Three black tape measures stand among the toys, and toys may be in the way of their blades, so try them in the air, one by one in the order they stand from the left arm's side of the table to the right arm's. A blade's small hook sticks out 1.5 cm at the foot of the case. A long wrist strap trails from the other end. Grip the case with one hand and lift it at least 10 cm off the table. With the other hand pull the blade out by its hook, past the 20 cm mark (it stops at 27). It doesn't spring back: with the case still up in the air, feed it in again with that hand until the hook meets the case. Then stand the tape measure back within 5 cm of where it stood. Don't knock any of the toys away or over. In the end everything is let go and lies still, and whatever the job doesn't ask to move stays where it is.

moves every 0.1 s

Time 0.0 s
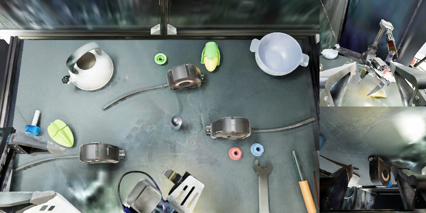C573 R496663251460580544441514421064 L461611256599489506498535594064

R500494500499498502475 L501503502503499504500
R500488501498496503475 L501508503505498509500
R499477503495492507486 L502513507510496517500
R497467504493489511500 L504516509513496522500
R497465506492486514500 L504522511512497528500
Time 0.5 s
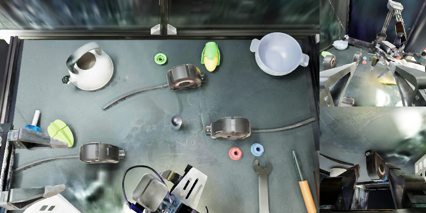C573 R496658252450579535449506414040 L461619259599512511487522597064

R498465507492484515500 L503527513511497532500
R499468510494483516500 L503531515510499534500
R500471513495484517500 L503534515508500535500
R500477517497484518500 L503534514503501535500
R501482521498485519500 L502533516501500535500
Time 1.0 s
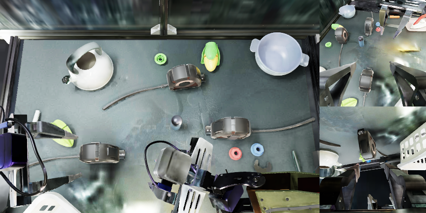C573 R496648258427566515472492404040 L461635265579560515481500598064

R501489523500486519500 L502531515500502536500
R502493525502487519500 L502528513499504535500
R501496522503488520500 L502525510497506534500
R501497520503491521500 L501523509495507533500
R501499516504493520500 L502523506494507528500
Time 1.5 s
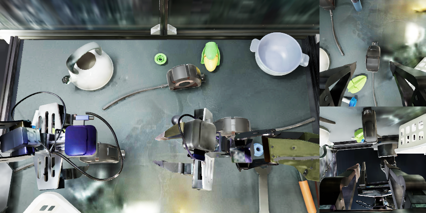C573 R497646269409542503494494400040 L461650269536593507492495600064

R501501512504493519500 L502524504494506524500
R501501508503495515500 L503521503495504515500
R501500505503497512500 L503517502497503508500
R501500503501499507500 L504507502
R500501501500500503500 L504499502
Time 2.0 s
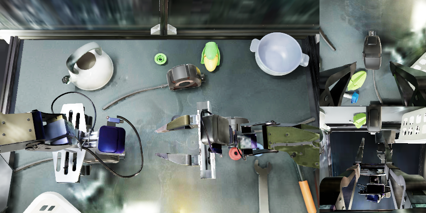C573 R497646272403525499501500400040 L461659270516599500498500600064

L505494502
L505493502
L505493501
L504493501
L504494501
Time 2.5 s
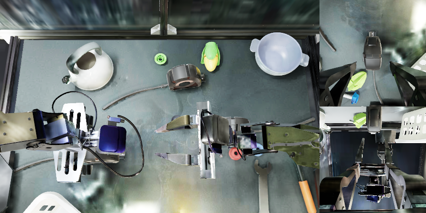C573 R497646272403525499501500400040 L461659270517599500498500600064

L503495501
L501496501
L501498501
hold
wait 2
L501510499
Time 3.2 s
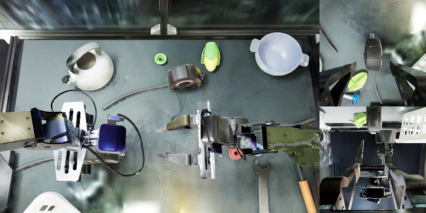C573 R497646272403525499501500400040 L462658270519598501498500600064

L502520499500501499500
L499535499
L496544498
L495540498
L494532498499500503500
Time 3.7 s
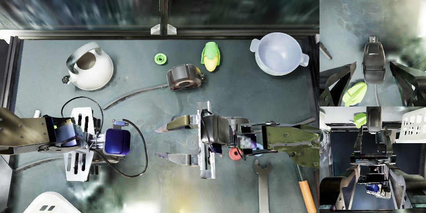C573 R497646272403525499501500400040 L464669270521598501499499600064

L493522498499500503500
L493516498
L494512498
L493509498
L493508498
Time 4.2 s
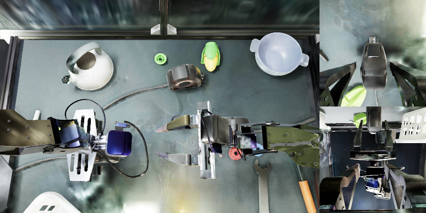C573 R497646272403525499501500400040 L464672270521598501499499600064

L493508498
L494507499
L494507498
L494505499
L497503499
L498502500
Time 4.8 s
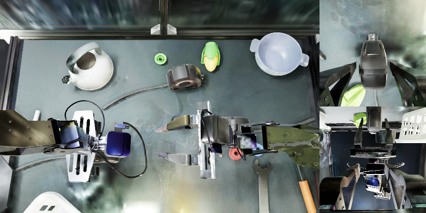C573 R497646272403525499501500400040 L463674270519598501499500600064

hold
hold
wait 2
L500500500500500500460
L500500500500500500460
L500500500500500500460
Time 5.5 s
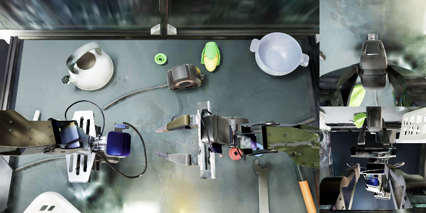C573 R497646272403525499501500400040 L462674270519598500499500600043

L500500500500500500460
L500500500500500500460
L500500500500500500460
L500493500
L500486500
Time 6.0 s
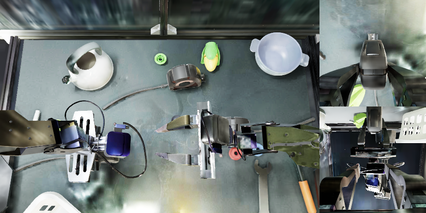C573 R497646272403525499501500400040 L462674270518598500499500600043

R490499500 L487474500
R481498500 L479462501
R461496498 L468453501501499497490
R447495495 L461451500
R439495493 L458450500
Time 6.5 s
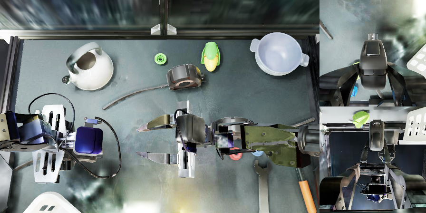C573 R485647272403526500500500400040 L449659269517598500499500600043

R437495494499499501500 L457450500
R436497495 L463457500
R436498495 L469465499
R445500495 L480475499
R454501494 L488482500
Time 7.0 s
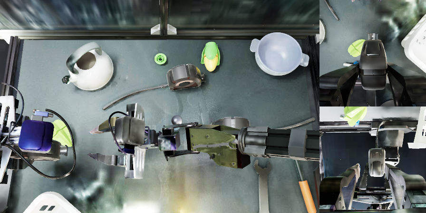C573 R460650272404527499500499400040 L434645269517599500499500600043

R467503495 L497488501
R477504496 L502491501
R486499496 L505493501
R492493496 L506493501
R494487496500499503500 L506493501
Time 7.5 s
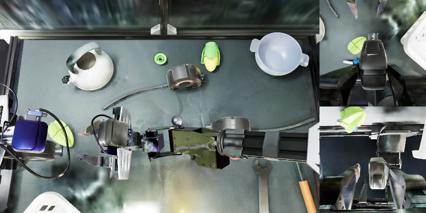C573 R454655272404528499500499400040 L432644269517599500499500600043

R495488496 L506493502
R495488496 L505495501
R495487496 L503497500
R496489496 L502498500
R498491497
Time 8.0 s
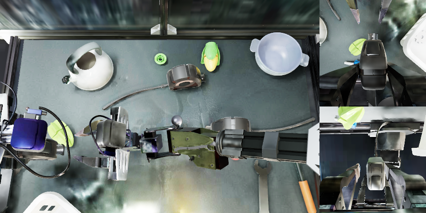C573 R453654271404526499501499400040 L433642269518598500498500600043

R499493499
R499495500
R499495500
R500496500
R501497500
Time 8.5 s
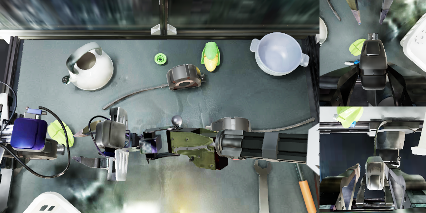C573 R453653271403526498501499400040 L433642269519598500498500600043

R500496500
R500497500
hold
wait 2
R495499498500500498500
R489499496
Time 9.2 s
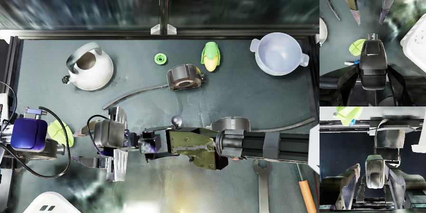C573 R452651271403526499501499400040 L433642269519598500499500600043

R483500496
R481504497
R486511498
R490513501
R495513500
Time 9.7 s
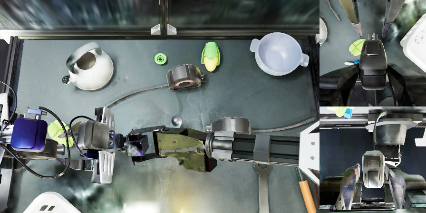C573 R446648270403525498501499400040 L433642269519598500499500600043

R498513501
R499513500
R499513500
R500512500
R500513500
R500510500
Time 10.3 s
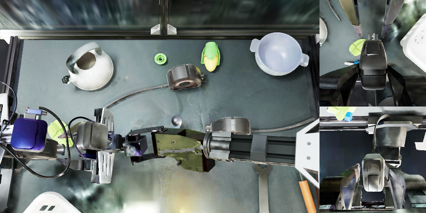C573 R445651270404526498501499400040 L433642269519598500499500600043

R500505500
hold
hold
hold
R500501500500500499460
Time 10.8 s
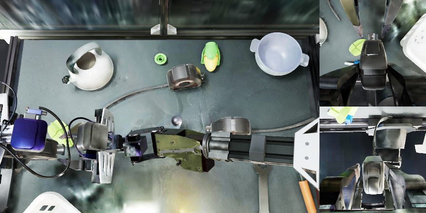C573 R445652270404527498501499400033 L433642269519598500499500600043

R500501500500500499460
R499500500500500500475
R500499502500500500480
R500500502500501500480
R500499502500501500480
R506499502
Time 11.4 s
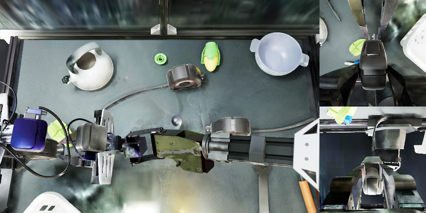C573 R445652269404527498501499400021 L433642269519598500499500600043

R512500502500501501490
R526499503
R536498502
R548499503
R555499503
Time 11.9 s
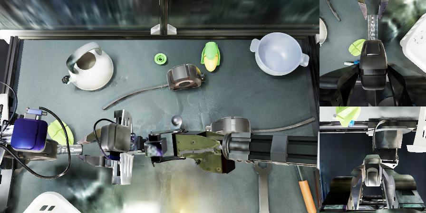C573 R458652269404526499501499400021 L434642269519598500499500600043

R560499503
R561498503
R561499503
R561499503
R561499502
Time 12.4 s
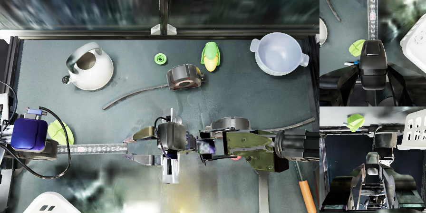C573 R482651270404527499501499400021 L434642269519598500499500600043

R562500502
R551499502
R541501501
R525501501 L499501500
R514502500
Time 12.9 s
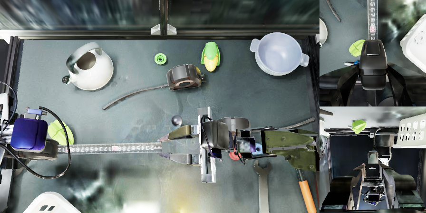C573 R499651270404526499501499400021 L434642269519598500499500600043

R507502501
R505502500
R505502500
R505502500
R504501500
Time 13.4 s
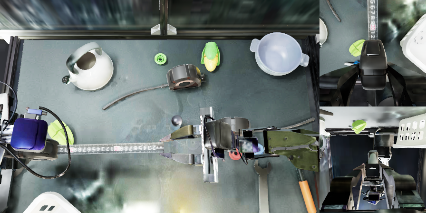C573 R500651270403526499501499400021 L434642269519598500499500600043

R502502500
R501502500
R501502501
R501502500
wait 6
R491500500
R482499500
R463498499
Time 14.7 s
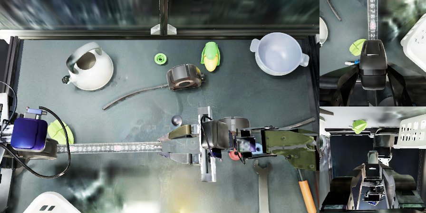C573 R497651270404527499501500400021 L433642269518598501499500600043

R449498499
R440497498
R438496497
R438495497
R438495497
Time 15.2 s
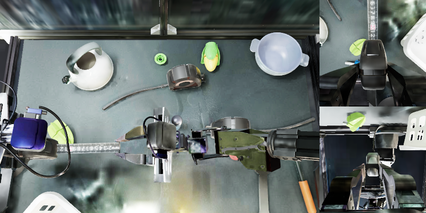C573 R473651270404528499501500400021 L433642269518598501499500600043

R438495497
R438494497
R445495497
R452495498
R464495498
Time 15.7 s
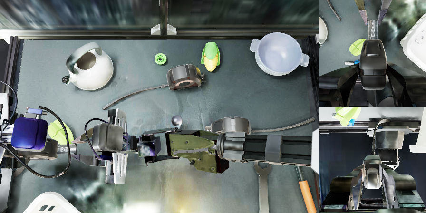C573 R451652270404528499501500400021 L434642269518598500498500600043

R473495498
R482496498
R487497498
R492496498499500501519
R495497499499500501519
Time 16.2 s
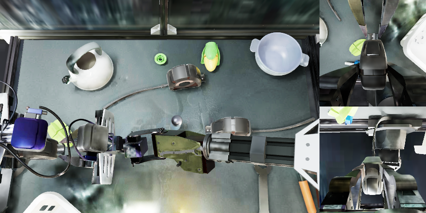C573 R446652269404528499501499400030 L434642269519598500498500600043

R496496499499500501516
R496491499
R496490499 L498500500
R496490498 L498500500
R496491498
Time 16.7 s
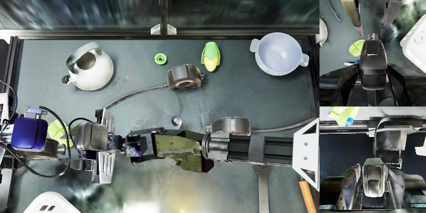C573 R445652270404528499501499400039 L434642269519598500498500600043

R514495498
R532498499
R528496500
R515493502
R506494502
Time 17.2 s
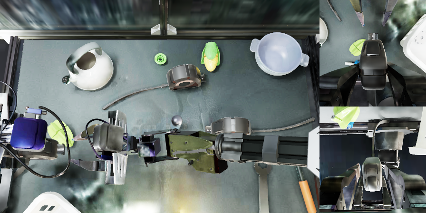C573 R452653269404527499501498400039 L434642269519598500498500600043

R503494501
R503494501
R502493500
R502495501
R501498500
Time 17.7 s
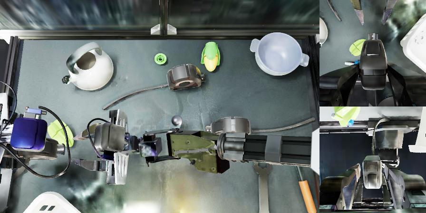C573 R453652269404527499501498400039 L434642269519598500498500600043

hold
hold
hold
R500500500500500500467
R500500500500500500467
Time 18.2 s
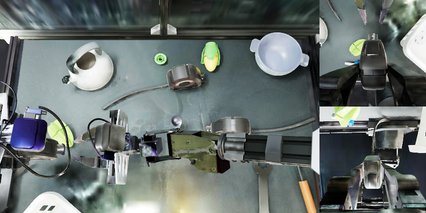C573 R453652269404527499501498400017 L434642269519598500498500600043

R500500500500500500480
hold
hold
hold
hold
R492499501500500500496
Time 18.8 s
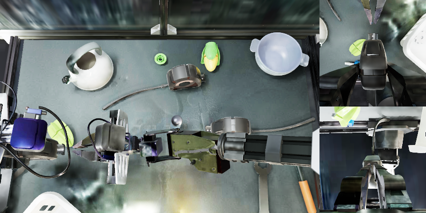C573 R453652269404527499501499400001 L434642269519598500499500600043

R485498502
R479499501
R477505500
R481507498
R486507498
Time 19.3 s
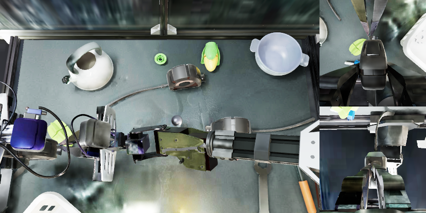C573 R446649271403526500500499400000 L433642269518598500499500600043

R492508497
R495507496
R496508496
R496507496
R497508496
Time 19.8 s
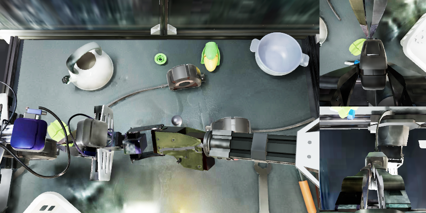C573 R445649271403526500500499400000 L433642269518598500499500600043

R497507496
R498507496
R499506495
R499502495
R499500496
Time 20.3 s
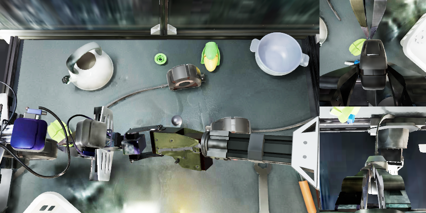C573 R445651271404527500500499400000 L433642269518598500499500600043

R499499496
R499499497
R499498497
R499499497
R499499497
R499499497
R499499497
R512498497 L504503501
R525497498 L507506501
R537493501 L512512501
R542488506 L514517500
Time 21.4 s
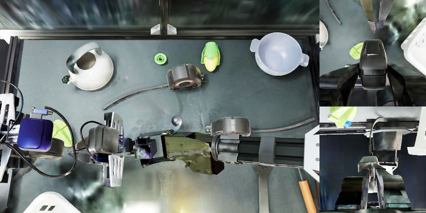C573 R452653267404527497502498400000 L437644270520598501499499600043

R542489511 L513520500
R544490513 L516523500
R546491515 L519526500
R544492516 L519526501
R544493515 L519526501
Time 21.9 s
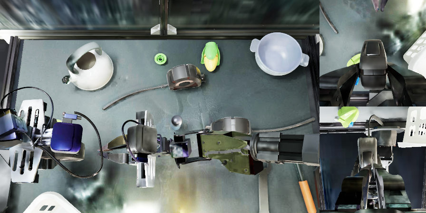C573 R469649268404527497503498400000 L446653270520598500498500600043

R546495514 L520527501
R545497513 L520525501
R545497511501501501500 L522524502500500502490
R545498512 L523522503
R542498511 L522519503
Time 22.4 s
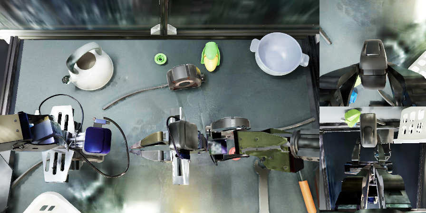C573 R486647269403525497503498400000 L455664270518598499498501600043

R531501511 L516512502
R527502509 L514511502
R525503509 L513510502
R524503509 L513510503
R519503510 L510506502
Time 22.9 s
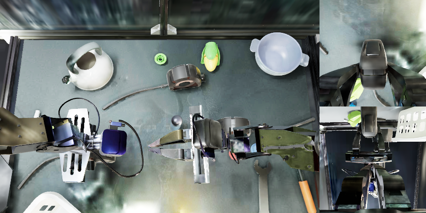C573 R494645269403524496503498400000 L461670270518598499498501600043

R514505509 L506506502
R509505508 L504505502
R508506508 L502506502
R507506508 L502505502
R507506508 L500505502
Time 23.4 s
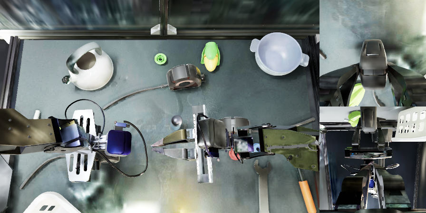C573 R496645269403524497503499400000 L463673270518598500498501600043

R507505508 L499506501
R506504506 L498506501
R503502504 L496504500
R501501501 L496502500
L495502500
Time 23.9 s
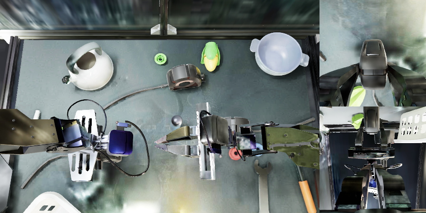C573 R497646271403525498501498400000 L464674270519598500498500600043

L495502500
L495502500
L496502500
L495502500
L496501500
L497501500
L497501500
L497501500
L498501500
L498501500
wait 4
L499501500500499501514
L499501500500499501514
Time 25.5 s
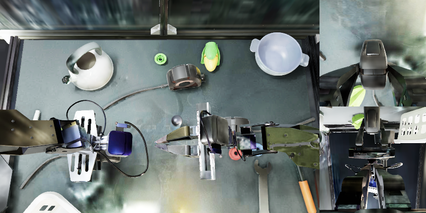C573 R497646271403525498501498400000 L462675270518598500498500600049

L500501500500500501512
L504498501
L504499501
L504498501
L504498501
R504497506500499502539 L504488501500500498509
R508495510501497503539 L504479501500500498509
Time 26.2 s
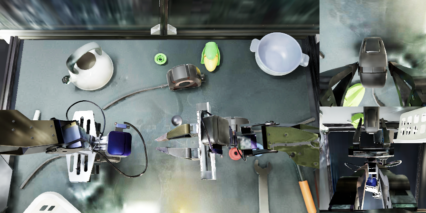C573 R498646271403524497503499400020 L462674270516599500498500600061

R517494522501496503529 L506460503501500497505
R525494529501495503510 L508446505501499495500
R532494535501497502500 L515440512501498495500
R536496536 L521440519501497495500
R537498536499501500500 L531453531501495498500
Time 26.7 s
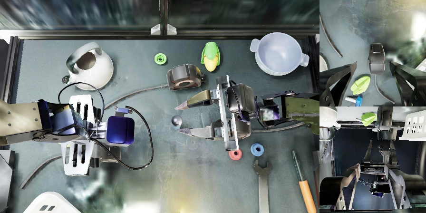C573 R510645285403522494507501400039 L468653274521598501497499600063

R537498536499502500500 L539464539500494500500
R537499537499503499500 L545481546499494503500
R537499538499504499500 L548490550499494504500
R538500538499505499500 L551495551499495502500
R537500538498504499500 L552496552500496500500
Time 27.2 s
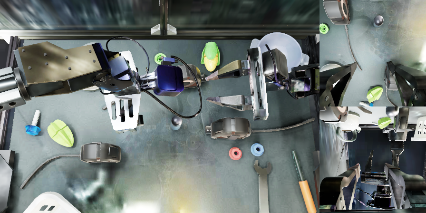C573 R527645302403523499501499400039 L489647293517599501488501599063

R536500537498503498500 L552496552501496498500
R535499539 L552495552501497497500
R535500540501499498500 L549500549502498497500
R535501540501496496500 L546503547502499497500
R532502536501492494500 L535514537
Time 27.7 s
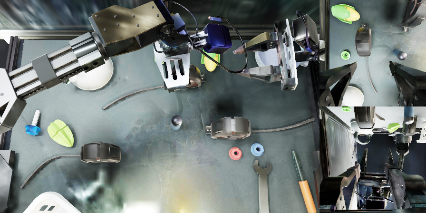C573 R543645318404527498502499400039 L511652314518598503485500599063

R530504532501489493500 L525522529500500499500
R522505523501489493500 L515521518
R516506517500490494500 L508517511
R508503510500494496500 L504504506
R503501505500497498500 L503495503
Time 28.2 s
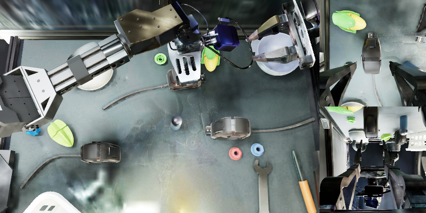C573 R551647325408535485516499401039 L517662320517598503484500599063

R501500503 L500493502
R500499504 L499492502
R500499505 L499492502
R500499504 L499491502
R500499503 L499492502
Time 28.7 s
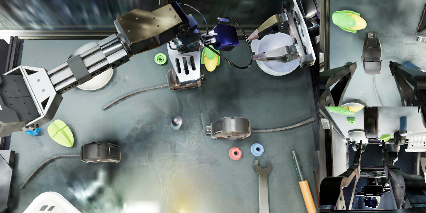C573 R551647326408536485516499401039 L516663320517598502485500599063

R500500502 L500491501
L501491501
L501493500
L501495500
L501496500
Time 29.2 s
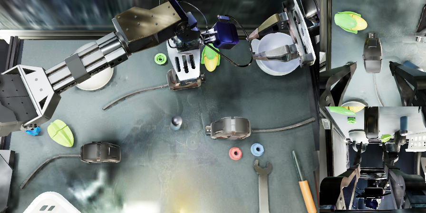C573 R551647326408536485516499401039 L516661320518598503485500599063

hold
hold
hold
hold
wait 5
L500509499
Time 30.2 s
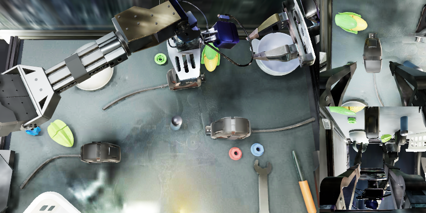C573 R551647326408536485516499401039 L517661320519598503485500599063

L501518499
L500530499
L499538498
L498534498
L498529498
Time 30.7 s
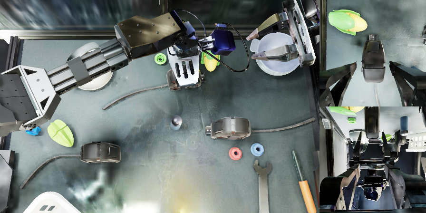C573 R551647326408536485516499401039 L517669321520598504484499599063

L497523498
L497520497
L496517497499500503500
L496515497499500503500
L497514496499501503500
L497514497499500503500
L497514496498500503500
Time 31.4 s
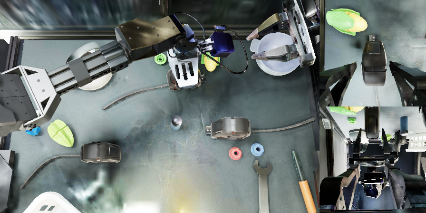C573 R551647326408536485516499401039 L517672321520598504484499599063

L497513496499500503500
L498510497
L499506498
L500503498
L501501498
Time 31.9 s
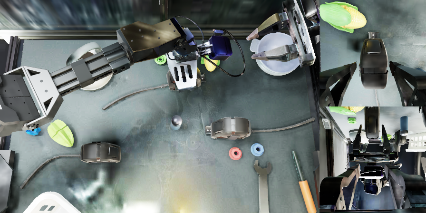C573 R551647326408536485516499401039 L516675321518598504485499599063

L501501498
hold
hold
hold
hold
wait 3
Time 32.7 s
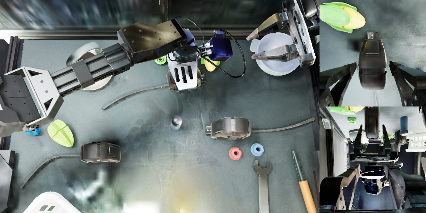C573 R551647326408536485516499401039 L517675320518598504485499599063

L500500501500500500460
L500500501500500500460
L500500501500500500460
L500499500499500500460
L500499500499500500460
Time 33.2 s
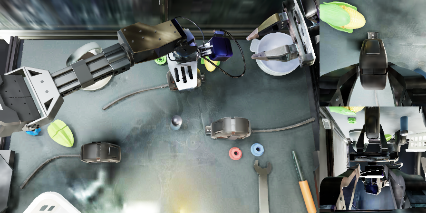C573 R551647326408536485516499401039 L516675320518598504485499599043

L500500500500500500460
L500492500
L500485500
R491499498 L489474498
R482498497 L479463498
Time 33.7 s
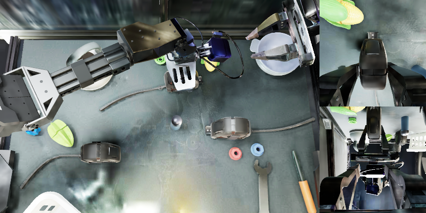C573 R550647327408536486515499401039 L514674319514599502485501599043

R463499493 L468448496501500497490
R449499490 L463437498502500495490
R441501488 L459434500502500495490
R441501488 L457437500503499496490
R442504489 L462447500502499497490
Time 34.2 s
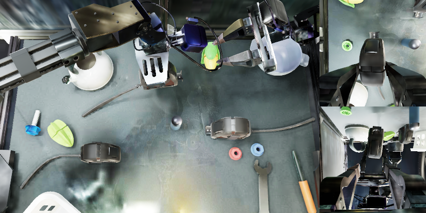C573 R529647323408535485515499401039 L498654316517599502485501599039

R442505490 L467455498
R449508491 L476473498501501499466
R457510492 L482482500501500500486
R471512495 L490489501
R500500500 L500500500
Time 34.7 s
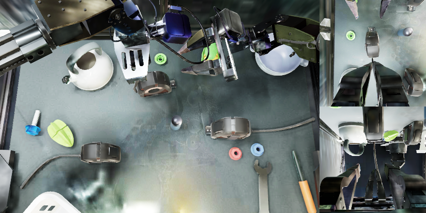C573 R511652320408535485516498401039 L491645315518598503485500599000

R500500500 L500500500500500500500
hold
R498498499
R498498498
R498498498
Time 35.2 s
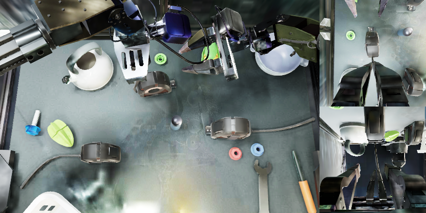C573 R512652321408535485515498401039 L491645315517598502485500599000

R498498498
R498498498
R503492499 L506502502500499499540
R508486500502499501500 L512504503501498499540
R523481502503499502500 L521513505501497499540
R536480505 L526520506501497499534
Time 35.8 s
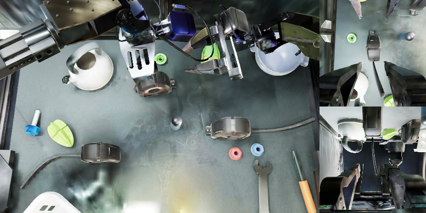C573 R515648320408535484517500401039 L494648316518598503482500598049

R547487508 L525529503501498500521
R551494507500502499500 L521533502501499500509
R542500503499501498500 L513529501
R533503502498500498500 L508523500
R519503499 L503514499
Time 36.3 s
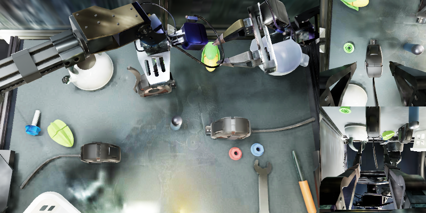C573 R532646322408536485516500401039 L501658317519598504480500598063

R509502499 L501509498
R504501499 L500505498
R503501498 L500505497
R503501498 L500505498
R503501498 L500505497
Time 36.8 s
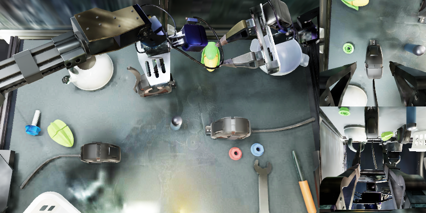C573 R533647322408536485516499401039 L501659317519598504480499598063

R503499500 L500503498
R502499500 L500502499
hold
hold
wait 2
L499509500
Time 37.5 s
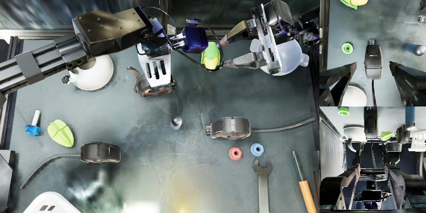C573 R533646322408536484516499401039 L501661317518598504481499598063

L499517500500499500500
L496527499
L492532498
L489529498
L487524499
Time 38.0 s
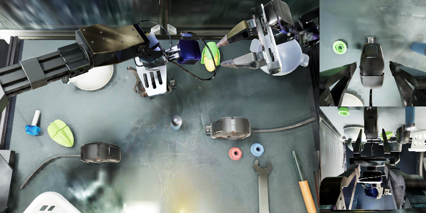C573 R533646322408536484516499401039 L498672315517598504479500598063

L490514500
L493505501
L497498503
L498496504
L499494504
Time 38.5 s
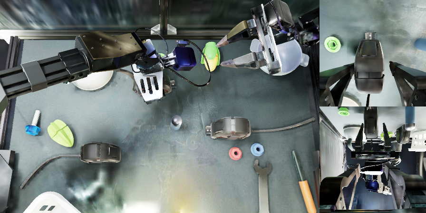C573 R533646322408536484516499401039 L496677314517599504480500598063

L499493504
L499494504
L499494504
L499494505
L500494503
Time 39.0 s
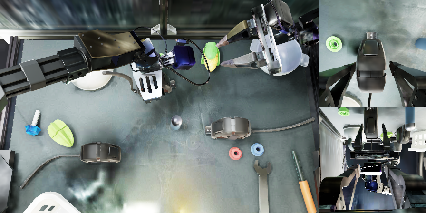C573 R533646322408536485516499401039 L496676315517598504480500598063

L500495502
L501497500
hold
hold
hold
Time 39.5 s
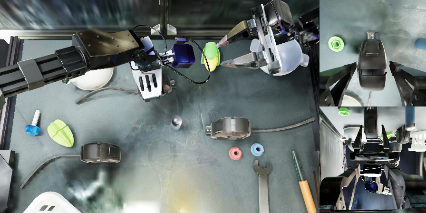C573 R533646322408536485516499401039 L496675315518598504480500598063

hold
hold
hold
hold
hold
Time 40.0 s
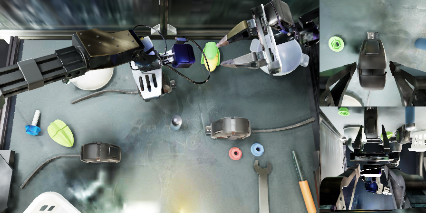C573 R533646322408536485516499401039 L496675315518598504480500598063

hold
hold
hold
hold
L500500500500500500460
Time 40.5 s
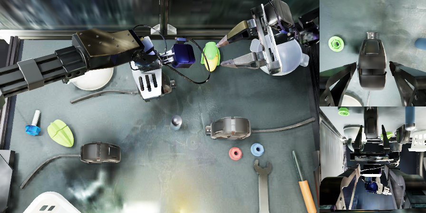C573 R533646322408536485516499401039 L496675315518598504480500598057

L500500500500500500460
L500500501500500500460
L500500499500500500460
L500500499500500500460
L501500499500500500460
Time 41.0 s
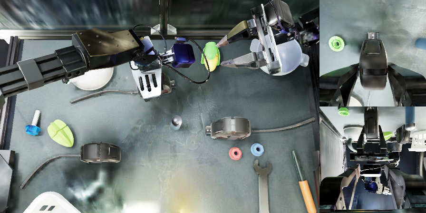C573 R533646322408536485516499401039 L496675316518598504480499598043

L500494499
L500486500
R493500500 L496470501
R486499499 L494454503501502499490
R472499497 L494437505502503498490
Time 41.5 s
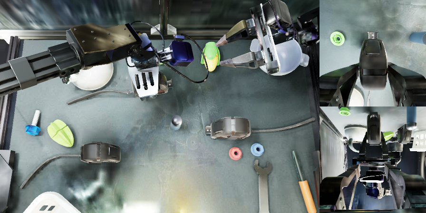C573 R531646322408536486515499401039 L493668314515599502482501598043

R460500495 L491430506502503497490
R453504494 L491438505501502497490
R452506494500500501500 L492446504501501497490
R458509496 L495461504
R465511496 L498471503
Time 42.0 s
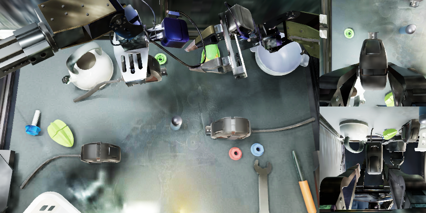C573 R514649320408535485515498401039 L489648314516599502485501599043

R475514499 L501481503
R482517500 L501487503
R489512500 L502490504
R493505499 L502490504
R495500499 L502490504
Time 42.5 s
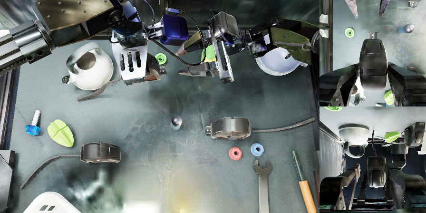C573 R510653320408535486514497401039 L489646314516599502485501599043

R495500499 L503491503
R495500499 L502493503
R495500499 L501495503
R496500499 L500498501
R498500500
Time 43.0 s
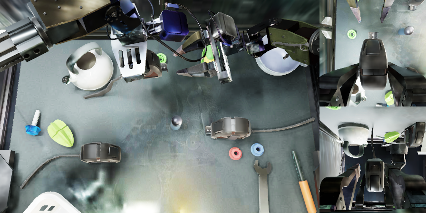C573 R509653320408535485515498401039 L489644315518598503484500599043

hold
hold
hold
hold
hold
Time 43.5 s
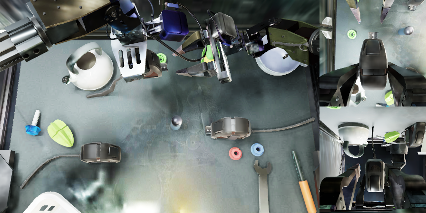C573 R508653320407535485515499401039 L489644315518598503484500599043

hold
hold
hold
hold
hold
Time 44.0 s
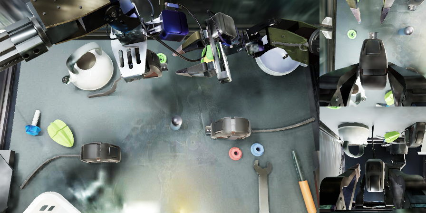C573 R508653320407535485515499401039 L489644315518598503484500599043

hold
hold
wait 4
R495500499
R489501499
R484502496
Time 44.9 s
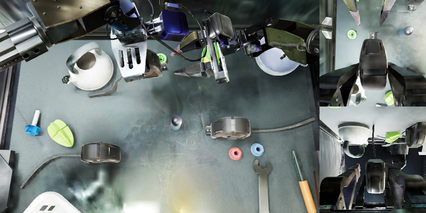C573 R506654320407535486515499401039 L489644315518598503484500599043

R482500496
R485500497
R490500498
R495500499
R498499499
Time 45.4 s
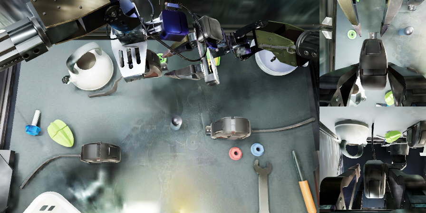C573 R502654319408535485516500401039 L489644315518598503484500599043

hold
hold
hold
hold
hold
hold
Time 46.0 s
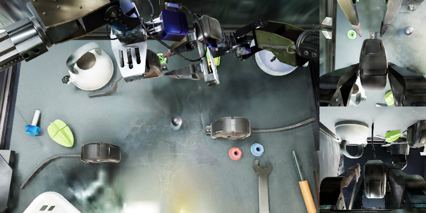C573 R502654319408535485515499401039 L489644315518598503484500599043

hold
R500500500500500500461
R500500500501500500461
R500499501501500501475
R501499502501500501480 L501499498
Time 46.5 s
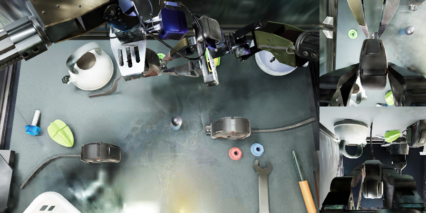C573 R501654318408535485516499401021 L489644316518598503484500599043

R501500502500500500480
R501501502500501500480
R507500503
R512499503
R525500505
R537500508
R550500511
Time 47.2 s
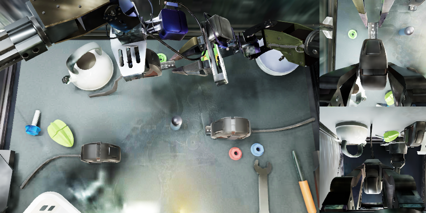C573 R508654319407534485516499401021 L489644316518598503484500599043

R558501512
R562501512
R563502512
R563502512
R563502512
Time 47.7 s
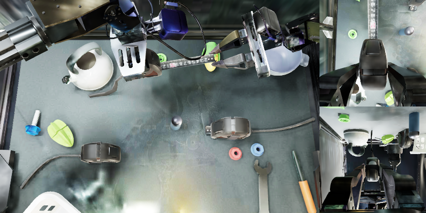C573 R532653323407534484516499401021 L489644316518598503484500599043

R563502512
R563503512
R553503510
R544503508
R527503504
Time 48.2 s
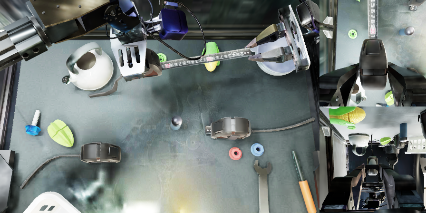C573 R552653326407534484517499401021 L489644316518598503484500599043

R515502502
R508502501
R507503501
R507503501
R507503501
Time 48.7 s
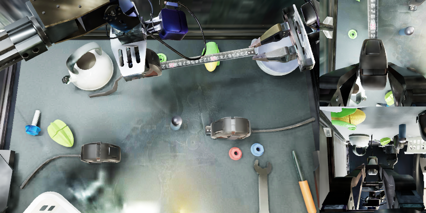C573 R554653327407534484516499401021 L489644316518598503484500599043

R505502501
R504502501
R502502501
R502502501
hold
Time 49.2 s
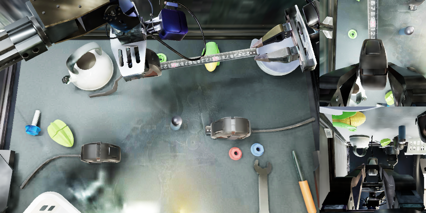C573 R555654327408535485516499401021 L489644316518598503484500599043

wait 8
R491499499
R482498497
R463498494
R446497489
R436496486 L502501498
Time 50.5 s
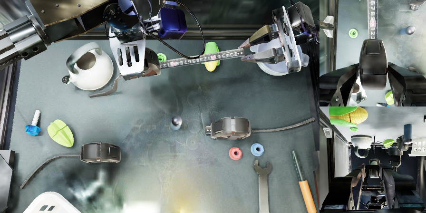C573 R545655326408536487513500401021 L489644316517598503483500599043

R434495486 L502500499
R435495486 L502500499
R434495485 L501501499
R434495486 L501501499
R434495486 L502500499
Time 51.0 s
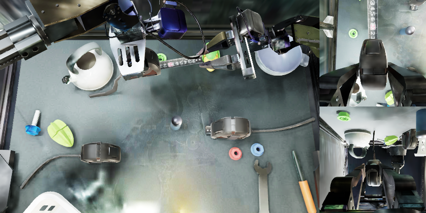C573 R520654322408536487514499401021 L489644316518598503483500599043

R441495487 L501501499
R449495488 L501501499
R461495490 L501501498
R469496491 L502500499
R478496494
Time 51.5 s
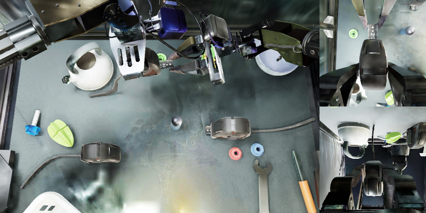C573 R504654319408536486514499401021 L489644316518598503483500599043

R483496495 L501501498
R488497495500499501519 L501501498
R491496495500499501519 L502500498
R492496496500499501516
R492496494 L499500503
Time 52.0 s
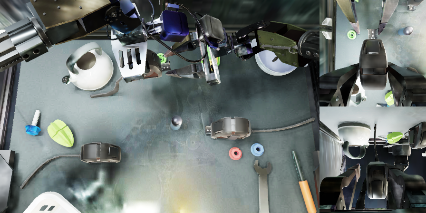C573 R503654320408536487513499401039 L490644315518598503485500599043

R492495494500498502500 L498501503
R492495493500497502500 L498501503
R493495494 L498501502
R511496498 L498501503
R529498502 L498501503
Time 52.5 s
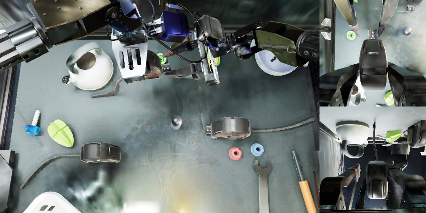C573 R503654319407535485515499401039 L490644314518598502485500599043

R528499502 L497501504
R518498503 L496500506
R509498501 L496501505
R506498500 L497501504
R506499499 L497500503
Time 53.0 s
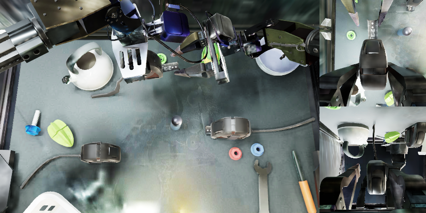C573 R508654320407534485515499401039 L490644315518598503485500599043

R506498499 L498500503
R504498499 L499501502
R501499498 L499500502
R499500497
R499500497
R499500498
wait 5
R503500500
R506500500
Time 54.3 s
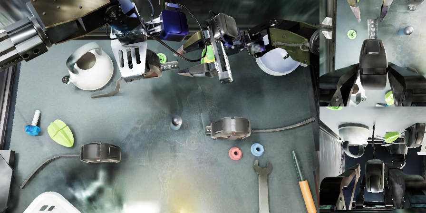C573 R509654320407535485516499401039 L489644315518598503485500599043

R508499501
R509499502
R509499503500501500500
R508500502
R505500501
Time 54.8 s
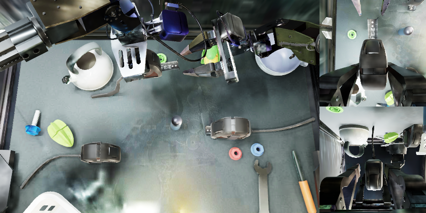C573 R513654320407535485515499401039 L489644315518598503485500599043

R502500501
R501500501
hold
R501500501500501500467
R500499501500501501467
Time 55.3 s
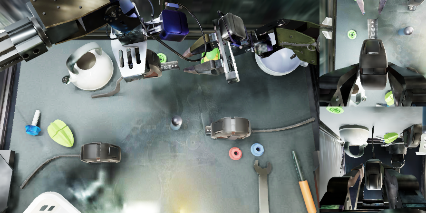C573 R513654320407534486515499401017 L490644315518598503485500599043

R500500500500501500480
hold
hold
hold
hold
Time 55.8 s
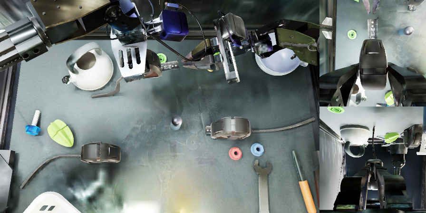C573 R513654320407535486514500401003 L490644315518598503485500599043

R497500500500500500496
R493500499
R477500497
R461500493
R461501491
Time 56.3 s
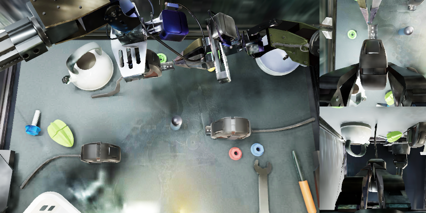C573 R507653320407535488513500401000 L489644315518598503485500599043

R469502491
R482502495
R489502497
R492502496
R493502496
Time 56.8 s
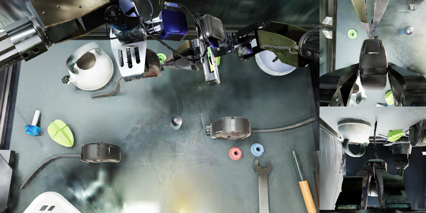C573 R502653319407535488513500401000 L489644316518598503484500599043

R493502496
R493502496
R495502496
R496502497
R498500497
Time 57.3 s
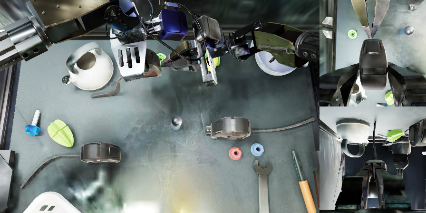C573 R501653319407534487514500401000 L489644316518598503484500599043

hold
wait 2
R512498501 L504504500
R524497503 L507508501
R537495506 L515514503
R545492512 L518520502
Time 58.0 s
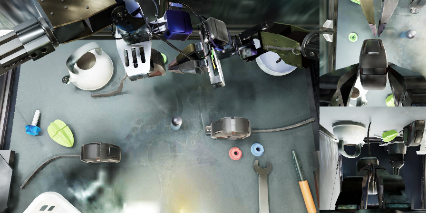C573 R506653317407534484516498401000 L493647317519598503484500599043

R546492515 L518522500
R546492514 L521524501
R546493511 L525527502
R545494510 L526528502499501500490
R546494511 L527529502
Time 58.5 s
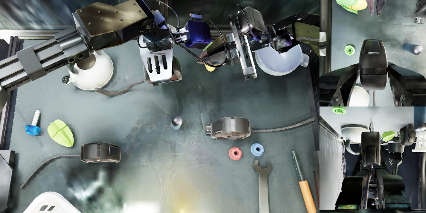C573 R523651321407534485516499401000 L503658318519598503484500599043

R547495511 L527530503
R546495510500501499500 L526528502
R545495510 L522524501499500500490
R542496508 L518517500
R538497508 L513512500
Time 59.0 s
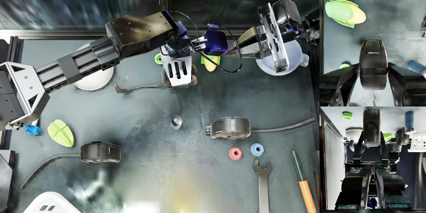C573 R539648324408535484517499401000 L514669320519598502485501599043

R533497506 L510509500
R523498504 L505505499
R520499503 L503503498
R519500503 L501503498
R519499504 L500504498
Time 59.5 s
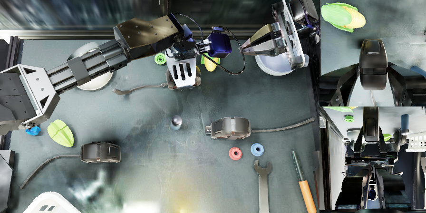C573 R546647325408535484517499401000 L516673320519598502484502599043

R519500504 L500503498
R517499504 L501503498
R514500503 L499503498
R511500502 L499504497
R509500502 L500504498
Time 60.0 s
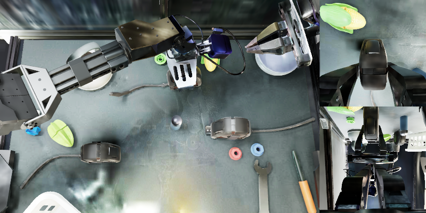C573 R549647326408535484517499401000 L517674321520598502484501599043

R508500502 L498505497
R508500502 L498505496
R508501502 L497502496
R507501501 L497502496
R504500501 L496502496
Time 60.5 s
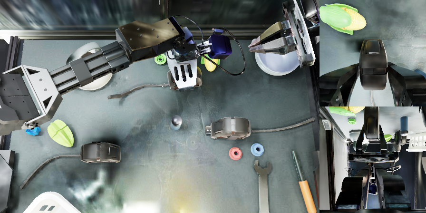C573 R551647326408535485515499401000 L517675321520598502484501599043

L497502496
L497501497
L497501497
L497501497
L498501497
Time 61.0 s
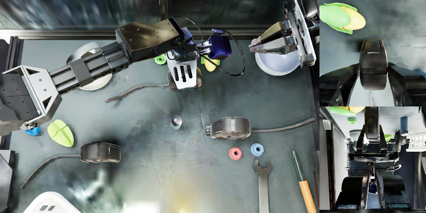C573 R551647326408535485515499401000 L517675320520598502484501599043

L499500497
L498501498
L498501498
hold
hold
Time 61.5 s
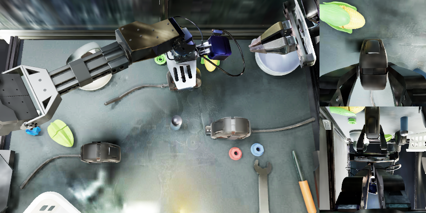C573 R551647326408535486515499401000 L516675320520598502484501599043

hold
L500500499500500500514
L500500499500500500514
L500501499500500500513
L502498504
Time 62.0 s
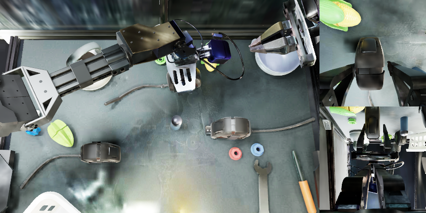C573 R551647326408535486515499401000 L516676318518598501485502599056

L501498506
L501498505
L501498504
R499498499503504500540 L501489503501499499508
R498495499506509500540 L501481503501499499508
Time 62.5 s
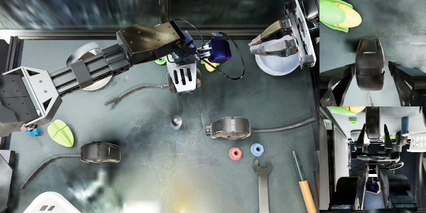C573 R552647326407536489512501401020 L516675319518598501485502599061

R496491497512517499540 L501464503503499498505
R494490495516522498534 L502449503505498496500
R491489488521525495521 L502441500511496492500
R491490483523526492509 L502440497516494489500
R491492472521524488500 L501448489521495485475
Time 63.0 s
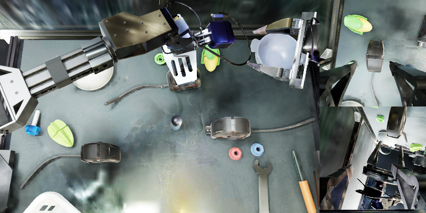C573 R550640322413538533480533408064 L516656320527595516476490597059

R492495464518521485500 L499458482523497483475
R493502455510515480500 L497467476523501479485
R494508449502511477500 L494475472521505477500
R497509463497508480500 L492485465516510475500
R498512471493504483500 L494495475509509485500
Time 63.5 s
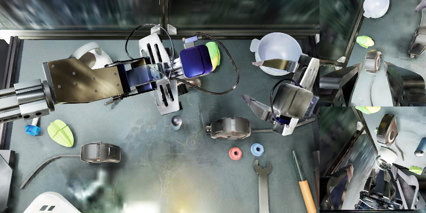C573 R547640304434554553477552418064 L514643309556573540471472592039

R498510484491502489500 L497501487504506494500
R493511472485501485500 L495504482505507491500
R491514467479501478500 L493505470503512483500
R490518463475500472500 L493503459501519477500
R492521472472501472500 L494506462497519479500
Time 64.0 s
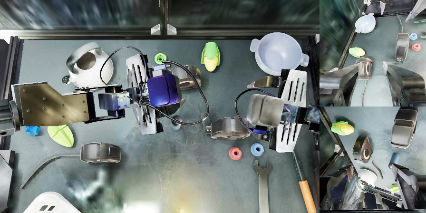C573 R546647292457583535489534407064 L511642298578554532479475594039

R494514485481501483500 L494509475495513487500
R495515488480501484500 L493511479492514488500
R494521492480501484500 L492514481490517488500
R495529492479502483500 L493514481487519487500
R495529496485502489500 L493516487487515491500
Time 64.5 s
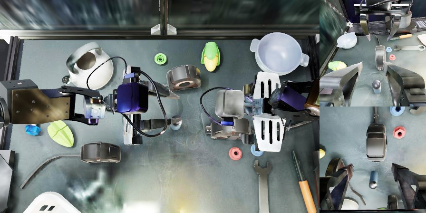C573 R546656286479598507494506400064 L510641288593536506498491600039

R495526499490501493500 L493519490489511495500
R495515501495500497500 L496518494493506499500
R495507502 L497517498496503502500
R495502503 L498516500497501503500
R496501503 L498517501498500503500
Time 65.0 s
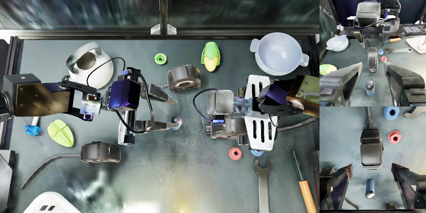C573 R546662285483599501493499400064 L509642286595531496505497600039

R496500503 L498515502498499503500
R496500503 L498515502498499503500
R497500503 L498511502
R498500502 L498508501
L499504501
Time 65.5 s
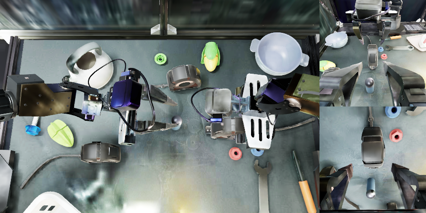C573 R544662286483599501493500400064 L508645287594533496505499600039

hold
hold
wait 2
R501509499
R501518499
R502530499
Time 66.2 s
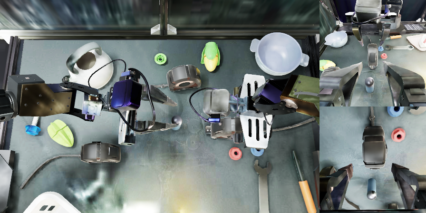C573 R544665287483598501493500400064 L508646287594533496505500600039

R503537498
R504533497
R504526498
R504517497
R504512497
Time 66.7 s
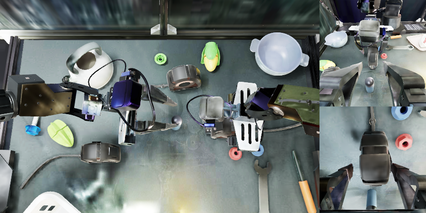C573 R543675287483598502494500400064 L508646287594533496505499600039

R505507497
R504505497
R505504497
R505504497
R505503497
R504503497
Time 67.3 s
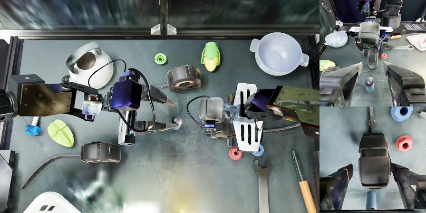C573 R544676286483599501493500400064 L508646287594533496505499600039

R503502498
R502501499
hold
hold
hold
R500500500500500500460
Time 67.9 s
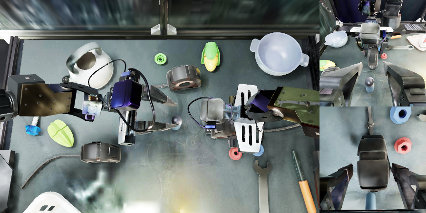C573 R544676286484599501493500400057 L508646287594533496505499600039

R500500500500500500460
R500500500500500500460
R500500501501500500460
R500500501501500500460
R500500501501500500460
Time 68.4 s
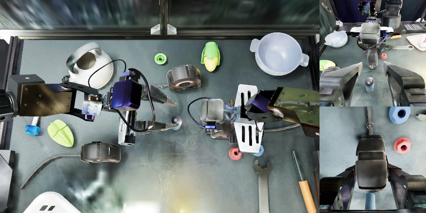C573 R544676286483599501493500400044 L508646286594533496505499600039

R500493501
R500486501
R513473500 L510498499
R523461500 L520498499
R536452500 L541494498
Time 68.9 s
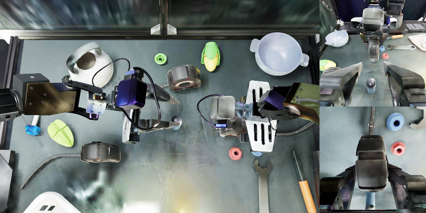C573 R551668285485599501494500400044 L512646288594534497504499600039

R543450498 L556491494
R547449497 L565491492
R547449496 L567490493
R540457496 L567492494
R533464497 L567494494
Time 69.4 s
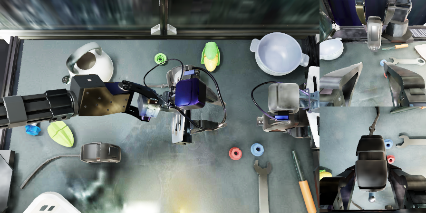C573 R571648284485599502494501400044 L538647287594535496504501600039

R521475498 L558496494502502498500
R512481499 L549497493502502498500
R502487500 L534500496502501498500
R497491500 L524501496502501498500
R495493501 L514496495
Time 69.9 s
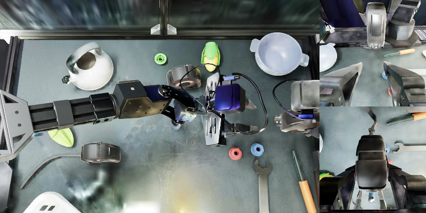C573 R577644283486599502493501400044 L553652286593536495505500600039

R494494501 L509489495
R494494502 L506486495501500497500
R494494502 L505487495
R496496501 L505486496
R497498500 L505487495
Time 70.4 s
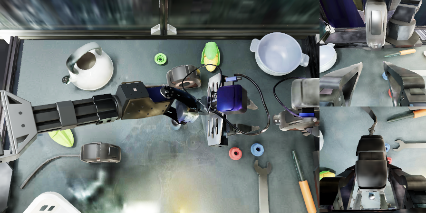C573 R576642284484599502493501400044 L554652286594535496505499600039

R498499500 L504488495
L503490498
L502491500
L501493501
L500495501
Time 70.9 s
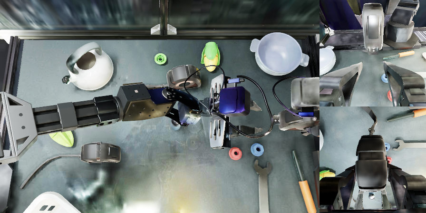C573 R576642284484599502493501400044 L555650285594534495505499600039

L500496501
L500496501
L500496501
L500496501
L500497501
L500498501
hold
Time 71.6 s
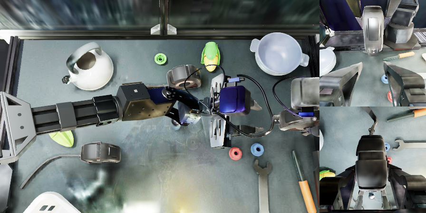C573 R576642284484599502493501400044 L555649285594534495505499600039

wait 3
L506501498
L512501497
L517503496
L519512494
L516515495
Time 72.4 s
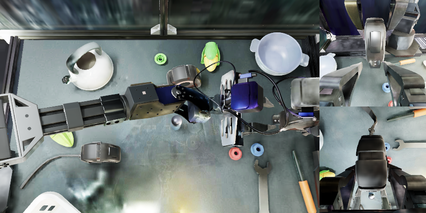C573 R576642284484599502493501400044 L561645285595531496504499600039

L512516495
L506516496
L502516497
L501514498
L501514498
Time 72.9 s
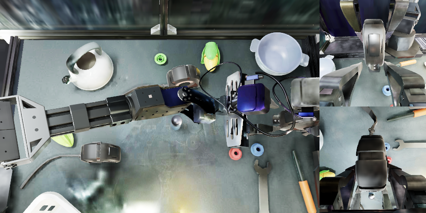C573 R576642284484599502493501400044 L563645285595531496505498600039

L501515498
L501515498
L500510498
L500507498
L500504499
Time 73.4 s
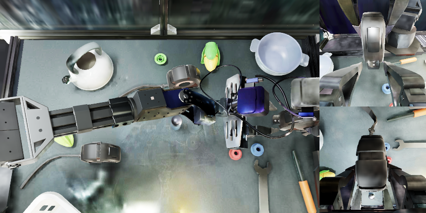C573 R576642284484599502493501400044 L563648284594533495505499600039

L500502499
hold
hold
L500501500500500499461
L500500500500500499461
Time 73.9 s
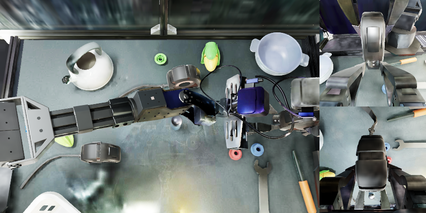C573 R576642284484599502493501400044 L563648284594532495505499600023

L500500500500500500475
L499502501500500500481
L499502500500500500481
L499501500500500500481
L493502501
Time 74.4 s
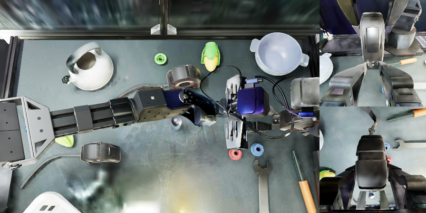C573 R576642284484599502493501400044 L563648284595532495505499600020

L487502500
L475501501
L465501502
L454501502
L447501503
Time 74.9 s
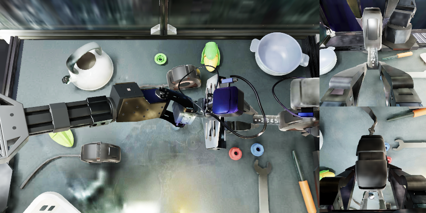C573 R576642284484599501493500400044 L550648284595532496505499600020

L443502504
L442502503
L441502504
L441503503
L441503504
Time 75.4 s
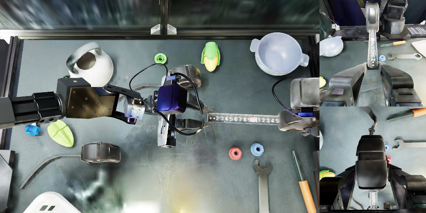C573 R576642284484599501493500400044 L526648286595532495505499600020

L440504504
L450504504
L460504503
L477503503
L488503502
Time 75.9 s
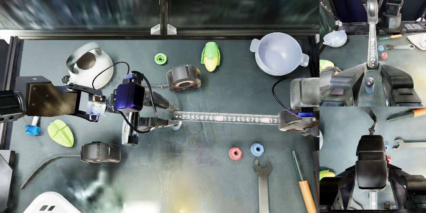C573 R575642284484599501493500400044 L510649287595532495505499600020

L494504501
L496503501
L497503501
L497504501
L497503501
L498503501
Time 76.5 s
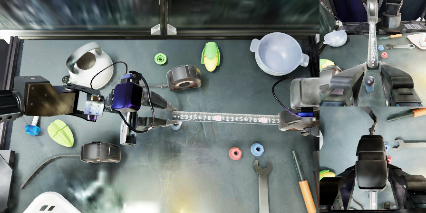C573 R576642284484599502493500400044 L509649287595532495505499600020

L498502501
L499502501
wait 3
L509500500
L518499499
L537498497
R498500499 L553495494
R498500498 L561494493
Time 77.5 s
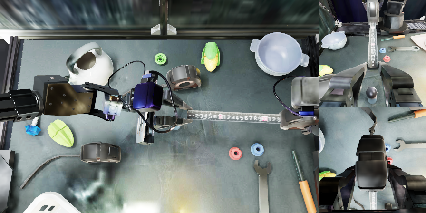C573 R576642284484599502493501400043 L520650287594534496505498600020

R498500499 L563493493
L563493493
L562493493
L562493493
L562494493
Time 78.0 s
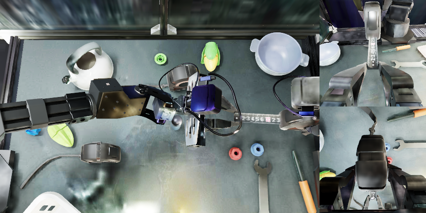C573 R576642284484599502493501400043 L545649286594534495506498600020

L555494493
L548495494
L536494494
L528495495
L518496496
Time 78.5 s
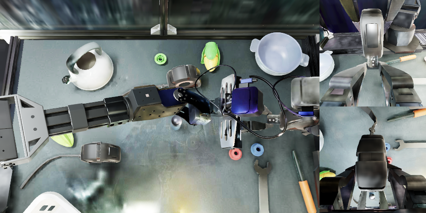C573 R576642284484599502493500400043 L561649284594533495506498600020

L513496495
L508496495499500499520
L505495495498500499520
L504495496498500499517
R502500501 L504489496
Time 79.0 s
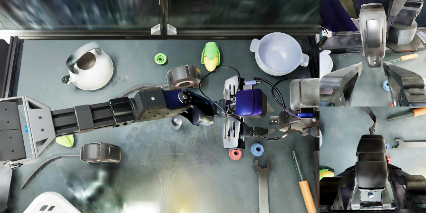C573 R575642283483599501494500400043 L562651284594535495506498600038

R503500501 L505488496498500498500
R503500501 L504488496
R502500501 L503491497
R502500501 L485496498
L469498499
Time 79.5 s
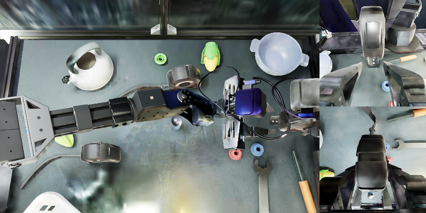C573 R575642284484599501494501400043 L561651283594534494507498600039

L473495501
L485491504498498498500
L493492506
L496494505
L496493504
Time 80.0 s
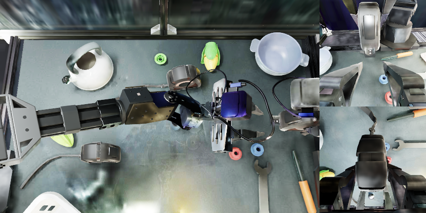C573 R576642284484599502494501400043 L556651283594533494506500600039

L497493504
L497495504
L498497503
L499498501
hold
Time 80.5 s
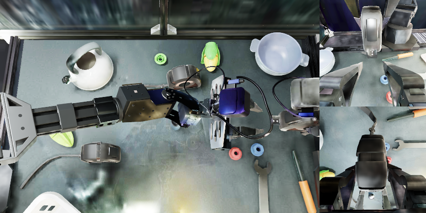C573 R576642284484599502494501400043 L555649284594533495506499600039

hold
hold
L500500499500500501467
L500500499500500501467
L501499500500500500479
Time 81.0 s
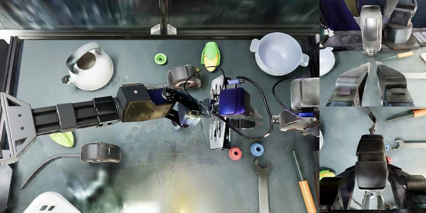C573 R576642284484599502494500400043 L555649284594533495506499600005

hold
hold
hold
L501500499500500500505
L501499499500500500505
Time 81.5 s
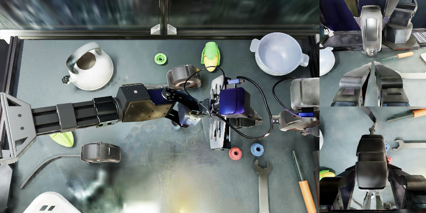C573 R576642284484599502494500400043 L555649284594533495506499600001

L507500500499500498496
L514502500499501496500
L520505500
L523511497
L519510498
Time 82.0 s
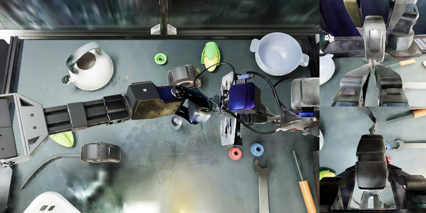C573 R576642284484599502493501400043 L562646285596528495506500600000

L514511496
L508511495
L504512495
L502511495
L502512495
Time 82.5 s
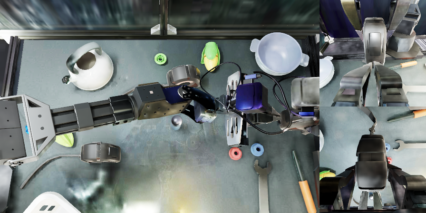C573 R576642284484599502493501400043 L564646285596528495506499600000

L502511495
L501512495
L501511496
L500510495
L500508496
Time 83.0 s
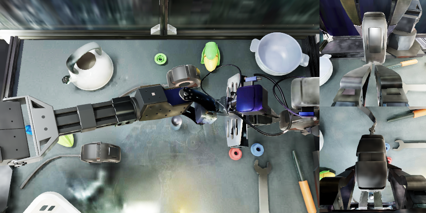C573 R576642284484599501493500400043 L564649285595529495506500600000

L500502497
L500501497
L500499497
L500499498
L500499498
hold
hold
hold
L500499498
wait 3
R497504501 L487499500
R493507501 L474498501500499501500
R489513500 L464488505
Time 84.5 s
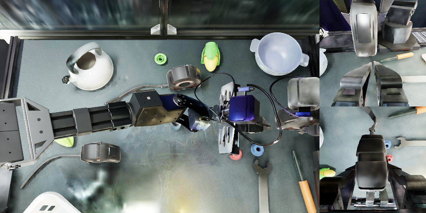C573 R573643284482598503494502400043 L559653281594533492508499600000

R487518499 L458481514499497499500
R487521499499500499490 L457483517499497498500
R484525499 L456484522500496498500
R481528499 L455486523500496499500
R480529499499499499490 L455488521499496499500
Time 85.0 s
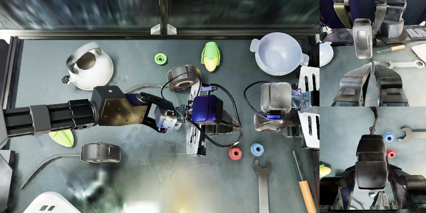C573 R564651285481598503494502400043 L542650281594533492509499600000

R481530499 L455489520499496499500
R481530499 L455490519500496499500
R481530499 L455491519500496500500
R480529499499500499490 L455491518500496500500
R480527500 L456492518500497500500
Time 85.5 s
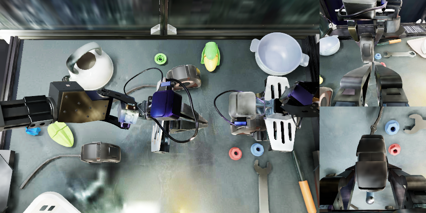C573 R553663285481598502495501400043 L523647282594534493507500600000

R481523502 L459494517500497500500
R486516502501500500490 L469497516
R488513502 L474498514
R488512502 L477499513
R489512503500499500490 L479498513
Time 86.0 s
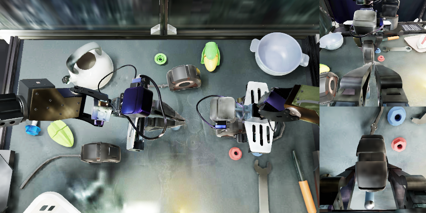C573 R546671285480598502495501400043 L512646283594533494507500600000

R492508502 L483499514
R496507503 L488501513
R498507502 L492502513
R499507501 L495501512
R500506501 L495501513
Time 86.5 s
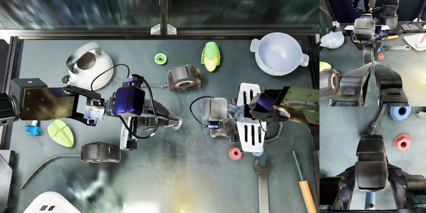C573 R544674286479598502494501400043 L509646284594533494507500600000

R501506500 L496501513
R503507500 L497500511
R504507500 L498500506
R505505500 L499500502
R506503499
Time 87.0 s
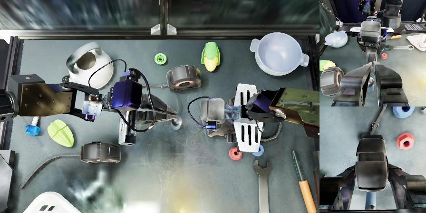C573 R542676286478598502494501400043 L508646287594533496505499600000

R506502499
R507502499
R507503498
R506502499
R505501500
R505501500
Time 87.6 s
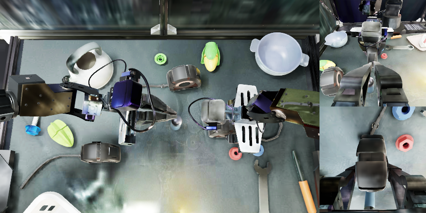C573 R543676286479598502496501400043 L508646287594533496505499600000

R504501500
R503501500
hold
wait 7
R500500500500500500514 L500501500500500500540
R500500500500500500514 L500500500500500500540
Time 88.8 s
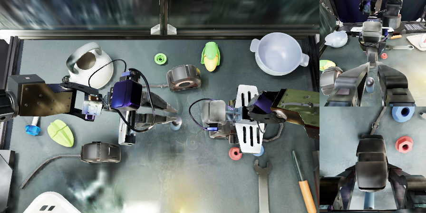C573 R544677286480598502496501400049 L508646287594533496505499600020

R500500501500500500513 L500501501500500500540
R498499501 L500500500500500500534
R498500500 L500500500500500500521
R497499499 L500500500500500500509
R497499500
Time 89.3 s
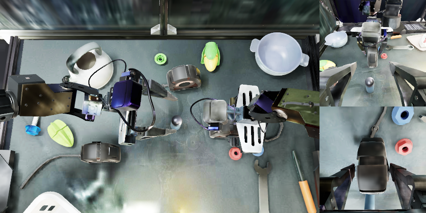C573 R545677286480598502496501400056 L508646287594533496505499600063

R498499500
R498499500
R498499500
R498491500501500501508
R498483500501500501508
R498470500500500501505
R498461499
R499462500
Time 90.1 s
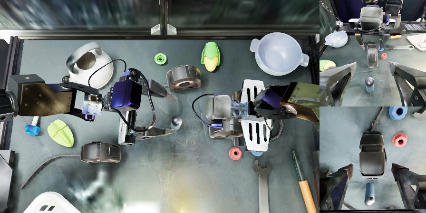C573 R545667286480598502496501400064 L508646287594533496505499600063

R498464500
R499468500
R499471500
R499476500
R498480501
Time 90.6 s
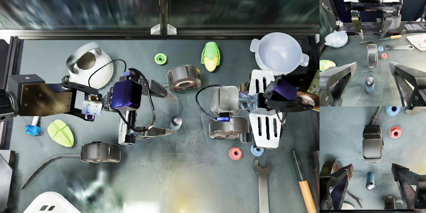C573 R545655286480598502496501400064 L508646287594533496505499600063

R498483501
R498486500
R498488500
R498488500
R498489500
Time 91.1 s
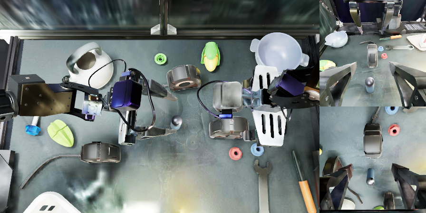C573 R545650286480598502496501400064 L508646287594533496505499600063

R498489500
R498491500
R498494500
R499497500
R498497499
R498498500
R498498500
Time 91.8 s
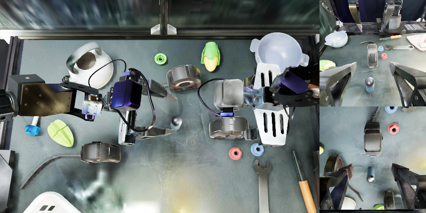C573 R545648286480598502496501400064 L508646287594533496505499600063

R498498500
R499498499
hold
hold
hold
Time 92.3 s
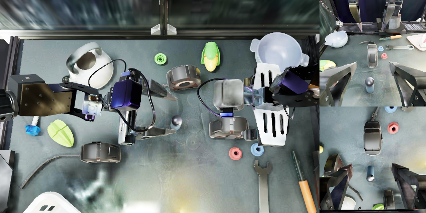C573 R544648286480598502496501400064 L508646287594533496505499600063

hold
hold
hold
hold
hold
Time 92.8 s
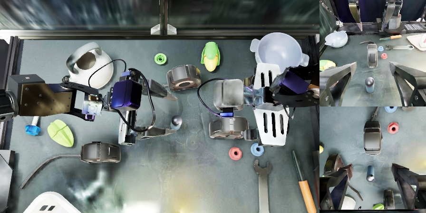C573 R544648286480598502496501400064 L508646287594533496505499600063

hold
hold
hold
hold
hold
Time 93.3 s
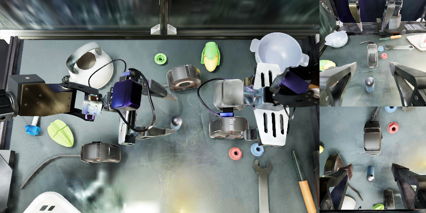C573 R544648286479598502496501400064 L508646287594533496505499600063

done
